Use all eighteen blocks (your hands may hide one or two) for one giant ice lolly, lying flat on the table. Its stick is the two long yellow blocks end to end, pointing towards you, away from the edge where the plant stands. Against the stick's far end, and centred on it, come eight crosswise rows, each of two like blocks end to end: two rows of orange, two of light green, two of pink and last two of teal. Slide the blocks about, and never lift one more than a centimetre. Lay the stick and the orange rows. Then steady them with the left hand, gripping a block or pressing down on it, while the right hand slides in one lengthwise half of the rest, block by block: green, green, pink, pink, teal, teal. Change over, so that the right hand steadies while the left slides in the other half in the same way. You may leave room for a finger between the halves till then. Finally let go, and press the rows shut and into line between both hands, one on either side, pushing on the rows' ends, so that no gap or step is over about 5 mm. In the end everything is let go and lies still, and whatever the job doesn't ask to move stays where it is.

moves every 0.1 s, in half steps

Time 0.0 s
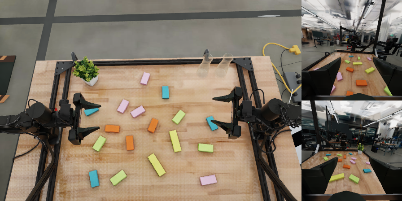C566 R557697329402499518518493598082 L455698326600494505504494400082

R496508500497506494468 L509506493501506506500
R494514501494514485468 L519512488502512514500
R485530504485532470479 L542528470507528531500
R479544506479546457495 L559542456509540543500
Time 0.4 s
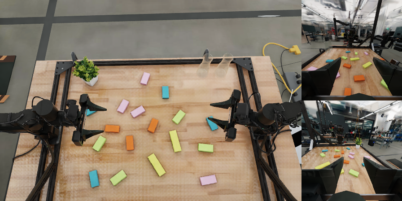C566 R554702329406516531531495595050 L460703322599510492492497400082

R475556503471556449500 L574550446514550552500
R473562503466560444500 L579554444518554554500
R472564503456562447500 L581558443524556555500
R470570503452562446500 L581562443528556553500
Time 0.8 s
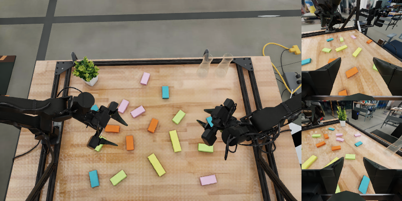C566 R549716329441560554566498575050 L476715311578549462456499410082

R470568501445560454500 L583560443535554550500
R470572499440558457500 L581562443539554549500
R468574500436556463500 L581560443543550545500
R466574498431552466500 L583560445548548541500
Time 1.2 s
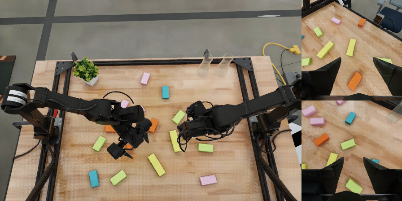C566 R544728330479589541589500546049 L490726300545578456429501430082

R468570498432542474500 L578558446548538538500
R470566499436534479500 L574554452547528533500
R476548497455522487500 L552538466534516522500
R486530498471514493500 L534524480521508512500
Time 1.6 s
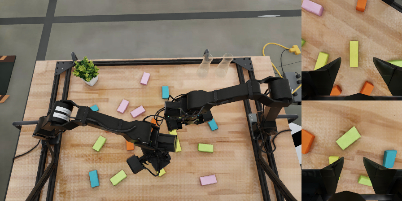C566 R538741330500600503598499521049 L504737291516596476415501447082

R494512497488504499500 L515512492510502505500
R496502500 L504504496
hold
hold
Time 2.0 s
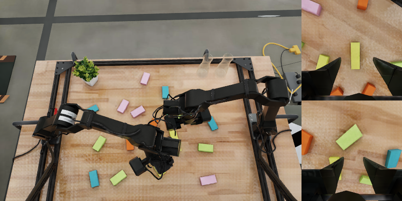C566 R537743329501600498598499519049 L506738289514597479414502449082

hold
L502516502500500498468
L502530498500500498468
L502540498500498500480
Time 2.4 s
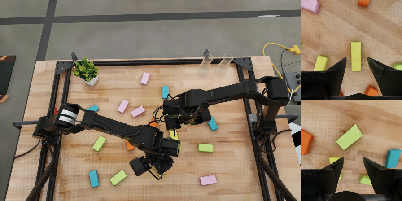C566 R537743329501600498598500519049 L506742290515597480414502448052

L502540498
L502534498500500500489
L500528500500500500489
L500514500500500500476
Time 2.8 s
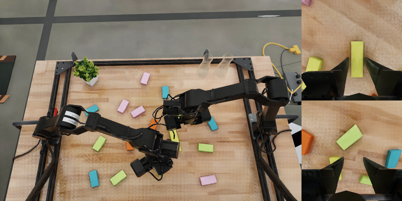C566 R537743329501600498598500519049 L506748289515597480415502448037

L500506500500500500482
L500502500500500500490
L500500500500500500494
L500500500500500500494
L500500500500500500494
L501498490500510500504
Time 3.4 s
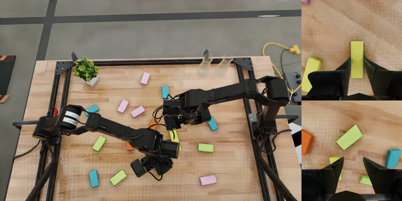C566 R537743329501600498598500519049 L506748289515597479414502448029

L502496478500518500500
L505494450500540498500
L506498428502558498500
L507498416502562500500
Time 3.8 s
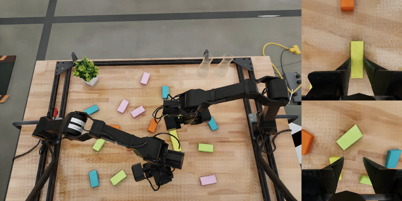C566 R537743329501600498598500519049 L508748278509597476403503476029

L505496414502558500500
L505498436500538500500
L503500458500522500500
L502500482500508500500
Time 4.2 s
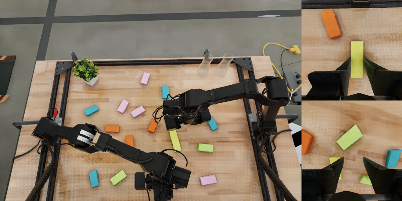C566 R537743329501600498598500519049 L509748267502597475400502500029

L501498494
hold
hold
hold
hold
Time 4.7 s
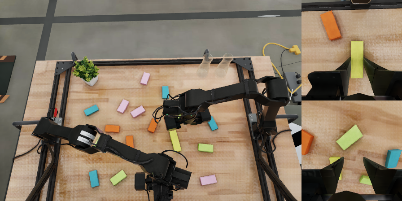C566 R537743329501600498598500519049 L509748266502597475400502500029

R497490494498500500532 L500502500
R495480491498500500532 L500504500500498500500
R477474467500500500521 L500506502500498500514
R464474446 L500504502500500500512
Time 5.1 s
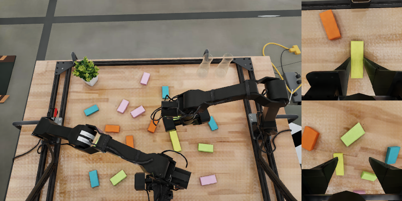C566 R536740327501600498598499520080 L509748267502597475400502500032

R457482431 L500486500500500500508
R455492431 L500470500
R467500450 L481470510502510500540
R479500470 L464476520504520500540
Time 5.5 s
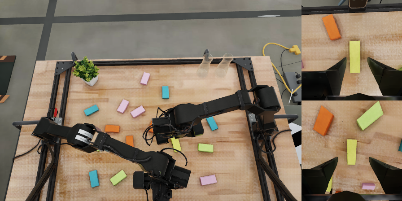C566 R527737314501600499598499520080 L507744268501597475400502504063

R491502487 L431488541508544499528
R496500496 L407494558512562497509
L394502571514574498500
L393506577515576496500
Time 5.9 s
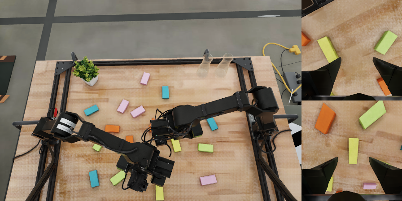C566 R526737313501600499598499520080 L488742279493598483411501546081

L397506579513578493500
L402506582513582491500
L414502587511586489500
L419504592511588489500
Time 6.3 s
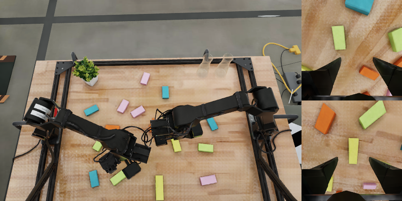C566 R526737313501600499598499520080 L469742296492600494451501587081

L431504595509580487500
L439504598508574487500
L460502574505548489500
L474502549503524492500
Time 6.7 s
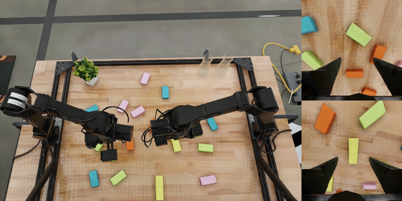C566 R526737313501600499598499520080 L459742312499600500492500600081

L490500521500506496500
L497500508
hold
hold
hold
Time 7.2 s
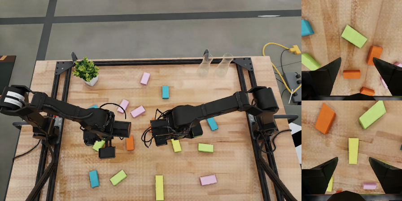C566 R526737313501600499598499520080 L458742314500600500494500600081

R500516500500502502469
R500532504498502502469
R500542504500500502479
R498540504
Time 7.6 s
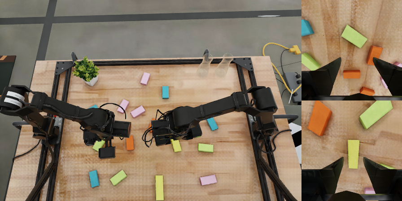C566 R526742314500600498598500518050 L458742314500600500494500600081

R500534502500500500489
R500528500500500500490
R500516500500500500476
R500506500500500500481
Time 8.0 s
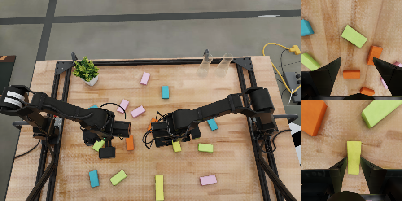C566 R526748314500600498598500519031 L458742314500600500493500600081

R500500502500500500489
R500500500500500500493
R500500500500500500493
R500500500500500500493
R491498489500504500490
R480496478500508500490
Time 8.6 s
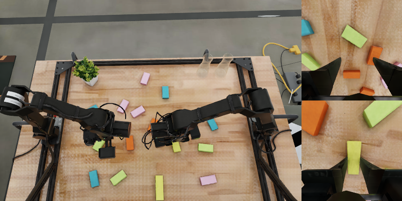C566 R525748312500600498598500518029 L458742314500600500493500600081

R459494453498516500504
R441496433498522500500
R430496422498522500490
R432494420500522500490
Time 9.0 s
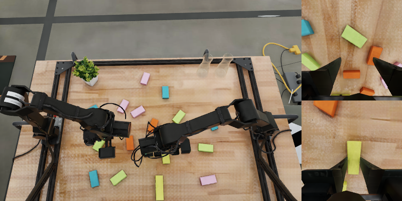C566 R513748299500600498600500504029 L458742314500600500493500600081

R450494442500514500504
R470498462498506500500
R487500487500504500490
R494500495
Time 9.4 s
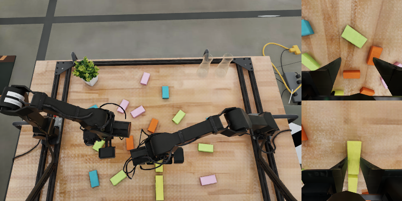C566 R507747293500600498600500499029 L458742314500600500493500600081

hold
R500500498500500500504
hold
R500500498500498500490
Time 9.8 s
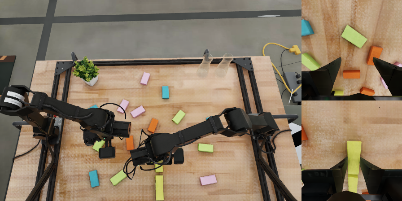C566 R507747293500600498600500498029 L458742314500600500493500600081

R499502488
R498502478
R498502480498500500504
R500502486
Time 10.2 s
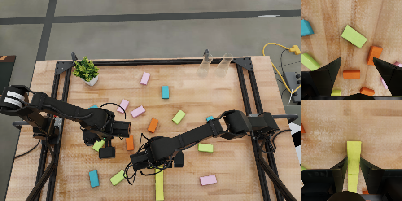C566 R507748290500600498600500499029 L458742314500600500493500600081

R499502494500502500514
R500502498500500500511
R500486500500500500508
R502470500
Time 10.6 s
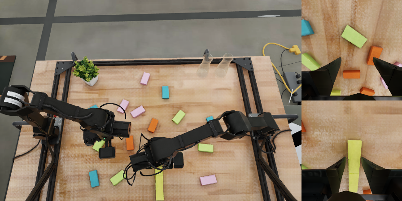C566 R507747289500600498600500499040 L458742314500600500493500600081

R505468489504482500532
R510472479508466501532
R517482460516434504521
R522488446521412506505
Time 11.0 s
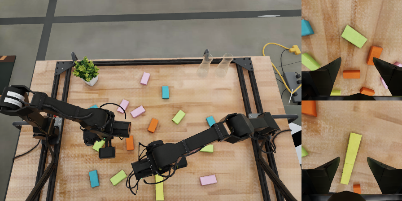C566 R509742284498600505595500530071 L458742314500600500493500600081

R527494437523398511500
R525496434521398514500
R525500434518398518500
R526500432516398520500
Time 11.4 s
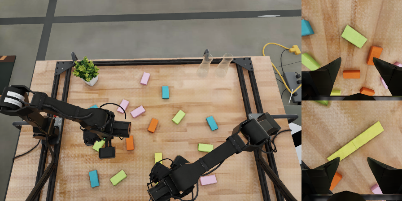C566 R515741270482598510551501586072 L458742314500600500493500600081

R526500426513400526500
R527498420509400527500
R528498415503408530500
R528498411499418530500
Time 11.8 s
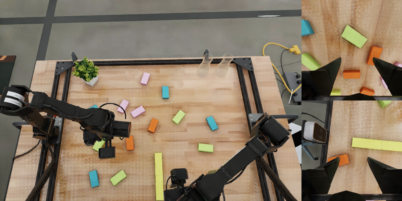C566 R521741254461592494486501599072 L458742314500600500493500600081

R522498428497450524500
R516498449496476516500
R509498477497492508500
R503498494
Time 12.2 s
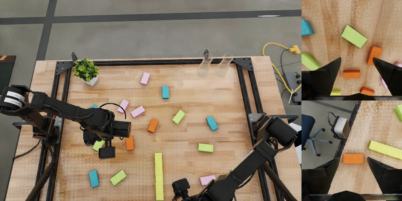C566 R524741245454588484469501595072 L458742314500600500493500600081

hold
hold
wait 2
R498516498
R496532496
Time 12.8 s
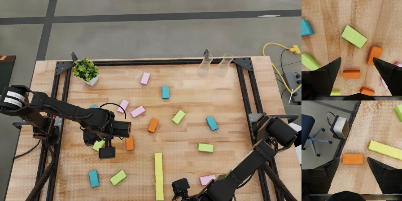C566 R523743245454587484469501595072 L458742314500600500493500600081

R498536498
R500530498
R500516498500502500482
R500506500500502500482
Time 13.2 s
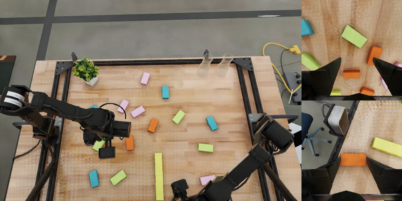C566 R523748245454587485469500595063 L458742314500600500493500600081

R500498500500500500488
R500498500500500500494
R500500498500500500494
R500500498500500500494
R501498512500494500504
R503500527500486500500
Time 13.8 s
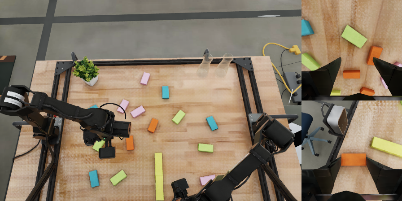C566 R523747247454587484467500594061 L458742314500600500493500600081

R506502557502470500500
R509502580502458500500
R513504600502448500500
R514504606502444502500
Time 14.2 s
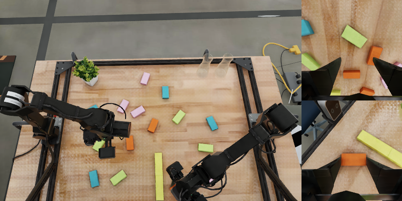C566 R525747263461588471441501581061 L458742314500600500493500600081

R514506608502442500500
R512504608502442500500
R512502610502442500500
R510500610502440500500
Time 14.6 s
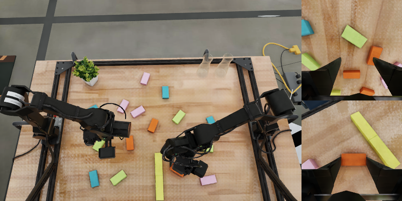C566 R528748283474587459417501555061 L458742314500600500493500600081

R500500607502440500500
R492500606502438500500
R470498585502444500500
R455498565500452500500
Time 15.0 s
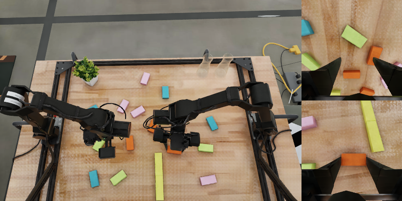C566 R524747305494587452401500513061 L458742314500600500493500600081

R454498535500468500500
R466498514500480500500
R482500502500492500500
R494500501
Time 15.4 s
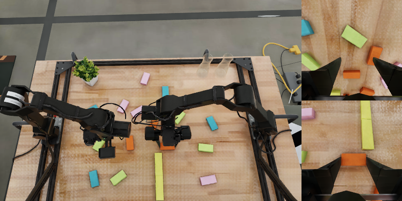C566 R518747308500587451400501501061 L458742314500600500493500600081

hold
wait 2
R499500490 L484500498
R498500480500500502500 L466500498
R498502480 L436502495
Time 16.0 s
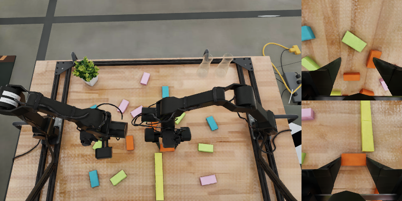C566 R518748306500587451400500500061 L453742314500600500493500600081

R500500486 L414502495
R499500494500502500514 L432504495
R500500496500502500509 L460502496
R502486500500500500505 L510500497
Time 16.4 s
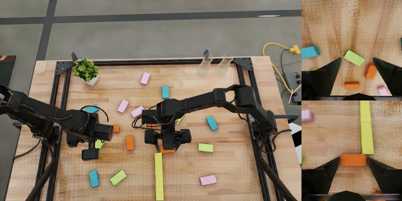C566 R518748304499587451400500501071 L442742313500600500494500600081

R502472500 L549498495
R518470504502490500511 L595498496
R535476510506482499511 L623496497498498498500
R572486522514462502508 L629496498
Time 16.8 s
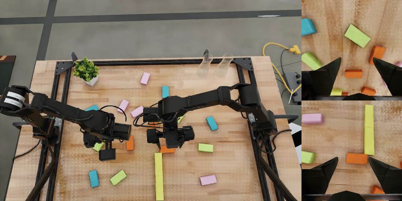C566 R523742306503588453400499492080 L462742312501600499492501600081

R601492533522444504500 L623496497
R614502543527430507500 L587498498
R614504547529422509500 L555498498
R589506552529414515500 L524500499
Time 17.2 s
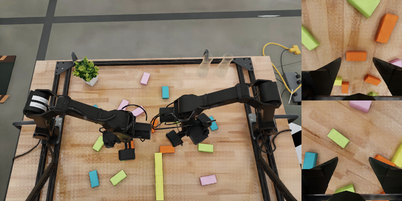C566 R544741315516595475416500445080 L477742311501600499492501600081

R564504557528410521500 L508500501
R515502560527422527500
R479502562525432531500
R464498548517458524500
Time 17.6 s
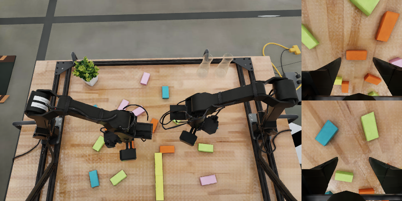C566 R547742325507600496451499413080 L478742311501600499492501600081

R468500533510478517500
R482500516503494508500
R497500506
hold
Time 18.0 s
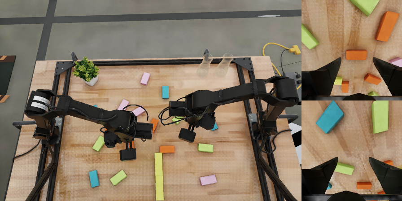C566 R543742330499600500460499408080 L478742311501600499492501600081

hold
hold
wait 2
L502518498
L502536500
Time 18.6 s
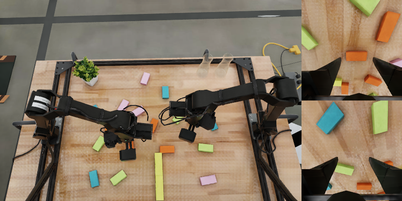C566 R543742330499600500460500408080 L478744311501600499492501600081

L500538500500500502491
L500530500500500502491
L500516500500500500477
L500506502500500500481
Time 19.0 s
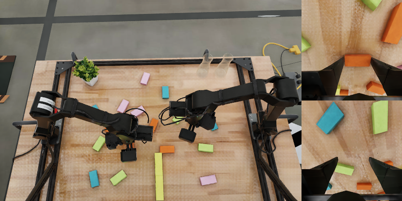C566 R543742330499600500460500408080 L478749311500600499492501600064

L500500500500500500489
L500500500500500500494
L500500500500500500494
L500500500500500500494
L504500500500488500504
L510498499500474500500
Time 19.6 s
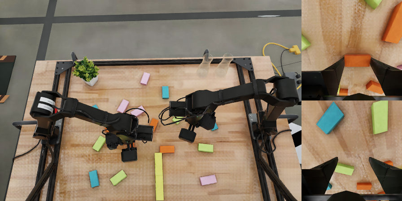C566 R543742330499600500460500408080 L478749311501600499488501599061

L520498498498446500500
L527498497498424500500
L534498498498406500500
L537498496498400500500
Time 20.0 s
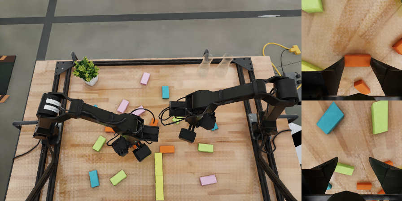C566 R543742330499600500460500408080 L484748311501600499438502578061

L541498494498398500500
L543500495498396500500
L547498489496404500500
L550498487498412500500
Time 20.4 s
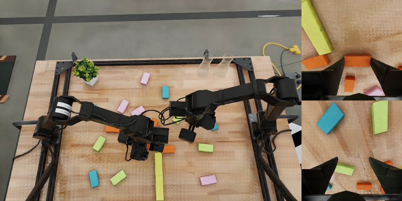C566 R543742330499600500460500408080 L494748310502600500402502521061

L542498485498444502500
L534500486498470502500
L517500492500492500500
L506500499
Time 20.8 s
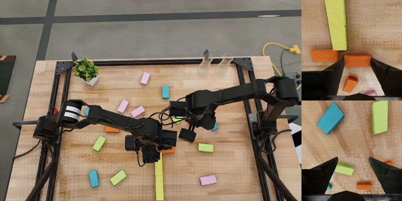C566 R543742330499600500460500408080 L499748308501600500400501500061

hold
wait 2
R514502502 L501500488
R528502501 L503500476
R562504501 L502500478
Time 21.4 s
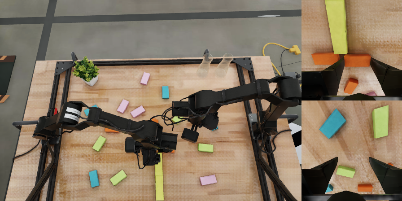C566 R547742330499600500460500408080 L499748306502600500400502501061

R584504503 L502500486
R574502504 L500500496500500500514
R552502504 L500500500500500500509
R508500505 L500486502500500500505
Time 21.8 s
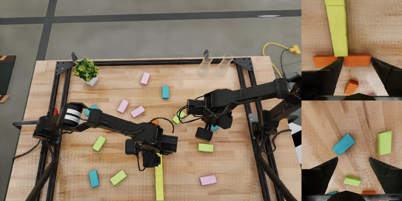C566 R560742330500600500460500408080 L499748304502600500400502501071

R473500505 L500470500
R425496506 L477466506500500500511
R399496505 L455472511500502500512
R377494504 L413488523500506500508
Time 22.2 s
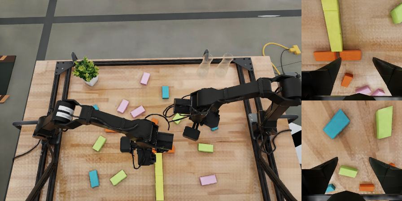C566 R544741332499600500460499408080 L493742306502600500400502502080

R369494504 L384498531500508500500
R367494503500500502500 L363506535500508502500
R367494503 L361504535500508502500
R377494503 L366504533500506502500
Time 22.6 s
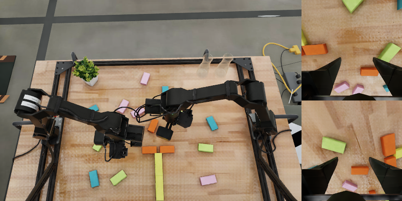C566 R517741332498600500461499408080 L466742313501600500400501508081

R387494502 L374504532500506500500
R421496501 L409504524
R450498500502500502500 L442502516
R478500500 L475500505
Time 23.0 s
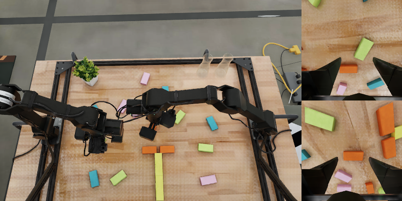C566 R503741333498600500461499408080 L450742317501600500400501510081

R492500501 L490502501
hold
hold
hold
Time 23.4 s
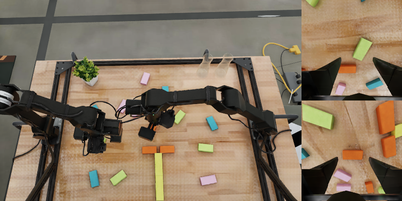C566 R503741332498600500461499408080 L449742317501600500400501510081

hold
R500518500
R500534502
R498536502500500500491
R498530500500500500491
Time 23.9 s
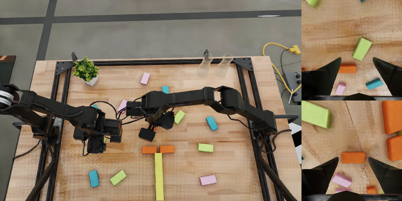C566 R503747333498600500460500408075 L449742317501600500400501510081

R498516500500500500477
R500506500500500498481
R500500500500500500489
R498500500500500500494
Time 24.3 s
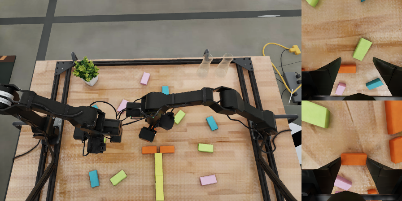C566 R503748333499600500461500408061 L449742317501600500400501510081

R500500500500500500494
R498498500500500500494
R505500494498512500504
R509498489498524500500
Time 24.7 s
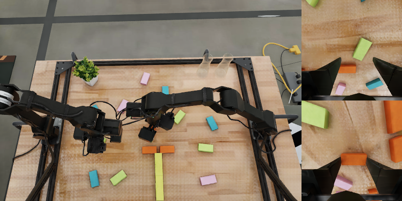C566 R504748332499600500456500410061 L449742317501600500400501510081

R521500478498554500500
R528500467498578500500
R537502460496596500500
R539502458496602502500
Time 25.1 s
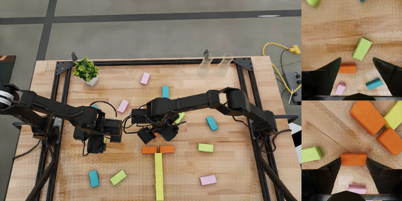C566 R510748326500600501416500446061 L449742317501600500400501510081

R541504454496596502500
R542504450496590500500
R535502460498560500500
R523500470498536500500
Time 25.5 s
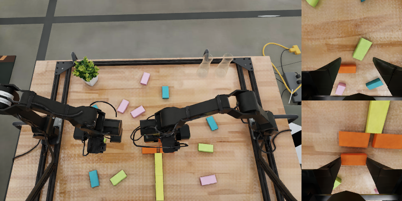C566 R517748317500600500400500496061 L449742317501600500400501510081

R511498487500514500500
R504500496
R500500498
hold
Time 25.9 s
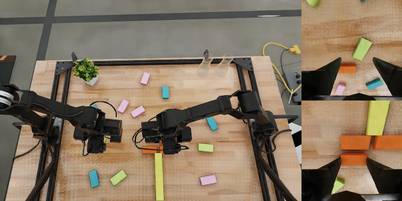C566 R519748316500600501400500501061 L449742317501600500400501510081

hold
R497500492 L507500513
R496500483 L515498524
R498500484 L533498544
R497500488 L544498559
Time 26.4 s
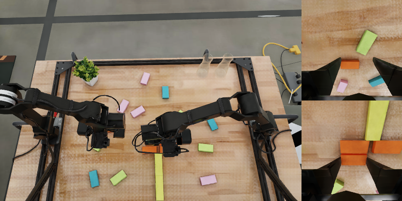C566 R518748313500600501400500500061 L454742323501600500400501509081

R499500494500500500514 L536498552502500498500
R498502498500500500509 L524500537
R502488500500500500505 L512500517
R502474500 L505498507
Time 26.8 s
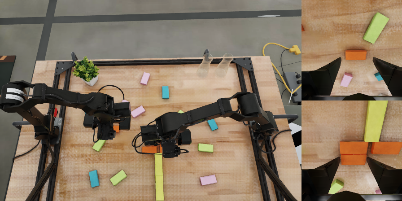C566 R518747313499600501400499500070 L458742329502600500400502509081

R514470498496502500511
R527472495494504499511
R568484489488508499508
R597494482482510500500
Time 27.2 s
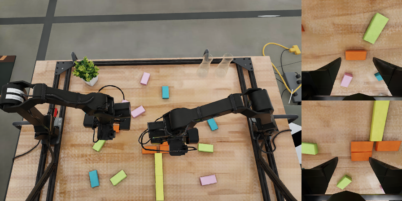C566 R524742312500600497400500503080 L458742329501600500400501510081

R619502479478512500500
R625504478478514502500
R619504479478510502500
R611504480480508500500
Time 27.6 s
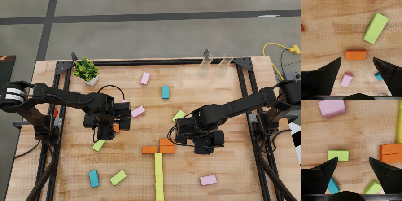C566 R551741307498598481401500512080 L458742329501600500400501510081

R576502486486504500500
R549502491492502501500
R521500496
R508500499
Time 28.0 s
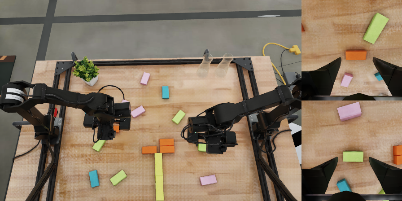C566 R560741306497597476401500514080 L458742329502600500400501510081

hold
hold
L502518500
L504534500
L502536500500500500491
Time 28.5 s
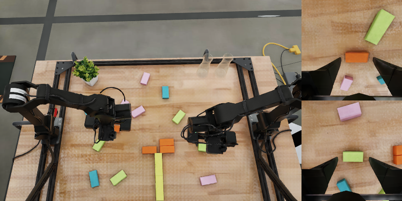C566 R560741306497597476401500514080 L458746329502600500400502510080

L500528500500500500491
L500516500500500500477
L500506500500500500482
L502500500500500500489
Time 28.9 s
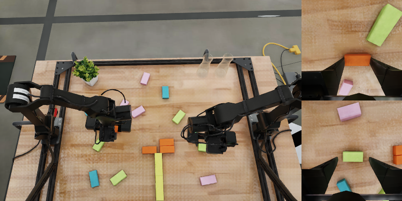C566 R559741306497597476401500514080 L458749329502600500400502510061

L500500500500500500494
L500500500500500500494
L500500500500500500494
L510498497500500500504
L521498494
L550496485500496500500
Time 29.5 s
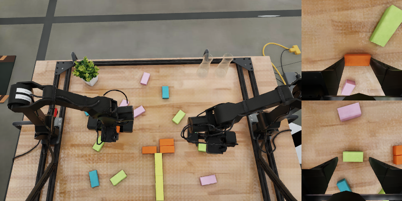C566 R560741306497597476401500514080 L461748329501600500400501509061

L569496477500494500500
L586496471498492500500
L594498470498492500500
L600496469500492498500
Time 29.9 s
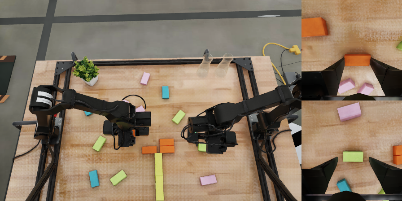C566 R560741306497597476401500514080 L479748323502600500400502504061

L598496467500492498500
L590496470500494500500
L579496473
L557498480
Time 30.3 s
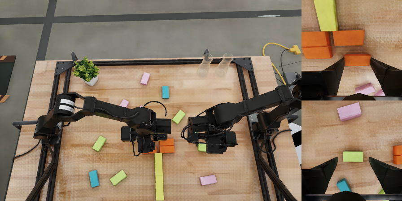C566 R560741306497597476401500514080 L496748317501600501400501501061

L536498486
L515500494
L506498499
hold
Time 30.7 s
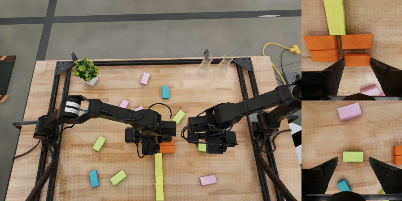C566 R560741306497597476401500514080 L499748316501600501400501501061

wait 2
L501500490500498500500
L502500478
L502502478500498500500
L504500486
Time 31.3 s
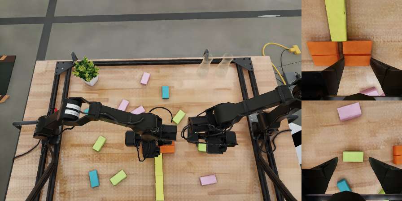C566 R560741306497597476401500514080 L499748313501600501400501500061

L502500496500498500514
L500500498500500500509
L500488500500500500505
L500474500
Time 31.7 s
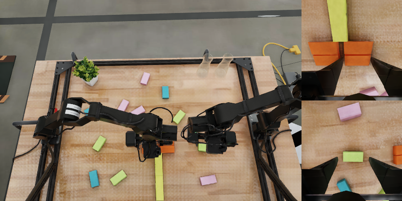C566 R560741306497597476401500514080 L499747313501600501400501499070

L505474490500500498480
L506482483500500498480
L520490450498500498488
L531494423
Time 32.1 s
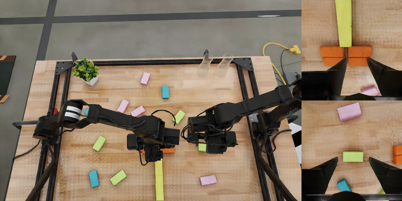C566 R560741306497597476401500514080 L502744306502600500400502499050

L537494401
L537496397500502500500
L529498423
L517498452
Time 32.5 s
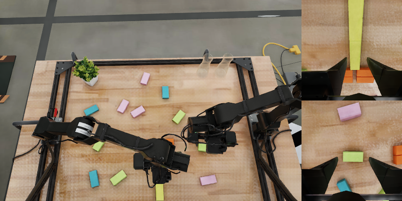C566 R560741306497597476401500514080 L508744290502600501400502500050

L508498481
L503500494
hold
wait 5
R500516500 L500508500
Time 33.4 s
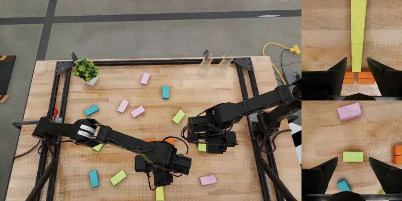C566 R560742306497597476401500514080 L509744288502600501400502500050

R500534498 L500518500
R500536498498498500491 L500524500500500500489
R500530498498498500491 L502524500500500500489
R500514500500500500477 L500516500500500502477
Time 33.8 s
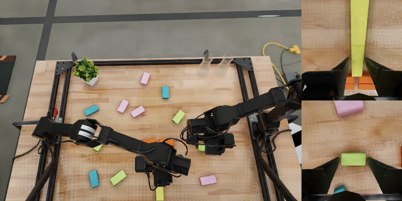C566 R559747305496597475401500514069 L509748288502600501400502500037

R502506500500500500482 L500506500500500500482
R500500500500500500489 L502500500498500500489
R500500500500500500493 L500500500500500500494
R500500500500500500493 L500498500500500500494
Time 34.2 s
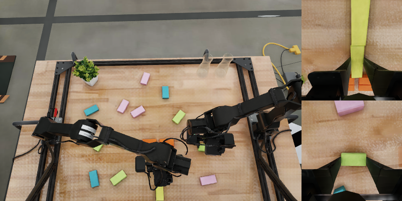C566 R560748305496597475401500514061 L509749288502600500400502500029

R500500500500500500493 L498500500500500500494
L500500500498500500504
hold
R491500509
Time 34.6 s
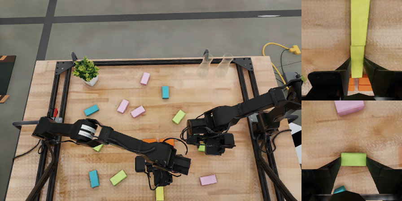C566 R559748306496597475401500514061 L509749288502600500400502500029

R480498518500502500490
R456498537500506500490
R438498552502508500504
R423496564502506500500
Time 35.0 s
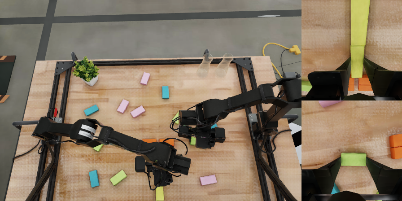C566 R550747314495597475402500518061 L509749288502600500400502500029

R416498567500504500500
R405496556500494500490
R401496543500484500490
R401496521500476500504
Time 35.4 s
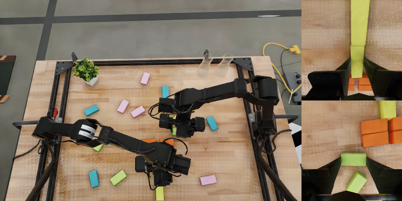C566 R530747324497597475401500512061 L509749288502600500400502500029

R409498506500472500500
R434498495500482500500
R458498493500492500490
R480500496
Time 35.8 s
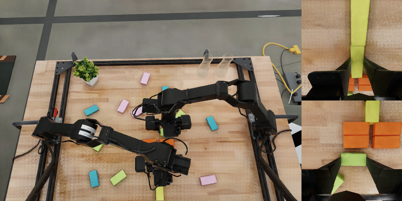C566 R519747324500597475400500501061 L509749288502600500400502500029

R492500499500500502504
hold
R502502500500500500490
hold
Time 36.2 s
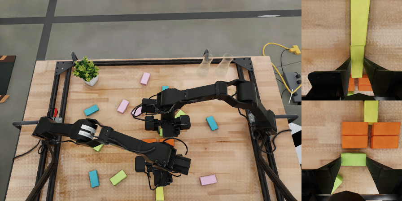C566 R518748324499597475400499500061 L509749288502600500400502500029

R500500500500500500504
R501500490
R500500478500500500490
R500502480
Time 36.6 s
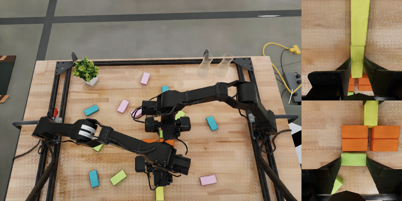C566 R519748322499597475400500500061 L509749288502600500400502500029

R500500486500500498504
R499500494500500500514
R500502498500500500509
R500490500500500500505
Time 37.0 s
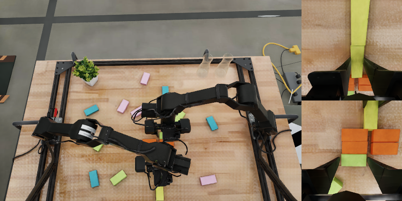C566 R518747320499597475400499500070 L509749288502600500400502500029

R500476500
R503472508502492500511
R509474513506482501511
R519480528512456501507
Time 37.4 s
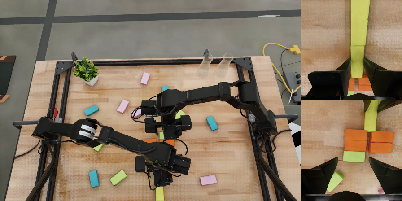C566 R519743322501597477400499491080 L509749288502600500400502500029

R528486541516436502500
R538494555520422504500
R542500561521416508500
R543504565521426512500
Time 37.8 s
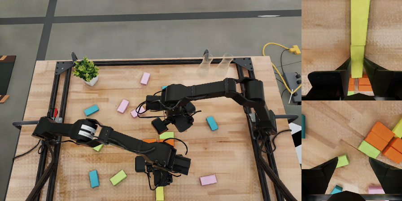C566 R527741333506599491419500441080 L509749288502600500400502500029

R545504565521436512500
R535502550515462512500
R522500535509480509500
R508500515504494504500
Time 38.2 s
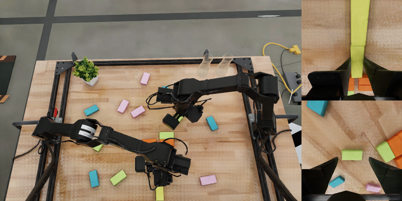C566 R533741342499600500435499424080 L509749288502600500400502500029

R504500504
hold
hold
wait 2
R500518500
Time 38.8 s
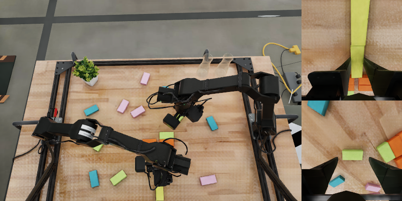C566 R533742342499600500436499423080 L509749288502600500400502500029

R500534500
R500536500500502500491
R498528502500502500491
R500516502500500500477
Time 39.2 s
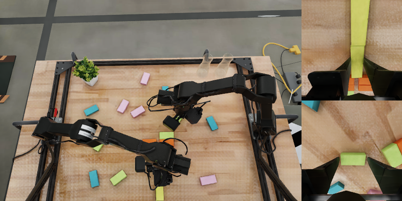C566 R533748342499600500435500424069 L509749288502600500400502500029

R500506500500500500482
R500500500500500500489
R498498500500500500493
R498500502500500500493
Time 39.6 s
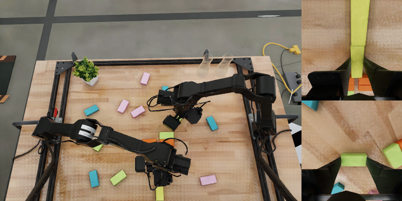C566 R533748342499600500435499424061 L509749288502600500400502500029

R498500500500500500493
R496498498500510500490
R492498495500520500490
R481498488500542502504
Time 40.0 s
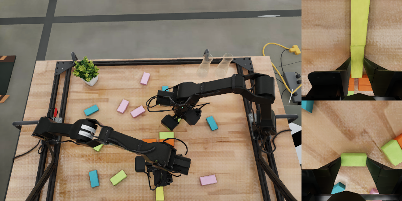C566 R532748341499600500428499430061 L509749288502600500400502500029

R474498483500558502500
R466498476498574502490
R461498474496584502490
R457500469498576500504
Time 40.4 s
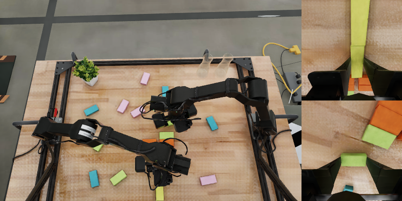C566 R525748336499600501403499475061 L509749288502600500400502500029

R455498469498566500500
R465498474498540500490
R474500481500522500490
R487500492500506500504
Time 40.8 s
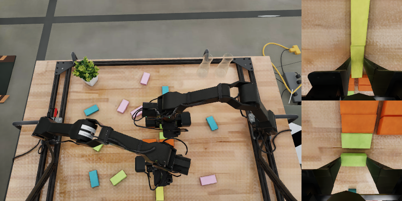C566 R519748332500600501400500500061 L509749288502600500400502500029

R496500498
R500500500500500500490
hold
R500500500500500500504
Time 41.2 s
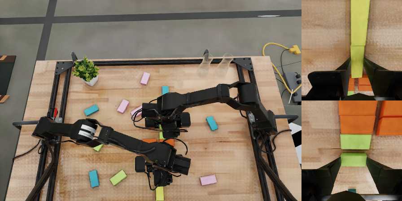C566 R519748331500600501400500501061 L509749288502600500400502500029

hold
R500500500500500500490
R497500488
R497500475500502500504
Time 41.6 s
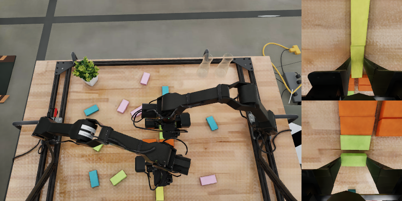C566 R519748330500600501400500500061 L509749288502600500400502500029

R496500477
R497500488500502502490
R498502496500500500514
R500502496500500500509
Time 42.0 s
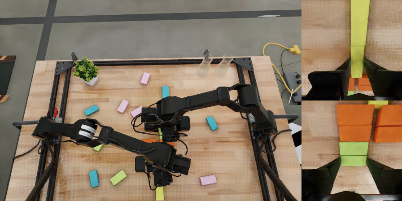C566 R518748327500600501400500501067 L509749288502600500400502500029

R500488500500500500506
R502476500
R515468496500498500511
R529472489500494500511
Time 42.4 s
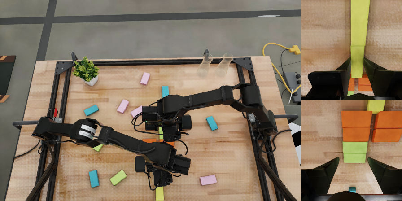C566 R520743327500600501400500500076 L509749288502600500400502500029

R565486477500486498507
R592496466500482498500
R610502452500484500500
R613502442500488500500
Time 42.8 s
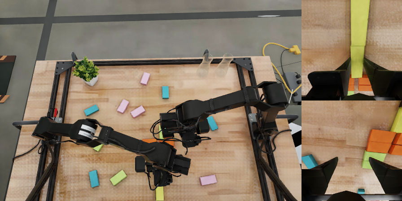C566 R538741319500600501401500489080 L509749288502600500400502500029

R614504434498494500500
R610504432498496500500
R598504418
R587502405
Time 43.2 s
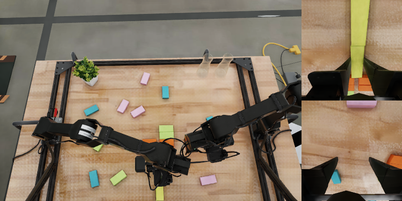C566 R559741304500600501401500486080 L509749288502600500400502500029

R553500387498498500500
R524500378
R487496384
R469498396
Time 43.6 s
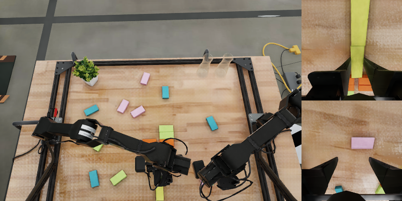C566 R562741281500600501401500486080 L509749288502600500400502500029

R469498430
R479498455
R490500483
R497500494
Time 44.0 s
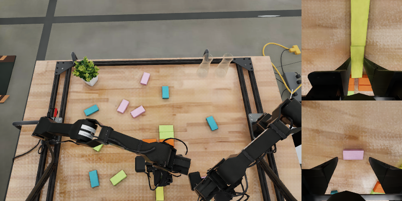C566 R558741273500600501401500485080 L509749288502600500400502500029

hold
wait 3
R500518500
R498534500500498500500
R498536498498498500491
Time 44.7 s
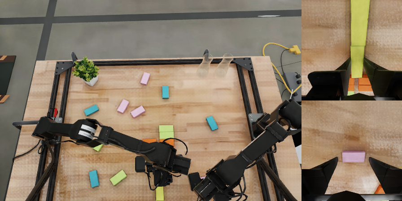C566 R558745273500600501401500485079 L509749288502600500400502500029

R498528500500500500491
R498514500500500500477
R500506500500500500482
R500500500500500500489
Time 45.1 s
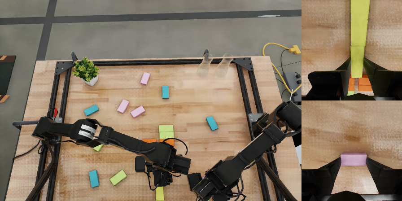C566 R558748273500600501401500485061 L509749288502600500400502500029

R500500500500500500493
R500500500500500500493
R500500500500500500493
R507498511500502500490
R513498524500504500490
R524502555500512500504
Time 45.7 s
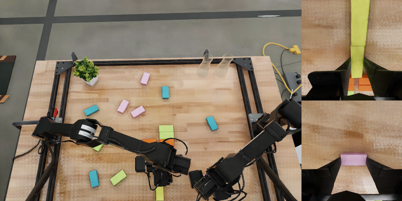C566 R560748277500600501401500487061 L509749288502600500400502500029

R532502578500516500500
R527504600500520498500
R516502608500522500500
R490500610500522500500
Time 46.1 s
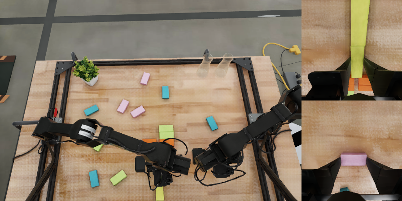C566 R564748296500600501400500502061 L509749288502600500400502500029

R472500606500522500500
R454498604500520500500
R447498601500520500500
R439498596502518502500
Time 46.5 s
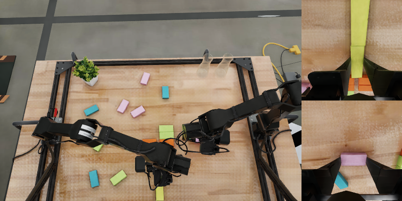C566 R555748316500600500401500516061 L509749288502600500400502500029

R437498594502516502500
R432498591500512500500
R428498589500508500500
R417498573500492500500
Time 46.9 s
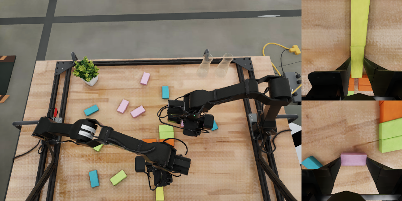C566 R541748334500600501403500523061 L509749288502600500400502500029

R405496556502476500500
R402494529502468500500
R404496510500466500500
R430498496500478500500
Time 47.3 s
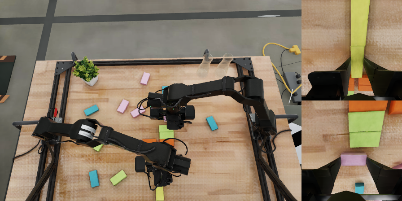C566 R524748340500600501400500505061 L509749288502600500400502500029

R457500491500490500500
R481500494
R492498499
R500500500500500500490
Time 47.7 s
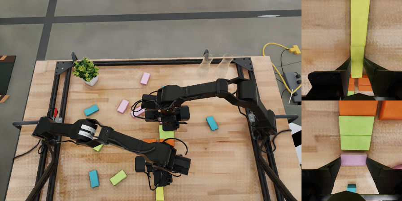C566 R519748339500600501400500500061 L509749288502600500400502500029

hold
R500500500500500500504
hold
hold
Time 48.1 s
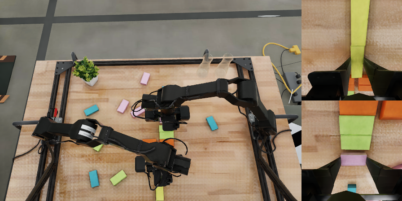C566 R519748339500600501400500500061 L509749288502600500400502500029

R499500490500502500500
R496500481
R496500481500502502500
R497500488
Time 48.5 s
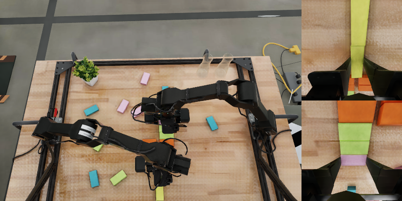C566 R518748336500600501400500501061 L509749288502600500400502500029

R499502494500502500514
R500502498500502500509
R500486500500502500505
R500472500
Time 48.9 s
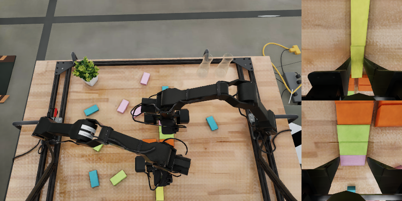C566 R518748335499600501400499502070 L509749288502600500400502500029

R495468511496512502511
R492472521494524501511
R483480546488552503508
R475486564481572504500
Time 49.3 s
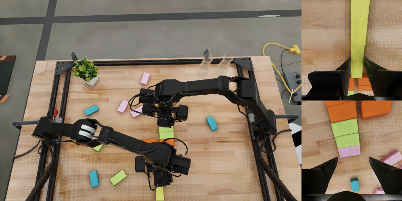C566 R516742342498600496404499526080 L509749288502600500400502500029

R471492577477586508500
R467496581479590512500
R467498581482592516500
R467496583484592518500
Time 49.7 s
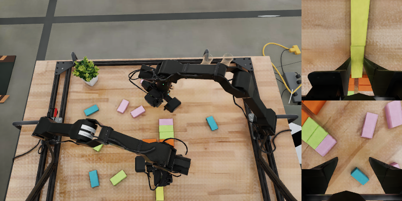C566 R509741358484598488439499579080 L509749288502600500400502500029

R466498585486590521500
R466496585489590523500
R466496587493590523500
R466498589495588526500
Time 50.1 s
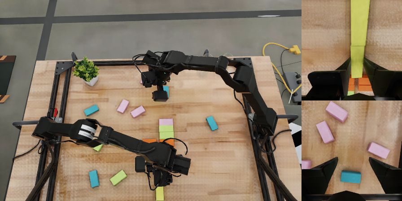C566 R502741375465594500497499600080 L509749288502600500400502500029

R464496591499576526500
R466498593501566524500
R474496570504540517500
R483498546503520512500
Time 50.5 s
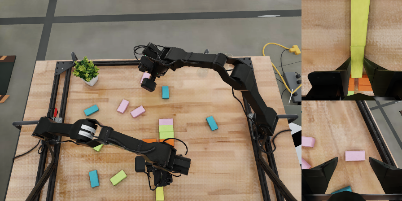C566 R496741390456588517536500593080 L509749288502600500400502500029

R492500519501506506500
R497500506
hold
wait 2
R496514500500494500500
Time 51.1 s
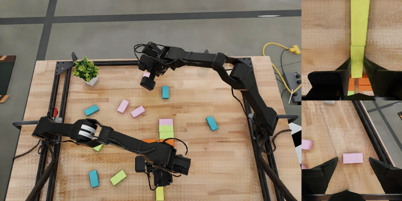C566 R495741392454587518537500593080 L509749288502600500400502500029

R496534504502488498500
R496534502502490500491
R500530502500496500491
R500518500498500500477
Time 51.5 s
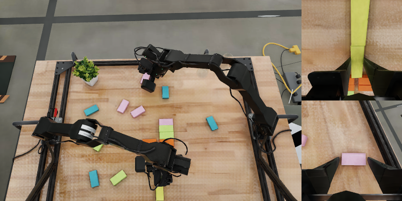C566 R495747392453587516531499595073 L509749288502600500400502500029

R500504500500500500481
R500498500500500500489
R500500500500500500493
R500500500500500500493
R500500500500500500493
R501500490500510500490
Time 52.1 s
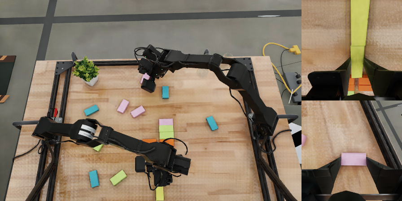C566 R495748392454587516532500595061 L509749288502600500400502500029

R504498478500520500490
R509500451498544502504
R516500431498564502500
R519500416498578504490
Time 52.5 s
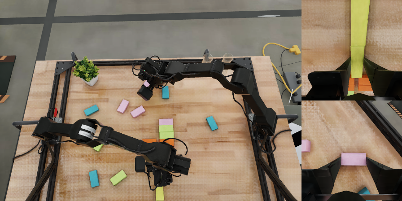C566 R497747381461587530561500579061 L509749288502600500400502500029

R522502410498584504490
R528502409498584502504
R532500409498584502500
R544500412496574502490
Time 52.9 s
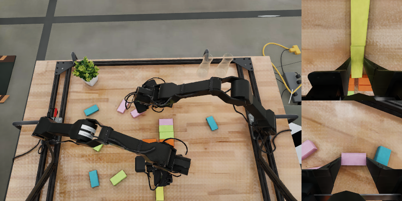C566 R503747363484587546595500532061 L509749288502600500400502500029

R555502418498566502490
R564504429498548500504
R568502433500534502500
R551502453498518500490
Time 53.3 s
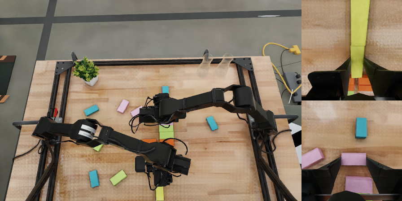C566 R515747349499587549600500502061 L509749288502600500400502500029

R533502471500508500490
R515502490500502500504
R506502497
R500500498500500500490
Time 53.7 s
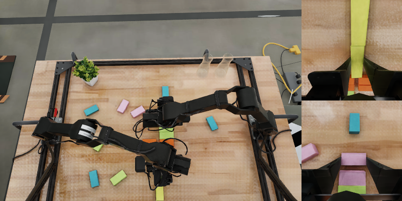C566 R518747346500587549600500500061 L509749288502600500400502500029

hold
R500500500500500500504
hold
R497500488500502500490
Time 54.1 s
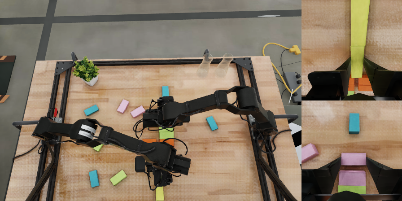C566 R518747346500587549600500500061 L509749288502600500400502500029

R496500477
R496500477500500500504
R496500485
R496500496500500502514
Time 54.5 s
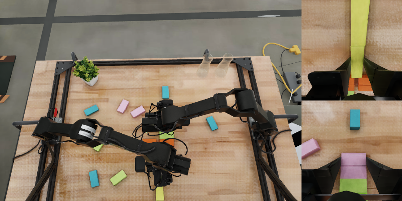C566 R517747343500587549600500499062 L509749288502600500400502500029

R498500500500500502508
R500486500500500500505
R502472498
R516468498494514501511
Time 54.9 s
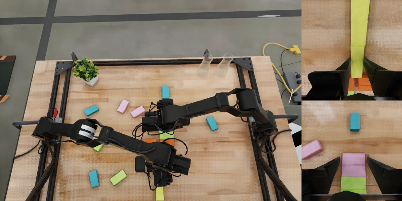C566 R517745343500587549600501499070 L509749288502600500400502500029

R533474494490526501511
R564486489479554504508
R589494482473572507500
R607502480471584511500
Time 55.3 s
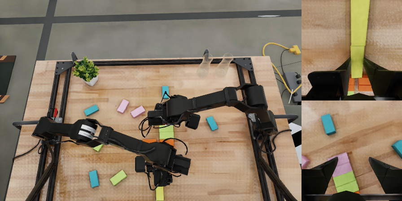C566 R531741340514593533591501459080 L509749288502600500400502500029

R609506480470586515500
R611506480474584521500
R613506478475584523500
R613506478479572526500
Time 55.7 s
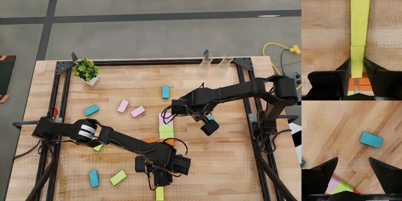C566 R554741336512599508553501415080 L509749288502600500400502500029

R609504478483560528500
R580504485490536521500
R553504490492518513500
R523500494497506508500
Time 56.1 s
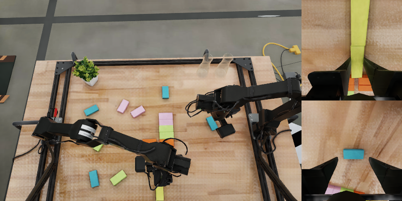C566 R569741334500600500532500405080 L509749288502600500400502500029

R508500497
hold
hold
hold
R498516502
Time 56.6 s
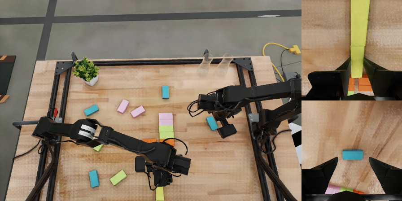C566 R569741333499600500532500405080 L509749288502600500400502500029

R498534502
R500536500500500500491
R500530500500500500491
R500516500500500500477
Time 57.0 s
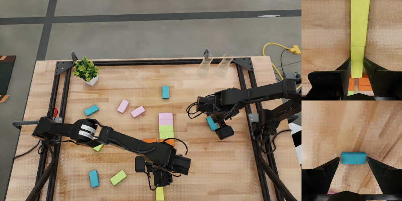C566 R569748333499600500532501405069 L509749288502600500400502500029

R500506500500498500482
R500500500500500500489
R500500498500500500494
R500500498500500500494
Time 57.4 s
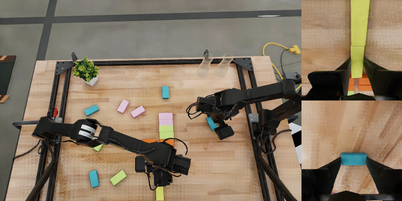C566 R569748333499600500533501405061 L509749288502600500400502500029

R500500500500500500494
R491500507500492498504
R478498514500482500500
R455496529500462500500
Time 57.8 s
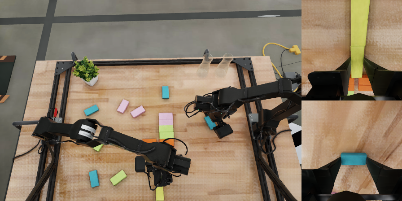C566 R566748335499600500540500409061 L509749288502600500400502500029

R433496541500446500500
R416496551502432500500
R411498555502428498500
R409498554502426498500
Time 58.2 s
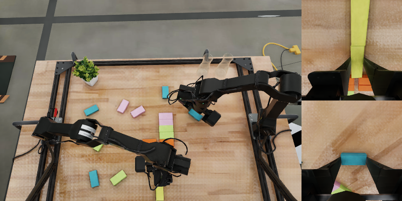C566 R549748345499600499577501436061 L509749288502600500400502500029

R408496552502426500500
R404496546502426500500
R403496542502428498500
R403496525502440500500
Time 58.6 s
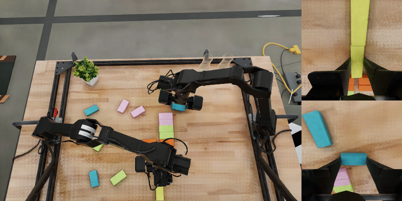C566 R530747354499600499598501481061 L509749288502600500400502500029

R404496510502450500500
R430498496502472500500
R456498493500488500500
R482500496
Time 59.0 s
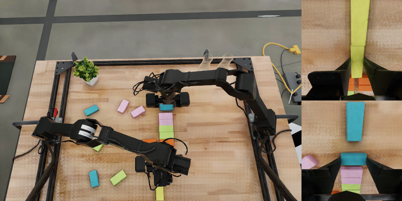C566 R518748354499600499600501499061 L509749288502600500400502500029

R494500499
hold
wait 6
R497500488
R497500475
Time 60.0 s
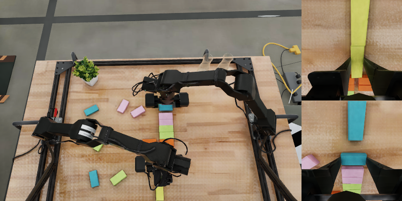C566 R518748353500600499600500499061 L509749288502600500400502500029

R496502477
R500502486500498500500
R500500496500498500514
R500502498500498500509
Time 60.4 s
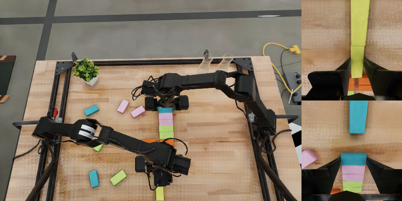C566 R517748350500600499600500500067 L509749288502600500400502500029

R500486500500500500505
R502472498
R499470506502486500511
R501476510502470500511
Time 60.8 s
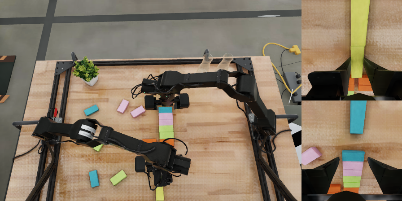C566 R517743350500600499600500505076 L509749288502600500400502500029

R501484524502440500507
R502488534502416498500
R504494541504402496500
R504498541504398496500
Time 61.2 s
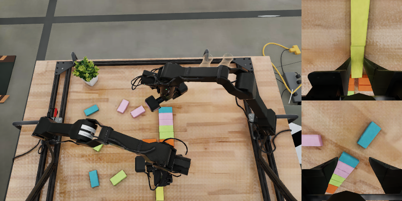C566 R517741357500600500581500559080 L509749288502600500400502500029

R503500545502398498500
R503500547502398498500
R502500551502404498500
R502498555504410498500
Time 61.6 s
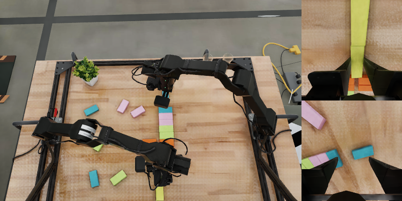C566 R518741366500600500524500597080 L509749288502600500400502500029

R503500547502438498500
R504502539502464498500
R502500520500488498500
R501500508
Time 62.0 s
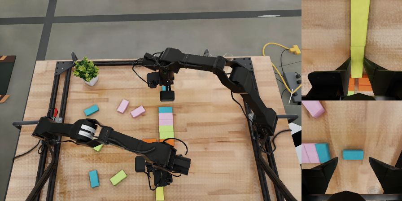C566 R519741373500600500501500600080 L509749288502600500400502500029

hold
hold
hold
R500518500
R500536500
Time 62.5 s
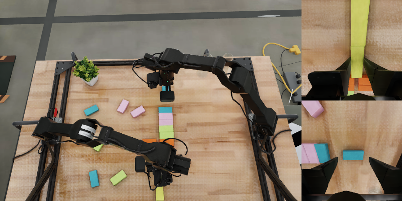C566 R519743373500600500502500600080 L509749288502600500400502500029

R500538500500498500491
R500530500500498500491
R500514500500498500477
R500506500500500500482
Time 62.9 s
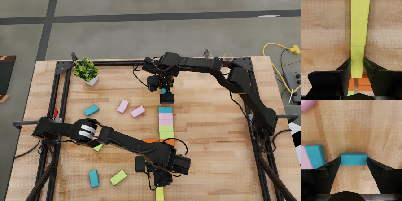C566 R519748372501600500501500600064 L509749288502600500400502500029

R498500500500500500489
R500500500500500500493
R500500500500500500493
R502500500500500500493
R498500496500516502490
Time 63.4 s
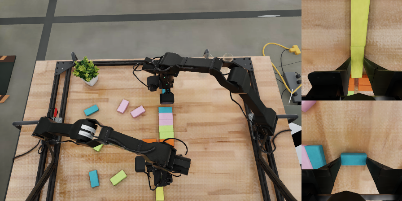C566 R519748372500600500502500600061 L509749288502600500400502500029

R499498494500530502504
R499498490498556502500
R500500486498574502500
R500500482498592502500
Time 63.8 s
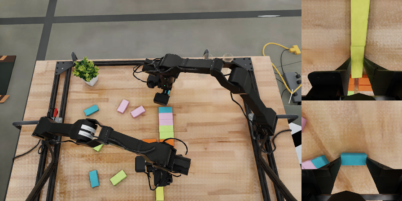C566 R519748370500600500542500591061 L509749288502600500400502500029

R500500480496602502500
R500500478496604502500
R498500478496604502500
R499500474498598502490
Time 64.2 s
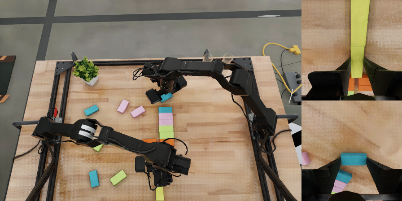C566 R518748366500600499592500540061 L509749288502600500400502500029

R497500470498592504504
R499500472498564502500
R499500476498542502500
R500500486500518500500
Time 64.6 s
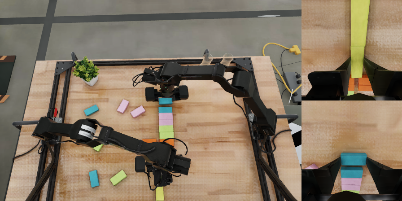C566 R518748361499600499600501500061 L509749288502600500400502500029

R501500494
hold
hold
hold
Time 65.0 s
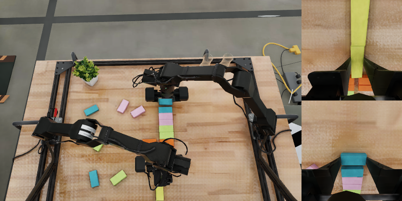C566 R518748361500600499600500499061 L509749288502600500400502500029

R497500492
R496500481
R496502479500498500500
R498502486500498500490
R501502494500500500514 L500500500500500500514
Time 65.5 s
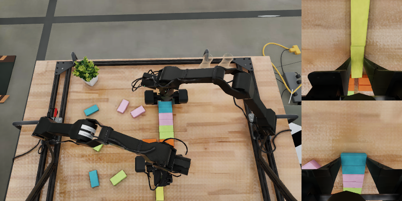C566 R517748357499600499600501500062 L509749288502600500400502500031

R500502498500500500509 L500498500500500500512
R502488498500500500506 L500486500500500500508
R502472500 L500470500
R501468490500486500479 L484468496494492499540
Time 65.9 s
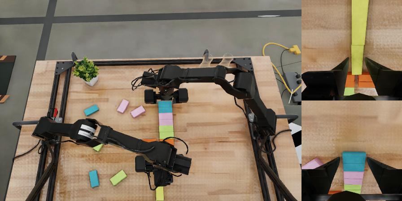C566 R517745357499600500600501501067 L509745287502600499400502499047

R500474478500472498479 L469472493490484501540
R497484455500442498487 L434486483476464499528
R495488439502420498500 L404492473464448494509
R494496431502406498500 L387502467459442489500
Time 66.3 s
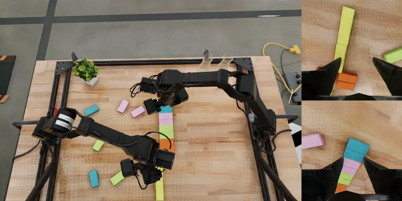C566 R516741348500600499590500543050 L494742284507598483404502472081

R494498429502404500500 L383502469457440485500
R496500429502402500500 L385502469462450484500
R496502427502400498500 L391502470464460482500
R496500427502402498500 L424500480475478485500
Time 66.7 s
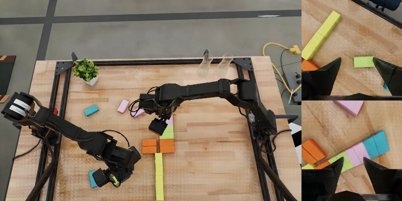C566 R516741333500600500543500590050 L472742278527590465418502442081

R494500427502402498500 L449502488485490490500
R494500427502402498500 L480498496494496495500
R494500427502402500500 L492500499
R494500427504402500500
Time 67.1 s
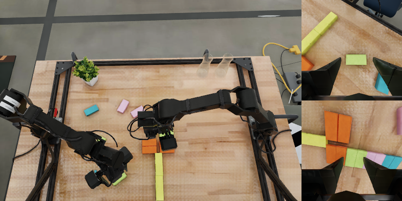C566 R515741319500600500476500597050 L467742277530587462420501439081

R496500427504402498500
R494498427504402498500
R492500425502402500500
R489500420502402500500
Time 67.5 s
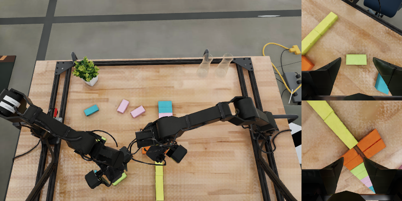C566 R513741304500600500420499559050 L467741277531587462421501439081

R489500418502404500500
R485498416502414500500
R477498417502424500500
R479498435502452500500
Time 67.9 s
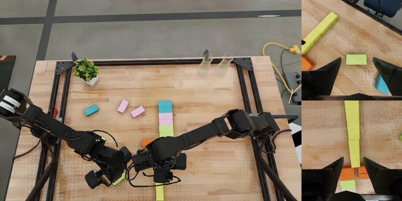C566 R510741288499600501400499506050 L467741277531587462421501439081

R485498456500476500500
R492500481500492500500
R497500494
hold
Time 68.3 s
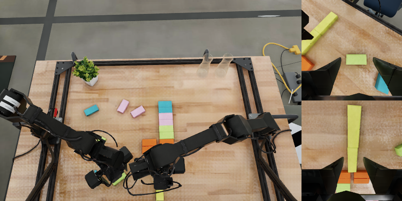C566 R508741284499600501400499500050 L467741277531587462421501439081

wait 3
R500516500 L500516500
R500534500 L500534498498502500500
R500536500500502498489 L500536500498502500491
R500530500500502498489 L500530500500500500491
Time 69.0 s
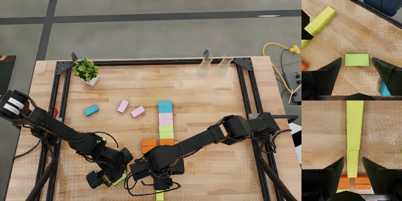C566 R508747284499600501400499500043 L467747277530587461420501440076

R500516500500500500476 L502516500500500500477
R502508500500500500482 L500506500500500500482
R498502500500500500489 L500498500500500500489
R500500500500500498493 L500500498500500500494
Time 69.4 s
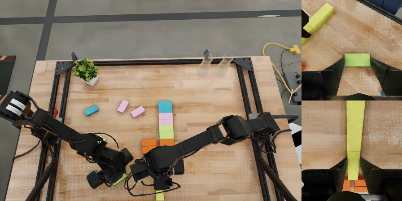C566 R508748284499600501400499500029 L467748277530587461420501440062

R500500500500500500493 L502500500500500500494
R502502500500500500493 L502498500500500500494
L500500500500500500504
hold
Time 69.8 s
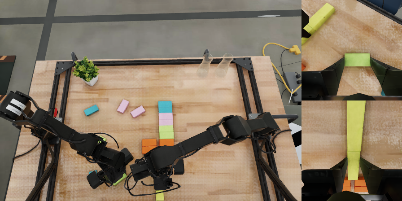C566 R508748284499600501400499500029 L467748277530587461420501440062

L503498512
L503498525
L508500555500504500500
L512500576500508500500
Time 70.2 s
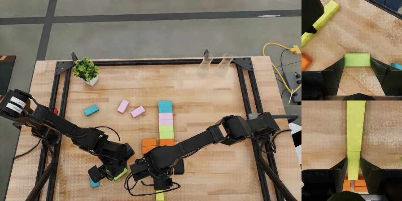C566 R508748284499600501400499500029 L468748282530587461420501440062

L518500597502510498500
L521498601502510498500
L525500605500512500500
L527500606500514500500
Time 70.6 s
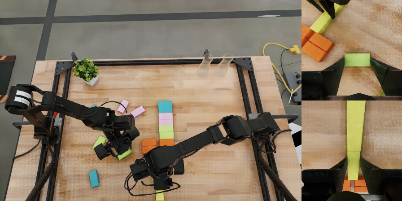C566 R508748284499600501400499500029 L473748305527587459415501447062

L537498601502520498500
L544496597502528498500
L562496577502546500500
L576496559502558500500
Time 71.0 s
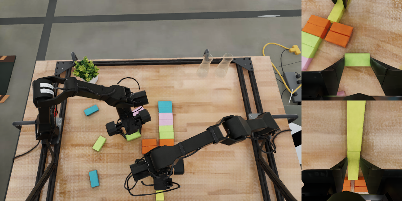C566 R508748284499600501400499500029 L484748322516587454405502469062

L582496527500558498500
L582496509500550498500
L563498495500530500500
L541498492500514500500
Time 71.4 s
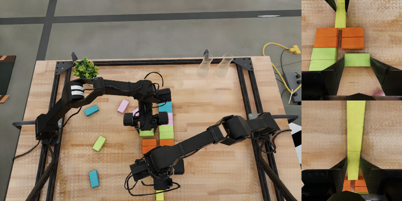C566 R508748284499600501400499500029 L497748324502587450400502499062

L517500496
L506500499
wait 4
L499500490500502500500
L498502478
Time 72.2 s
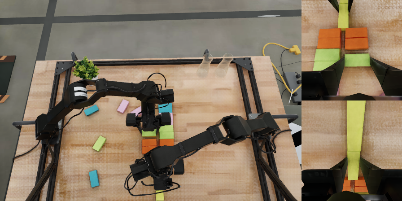C566 R508748284499600501400499500029 L499748322502587450400502500062

L498502478
L500502484500502500490
L499502492500502500514
L498502498500500500509
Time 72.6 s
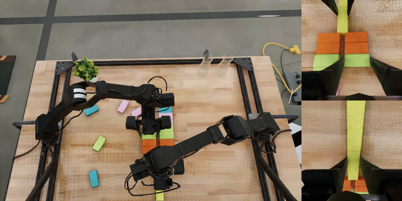C566 R508748284499600501400499500029 L499748320501587450400502501068

L498488500500500500505
L500472500
L486468498504490500511
L468472496508478501512
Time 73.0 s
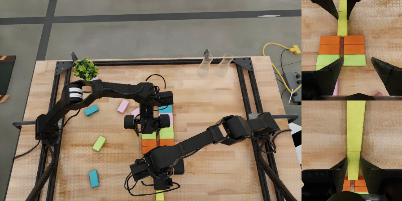C566 R508748284499600501400499500029 L497743319503587452400502496077

L435486491518454504508
L407494488524436505500
L391502486527424511500
L387504485527422513500
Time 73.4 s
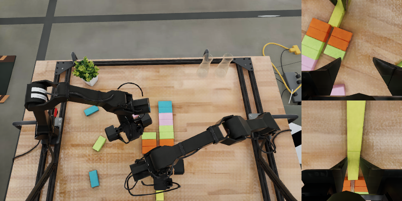C566 R508748284499600501400499500029 L478742318515595472411501454081

L383504485526424519500
L377506484524424523500
L383504485521436525500
L387504485519448524500
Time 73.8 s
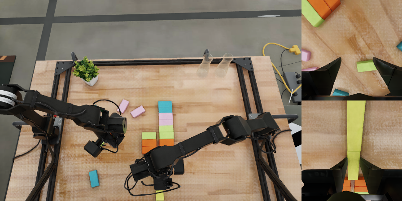C566 R508748284499600501400499500029 L454742315508600496442501418081

L418502491512470517500
L446502494509486513500
L478500498503496506500
L492500499
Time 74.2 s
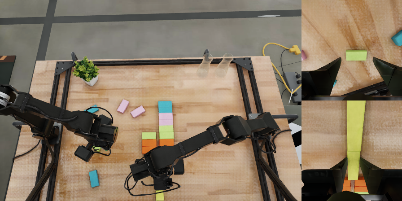C566 R508748284499600501400499500029 L444742314500600502451501413081

hold
hold
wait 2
L500518500
L500534500
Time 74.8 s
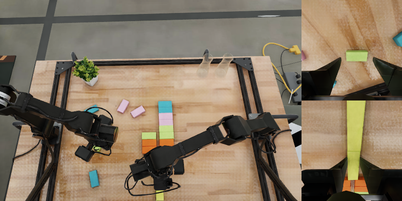C566 R508748284499600501400499500029 L444743314500600502451502413081

L498536500500502500491
L500530500500500500491
L500516500500500500477
L500506500500500500482
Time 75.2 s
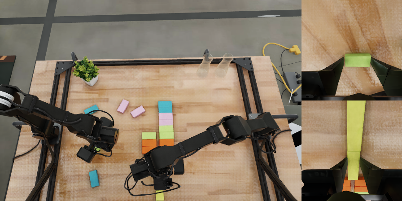C566 R508748284499600501400499500029 L445748314501600502450502413064

L498502500500500500489
L498500500500500500494
L498500502500500500494
L500502500500500500494
L509500507500506500504
L521498512500514500500
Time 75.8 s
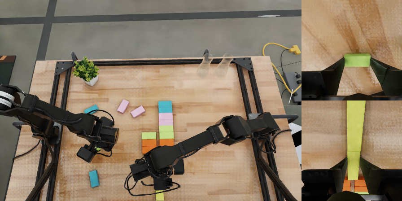C566 R508748284499600501400499500029 L445748314501600502448502415062

L551498528500534500500
L572496538500548500500
L589496546502558500500
L593498549502562498500
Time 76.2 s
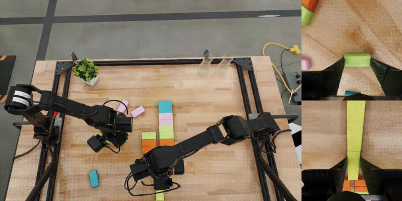C566 R508748284499600501400499500029 L460748322501600501423501437062

L597498549502564498500
L597498549502564500500
L602494543502562500500
L602496539502562498500
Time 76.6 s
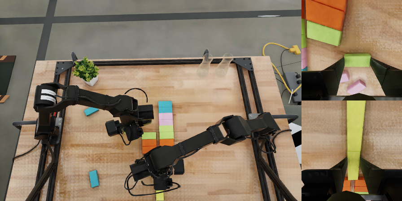C566 R508748284499600501400499500029 L481748331501600501403501476062

L600496521502552498500
L596496507500542498500
L571496496500522500500
L543498495500510500500
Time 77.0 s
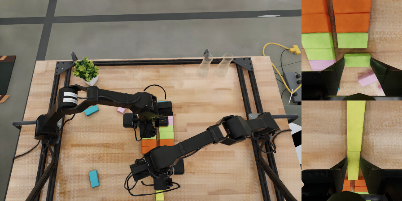C566 R508748284499600501400499500029 L497748332501600500400501500062

L519498494
L506500497
hold
hold
R500500500500500500504 L503500490
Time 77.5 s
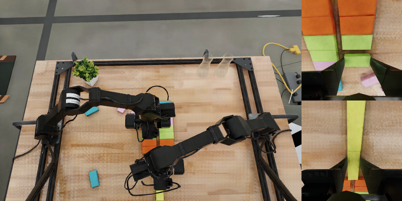C566 R508748284499600501400499500029 L499748331502600500400502501062

R500500500500500500490 L505500476
L504500478
R500500500500500500504 L504502484
L503502494500498500514
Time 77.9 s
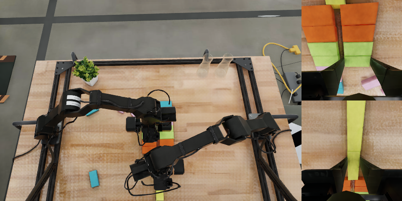C566 R508748284499600501400499500029 L499748328502600500400502501063

L500500498500498500509
L500488500500500500505
L500474502
L495470510500490500511
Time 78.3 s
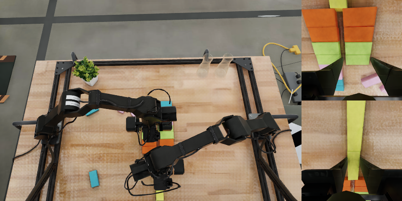C566 R508748284499600501400499500029 L500746328502600500400502500070

L488472519500480500511
L475480548498456500507
L460490570498436500500
L453496583498434500500
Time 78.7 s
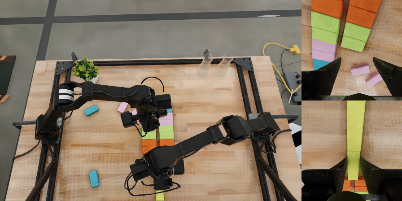C566 R508748284499600501400499500029 L494742336501600500404501473081

L453500583500442500500
L463500562500464500500
L475500542500482500500
L490500517
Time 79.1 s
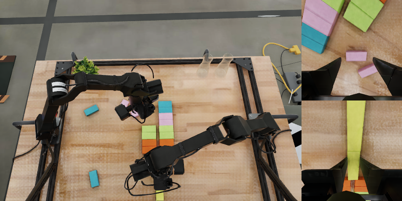C566 R508748284499600501400499500029 L487742349501600501415501447081

L497500506
hold
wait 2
L502516500
L502534500
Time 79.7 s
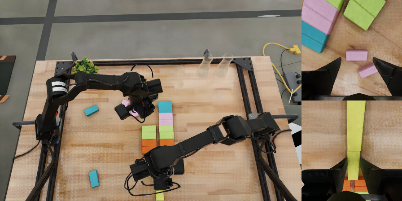C566 R508748284499600501400499500029 L486743350501600501415502447081

L502536500500502500491
L500530500500502500491
L500516500500500500477
L500506500500500500482
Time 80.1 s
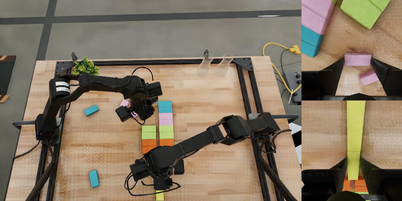C566 R508748284499600501400499500029 L487749350501600501415502447064

L500500500500500500489
L500500500500500500494
L500500500500500500494
L500500500500500500494
R500500500500500500490 L505498494500508500504
L509498491500518500500
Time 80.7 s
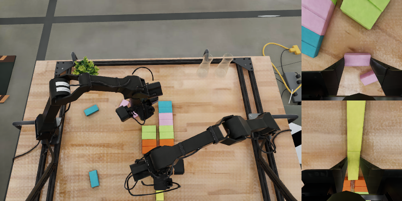C566 R508748284499600501400499500029 L487748349501600501414502450061

R500500500500500500504 L522498480502542500500
L531498471502560500500
L542498462502564500500
R500500500500500500490 L547500459502560502500
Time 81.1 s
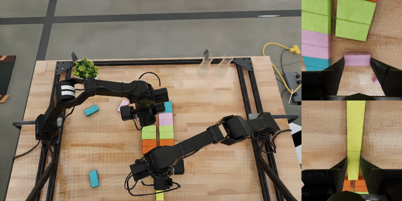C566 R508748284499600501400499500029 L494748343502600501401502486061

L538500468500538500500
R500500500500500500504 L525500479500520500500
L511500491
L504500498
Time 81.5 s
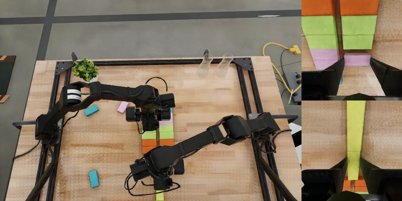C566 R508748284499600501400499500029 L499748339502600500400502500061

R500500500500500500490
hold
R500500500500500500504
hold
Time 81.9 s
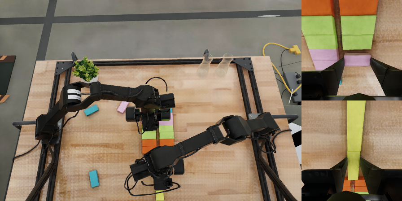C566 R508748284499600501400499500029 L499748339502600500400502500061

L501502490
R500500500500500500490 L500502480500502500500
L500502482
R500500500500500500504 L502500486500502500500
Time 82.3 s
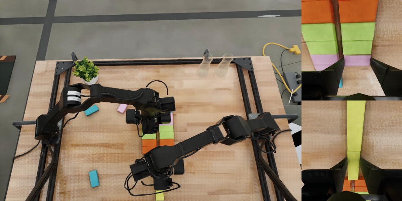C566 R508748284499600501400499500029 L499748336502600501400502502061

L501500494500502500514
L500500498500502500509
R500500500500500500490 L498486498500500502505
L498472500
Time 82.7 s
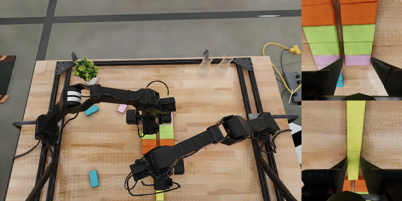C566 R508748284499600501400499500029 L499747336502600501400501502070

R500500500500500500504 L489468509500484500511
L478474516498470500511
L456486533498438500507
R500500500500500500490 L437492543498416500500
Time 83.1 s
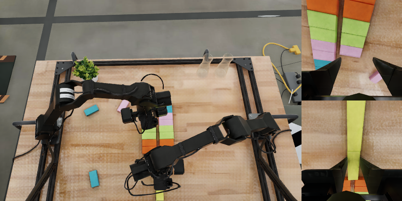C566 R508748284499600501400499500029 L495742339501600500402501482081

L426498552498402500500
R500500500500500500504 L424502554498402500500
L419504557498410500500
L417502559498420500500
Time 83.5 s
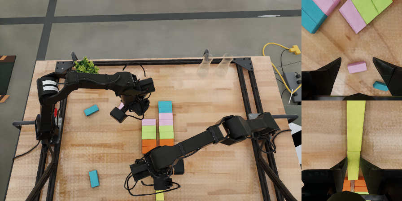C566 R508748284499600501400499500029 L477742352500600501440501420081

R500500500500500500490 L435502545500450500500
L457502529500476500500
R500500500500500500504 L481498512500494500500
L493498505
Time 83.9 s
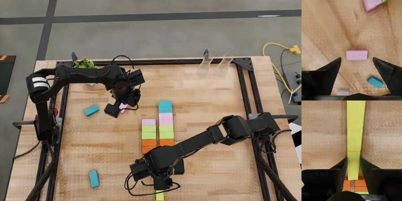C566 R508748284499600501400499500029 L469742357500600502455502411081

R500500500500500500490
hold
R500500500500500500504
hold
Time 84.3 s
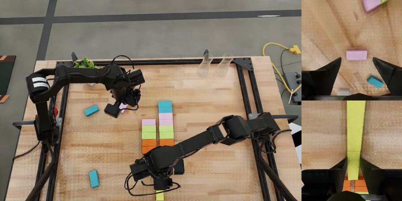C566 R508748284499600501400499500029 L469742357500600502455502411081

R500500500500500500490 L498518500
L498536500
R500500500500500500504 L500538500500500500491
L502530500500500500491
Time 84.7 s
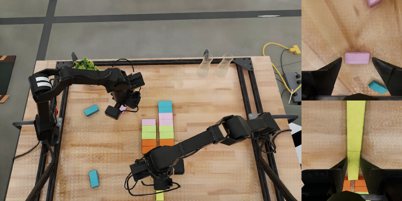C566 R508748284499600501400499500029 L469747357500600502455501411075

R500500500500500500490 L500514500500500500477
L500504500500500500482
R500500500500500500504 L500500500500500500489
L500500500500500500494
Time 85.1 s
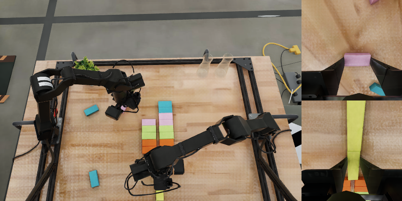C566 R508748284499600501400499500029 L469749357500600502455501411061

R500500500500500500490 L500500500500500500494
L500500500500500500494
R500500500500500500504 L510498497500514500504
L519496494500526500500
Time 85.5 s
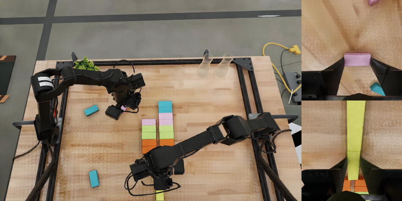C566 R508748284499600501400499500029 L470748357500600502450501414061

R500500500500500500490 L542496487502558498500
L556498482502580500500
R500500500500500500504 L571498476502598500500
L579498477502600500500
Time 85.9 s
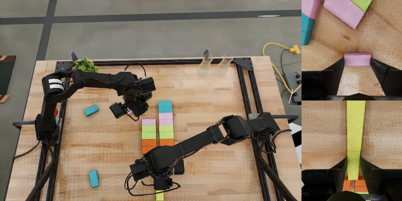C566 R508748284499600501400499500029 L482748353501600501411501454061

R500500500500500500490 L583498473502590500500
L586498469502582500500
R500500500500500500504 L565498475502548500500
L544498483500522500500
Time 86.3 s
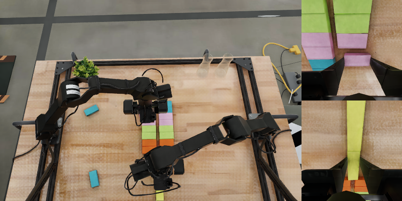C566 R508748284499600501400499500029 L496748348501600500400501499061

R500500500500500500490 L521500492
L506500497
R500500500500500500504
hold
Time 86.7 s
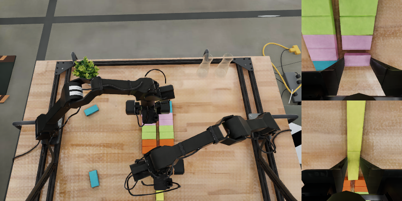C566 R508748284499600501400499500029 L499748347501600500400501500061

R500500500500500500490 L501502488500502500500
L504502478
R500500500500500500504 L504502478
L504500486500502498500
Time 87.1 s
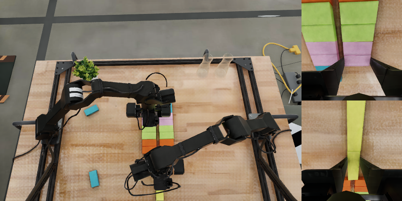C566 R508748284499600501400499500029 L499748344501600500400501501061

R500500500500500500490 L501500494500502500514
L500500498500502500509
R500500500500500500504 L500486498500500500505
L500472500
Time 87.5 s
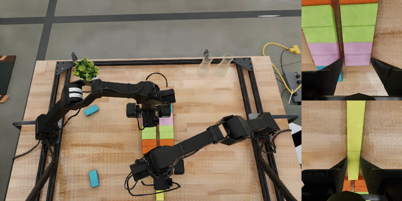C566 R508748284499600501400499500029 L500747343502600500400502502070

R500500500500500500490 L485468488500508500511
L471472475500518500511
R500500500500500500504 L442486445502538500507
L418494425502552500500
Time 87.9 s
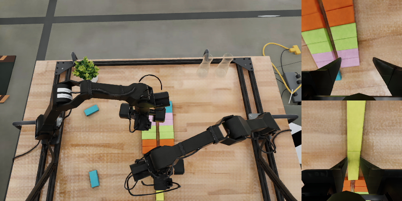C566 R508748284499600501400499500029 L491742335501600500402501520081

R500500500500500500490 L403504411502562502500
L401504411500562500500
R500500500500500500504 L401502409500564500500
L404502407500564500500
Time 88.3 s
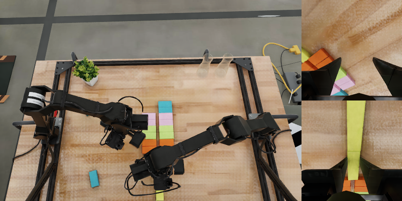C566 R508748284499600501400499500029 L474742319501600499416501555081

R500500500500500500490 L406502403500562500500
L408502399500562500500
R500500500500500500504 L417502394500560500500
L422500387500560500500
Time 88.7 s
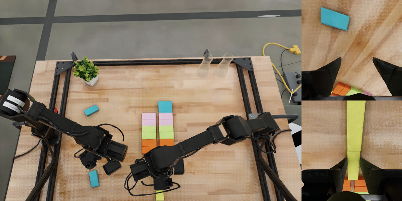C566 R508748284499600501400499500029 L455742299500600499448501585081

R500500500500500500490 L432500388500548498500
L439500393500538500500
R500500500500500500504 L458500425500522500500
L475500451500510500500
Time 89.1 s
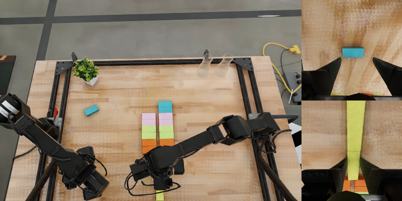C566 R508748284499600501400499500029 L443742278501600499475501597081

R500500500500500500490 L490500479
L497500492
R500500500500500500504
hold
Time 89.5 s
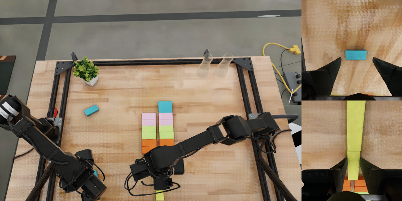C566 R508748284499600501400499500029 L442742276501600499474501597081

R500500500500500500490
L500516500
R500500500500500500504 L500534498
L500536498500500500491
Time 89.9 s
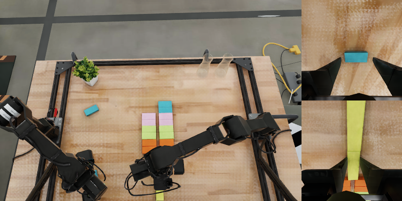C566 R508748284499600501400499500029 L442746276500600499475501597079

R500500500500500500490 L502530498500500500491
L500516500500500500478
R500500500500500500504 L500506502500500500482
L500500500500500498489
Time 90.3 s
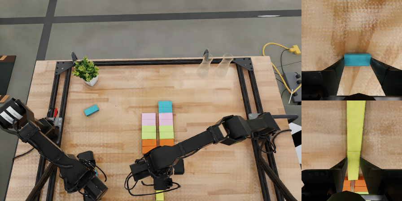C566 R508748284499600501400499500029 L442749276500600499475501597062

R500500500500500500490 L500500498500500500494
L500500500500500500494
R500500500500500500504 L502500500500500500494
L505498513500492500504
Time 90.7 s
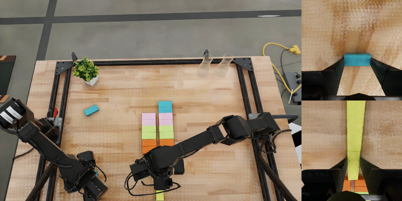C566 R508748284499600501400499500029 L442749276501600499474501597062

R500500500500500500490 L511498525500486500500
L522498555500470500500
R500500500500500500504 L534498578500456500500
L540500595500446500500
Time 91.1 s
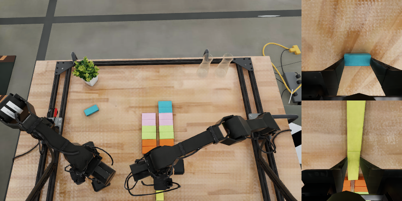C566 R508748284499600501400499500029 L447748288501600499453501588062

R500500500500500500490 L541500601500444500500
L543500605500442500500
R500500500500500500504 L545500606500442500500
L545498604498442500500
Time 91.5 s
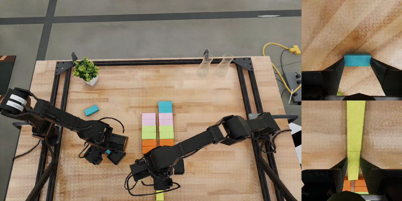C566 R508748284499600501400499500029 L456748309501600500422501562062

R500500500500500500490 L545498604500442498500
L545498604500444500500
R500500500500500500504 L545500604500444500500
L549498604498444498500
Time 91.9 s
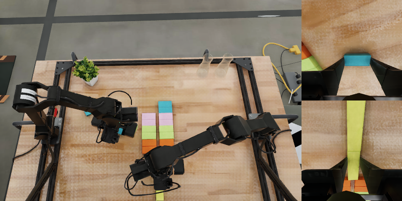C566 R508748284499600501400499500029 L464748328502600500405502532062

R500500500500500500490 L547498602500444500500
L553498600500450500500
R500500500500500500504 L560498597500454498500
L574496579500474498500
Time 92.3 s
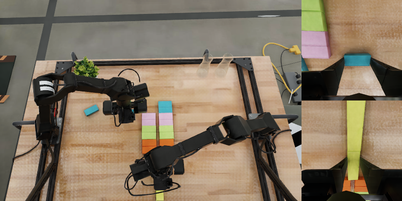C566 R508748284499600501400499500029 L474748348502600501400502496062

R500500500500500500490 L588496560500492500500
L597496529500510500500
R500500500500500500504 L596496507500516500500
L571498492500514500500
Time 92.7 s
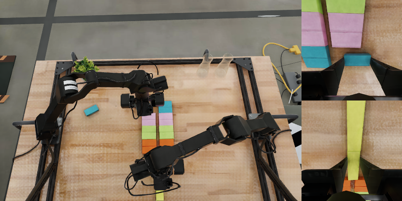C566 R508748284499600501400499500029 L495748355502600501400502499062

R500500500500500500490 L545498491500506500500
L519500496
R500500500500500500504 L506500497
hold
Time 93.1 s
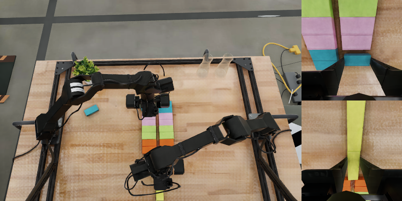C566 R508748284499600501400499500029 L499748354501600501400501500062

R500500500500500500490
hold
R500500500500500500504 L501500488
L502502478
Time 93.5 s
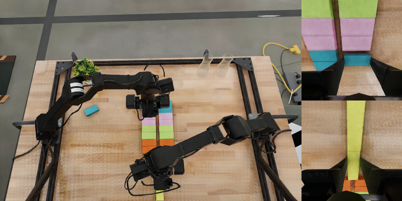C566 R508748284499600501400499500029 L499748354501600501400501500062

R500500500500500500490 L502502478
L501500488
R500500500500500500504 L500500496500500500514
L502500498500500500509
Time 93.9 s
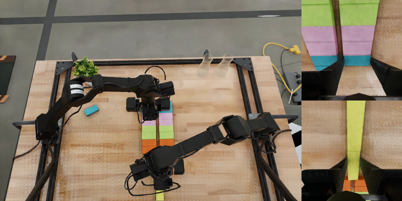C566 R508748284499600501400499500029 L499749350501600501400501500068

R500500500500500500490 L500486500500500500505
L500472500
R500500500500500500504 L486470500500496500511
L474472499500492500511
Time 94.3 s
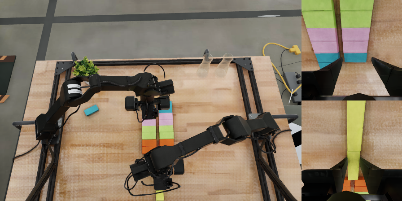C566 R508748284499600501400499500029 L498745350501600501400501500074

R500500500500500500490 L437482501500484500507
L407492504498476500500
R500500500500500500504 L385502505498470500500
L377502506500468500500
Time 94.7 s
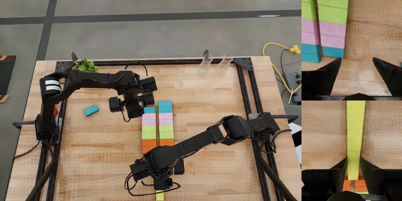C566 R508748284499600501400499500029 L478742351501600500402501482081

R500500500500500500490 L373504504500468500500
L373504504500468500500
R500500500500500500504 L373504504500470500500
L373502504500472500500
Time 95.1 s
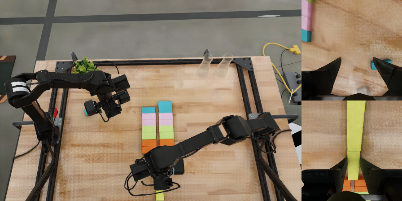C566 R508748284499600501400499500029 L453742352501600501408501461081

L383502503500476500500
R500500500500500500490 L393502504500482500500
L425502502500490502500
R500500500500500500504 L452502501
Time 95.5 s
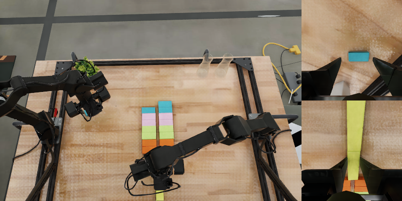C566 R508748284499600501400499500029 L434742352501600501413501451081

L480500500
R500500500500500500490 L492500501
hold
R500500500500500500504
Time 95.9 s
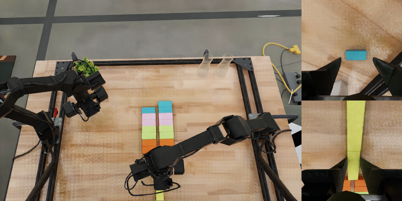C566 R508748284499600501400499500029 L433742353501600501413501451081

hold
R500500500500500500490 L500516500
L502532502
R500500500500500500504 L502536502500500498491
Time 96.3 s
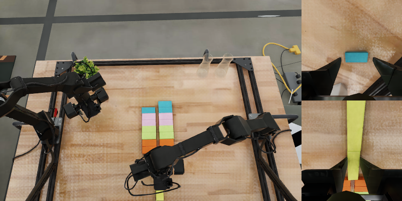C566 R508748284499600501400499500029 L433746353501600501413501451079

L500530500500500500491
R500500500500500500490 L500516500500500500477
L500504500500500500482
R500500500500500500504 L500500500500500500490
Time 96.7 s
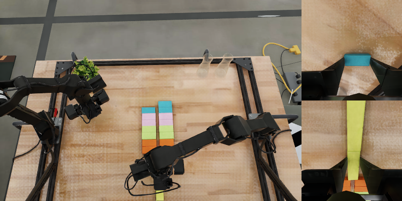C566 R508748284499600501400499500029 L433749353501600501413501451061

L500500500500500500494
R500500500500500500490 L500500500500500500494
L500500500500500500494
R500500500500500500504 L512498503500504500504
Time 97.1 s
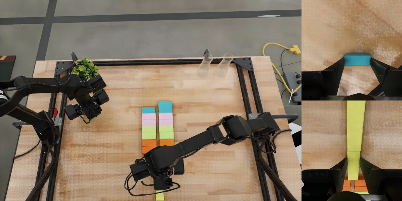C566 R508748284499600501400499500029 L433749353501600501413501451061

L524496505500506500500
R500500500500500500490 L553496512500514500500
L577498517500520500500
R500500500500500500504 L594498520500524498500
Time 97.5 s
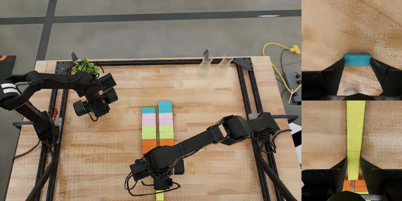C566 R508748284499600501400499500029 L444748355501600501408501461061

L602498523500528498500
R500500500500500500490 L606496524500528500500
L606496522502528500500
R500500500500500500504 L604498520502526500500
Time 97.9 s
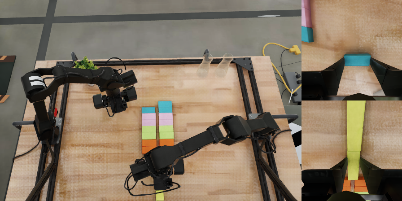C566 R508748284499600501400499500029 L463748359501600500403502477061

L602498519500526500500
R500500500500500500490 L607496518500526500500
L607496514500524500500
R500500500500500500504 L598498503500518500500
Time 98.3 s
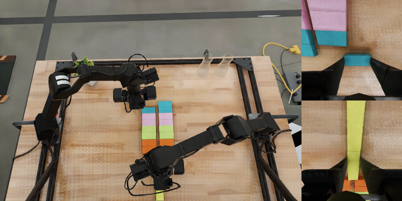C566 R508748284499600501400499500029 L487748363502600500400502496061

L589498494500512500500
R500500500500500500490 L561498491500506500500
L541498492
R500500500500500500504 L518500498
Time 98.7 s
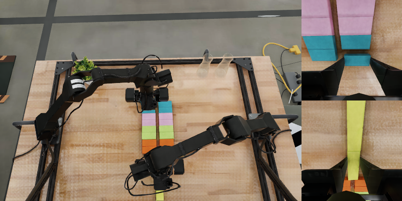C566 R508748284499600501400499500029 L498748361502600500400502501061

L506500499
hold
R500500500500500500490
L501502490
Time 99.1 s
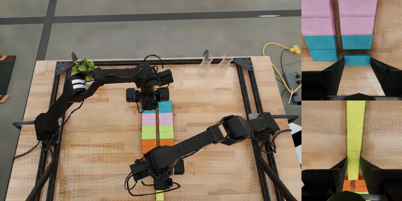C566 R508748284499600501400499500029 L499748361502600500400502500061

R500500500500500500504 L504502480
L502502480
R500500500500500500490 L502500486
R500500500500500500514 L501500494500498500514
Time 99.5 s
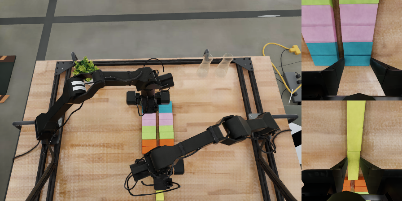C566 R508748284499600501400499500029 L499748358501600500400501501061

R500500500500500500512 L500500498500498500509
R500484500500500500509 L498488500500498500505
R500468500 L498474498
R505468509496518502485 L499470490496488500460
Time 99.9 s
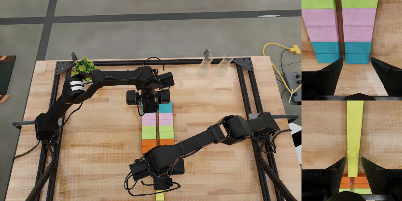C566 R509745284500600500400500501037 L499745358502600500400502498064

R512474515490536501485 L496472479492478499460
R523486527481566504490 L489482455484450496468
R532490538475588505500 L485488436478430496487
R535496544473600511500 L483496420475416491500
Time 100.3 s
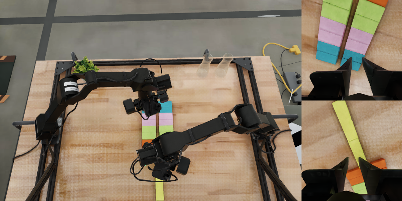C566 R514741290494599490412499548026 L496742348506599491408502461026

R537500544474602515500 L483498418475412487500
R539502547477602522500 L481502415478410483500
R541500549479602526500 L481500415478410481500
R544500555485594530500 L480500409482412478500
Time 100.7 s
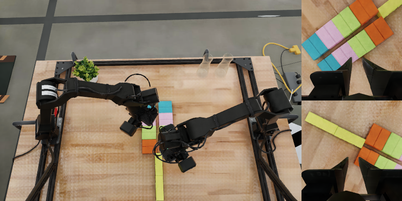C566 R521741298473596487458500591026 L493742334522597487442502419026

R548500558488586533500 L480500407485414474500
R539500547493556527500 L480500409489426473500
R528500535498532522500 L480500411491436473500
R512498517501510510500 L483500434496462479500
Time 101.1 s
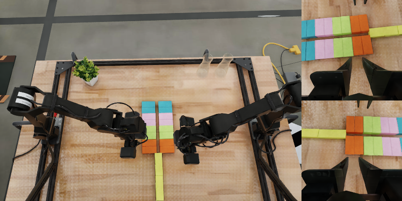C566 R529741308452588500500500600026 L487742313545589499495502400026

R503498506 L489500455498480486500
L496500483501494494500
L499500494
hold
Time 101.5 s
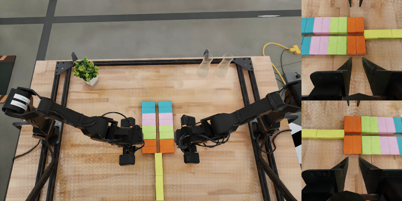C566 R529741308452588501501499600026 L486742309549587502500502400026

hold
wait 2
R500512498 L500514500
R500524498498500502500 L500526502
R500532500 L500532500
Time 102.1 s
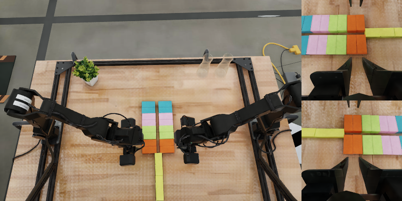C566 R529744308451587500501500600026 L487744309549587502501502400026

R498530500 L502530500
R496522502 L504522498
R494514501 L506514499
R484506500 L514506500
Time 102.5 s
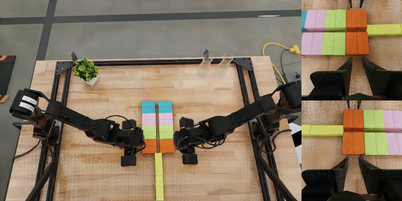C566 R528747308451587500501501600026 L487748309549587502501502400026

R478502502 L522502500
R480500502 L522498500
R484500500 L516500500
R490500499 L508502499
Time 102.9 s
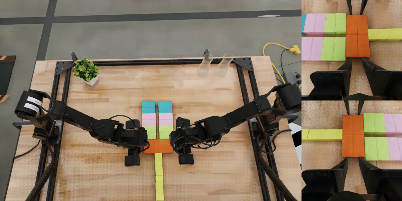C566 R525748308451587500501500600026 L491749310548587502501502400026

hold
hold
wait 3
R512498501 L486498502
R528500503 L472498503
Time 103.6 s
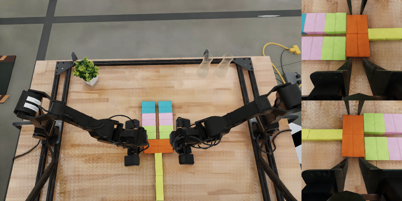C566 R526747308451587500501501600026 L490748310549587502501502400026

R525502525 L475500523
R517504544 L483502542
R507500561 L493500562
R505500567502500500500 L497502566
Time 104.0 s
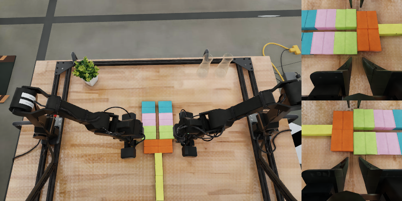C566 R529747317451587500501501600026 L487748319549587502501502400026

R498502552 L502502553
R494502534 L504500533
R487500513 L513500513500500498500
R479500504 L522500504
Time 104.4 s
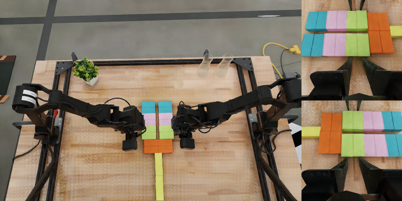C566 R527747323450587500501500600026 L489748325550587502501502400026

R480500498 L520502500
R486500500 L514500498
R494502501 L506502499
hold
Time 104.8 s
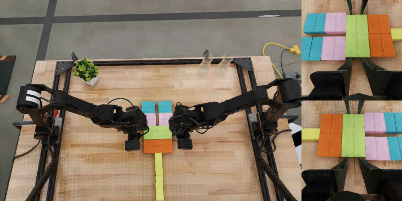C566 R525748323452588500501500600026 L491749325549587502501502400026

hold
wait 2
R514498502 L486500500
R528500503 L472500503
R526500523 L473502523
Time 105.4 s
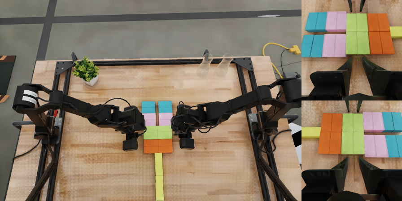C566 R527747323450587500501500600026 L489748325550587502501502400026

R517502544 L483502544
R505500561 L493500560
R503502567 L497500566
R498502552 L502500553
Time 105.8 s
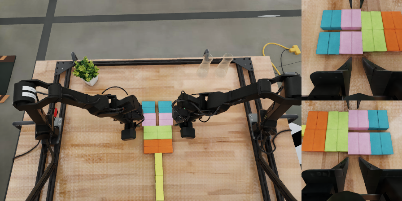C566 R528747336450587500501500600026 L487748337550586502501502400026

R496500534502500500500 L504502533
R487500513 L515502512
R477500504 L522500502
R480500498 L520500498
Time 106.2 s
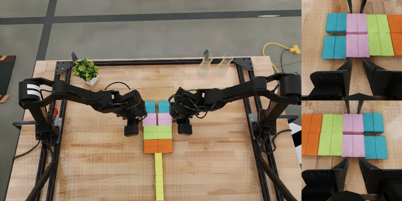C566 R526747338450587500501500600026 L490748340550586501501501400026

R486500498 L514500500
R494502501 L508502501
hold
hold
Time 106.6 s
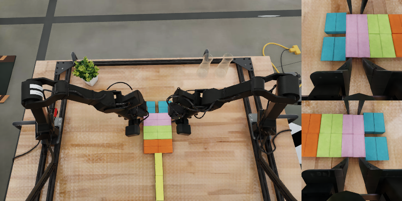C566 R525748338451587500501500600025 L491749340549587501501501400025

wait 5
R512498501 L486498500
R528498503 L471498505
R526502523 L473500523
R517502542 L483502540
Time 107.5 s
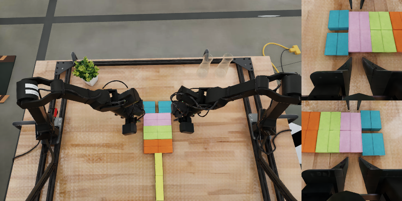C566 R528747341450587501501500600025 L487748343550587502501501400025

R508500557 L494500558502500500500
R503500563 L497502564
R496500550 L502502551
R494500534 L504502533
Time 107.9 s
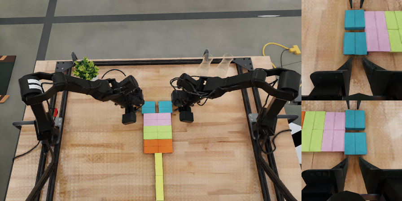C566 R528747352450587501501500600025 L487748354550586502501502400025

R487502513 L513500513
R479500504 L520500502
R480500500 L520500498
R484500500 L516500500
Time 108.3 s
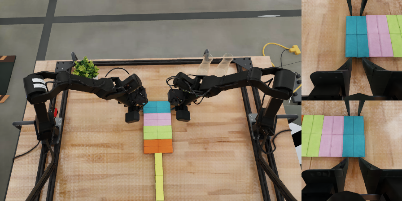C566 R525747353450587500500500600025 L491748355550586502501502400025

R492500501 L508500499
hold
hold
hold
R513494495 L490494497
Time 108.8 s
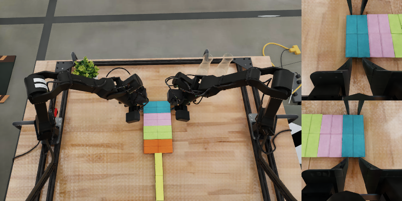C566 R525747353451587500501500600025 L491748355549587502501502400025

R525488493 L477488493
R543474475500500500540 L457474473500500500540
R557464456500500498540 L442462457500500502540
R563452441500500498540 L438450439500500502540
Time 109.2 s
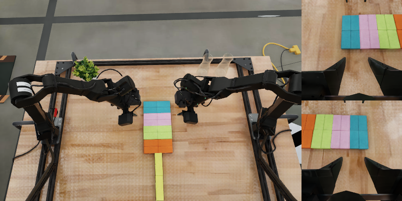C566 R533741347450587500501500600062 L482742349550587502501502400063

R562444432500500498524 L439444431498500502524
R558442428498500498512 L444442427498500500512
R554446428 L446442428
R538460448 L462458445
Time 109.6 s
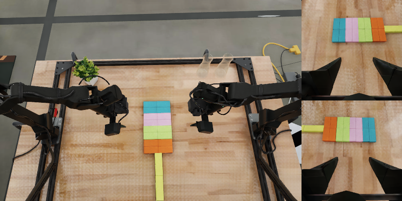C566 R543730334451587499500501600080 L473731336550586501501501400081

R524474466 L476472465
R511490487 L487490487
R504496496 L494496495
hold
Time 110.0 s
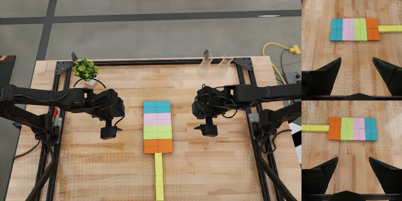C566 R546727330451587500500500600080 L470727332550587502501501400081

hold
hold
hold
hold
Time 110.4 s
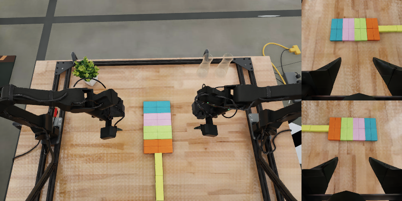C566 R546727330451587500500500600080 L470727332550587502501501400081

hold
hold
hold
hold
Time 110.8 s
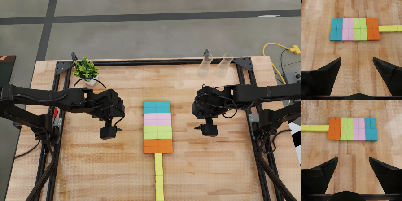C566 R546727330451587500500500600080 L470727332550587502501501400081

hold
hold
hold
hold
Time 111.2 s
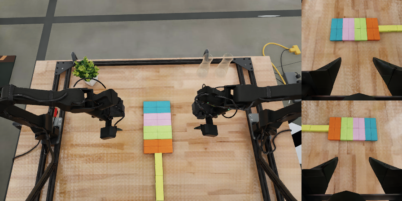C566 R546727330451587500500500600080 L470727332550587502501501400081

done
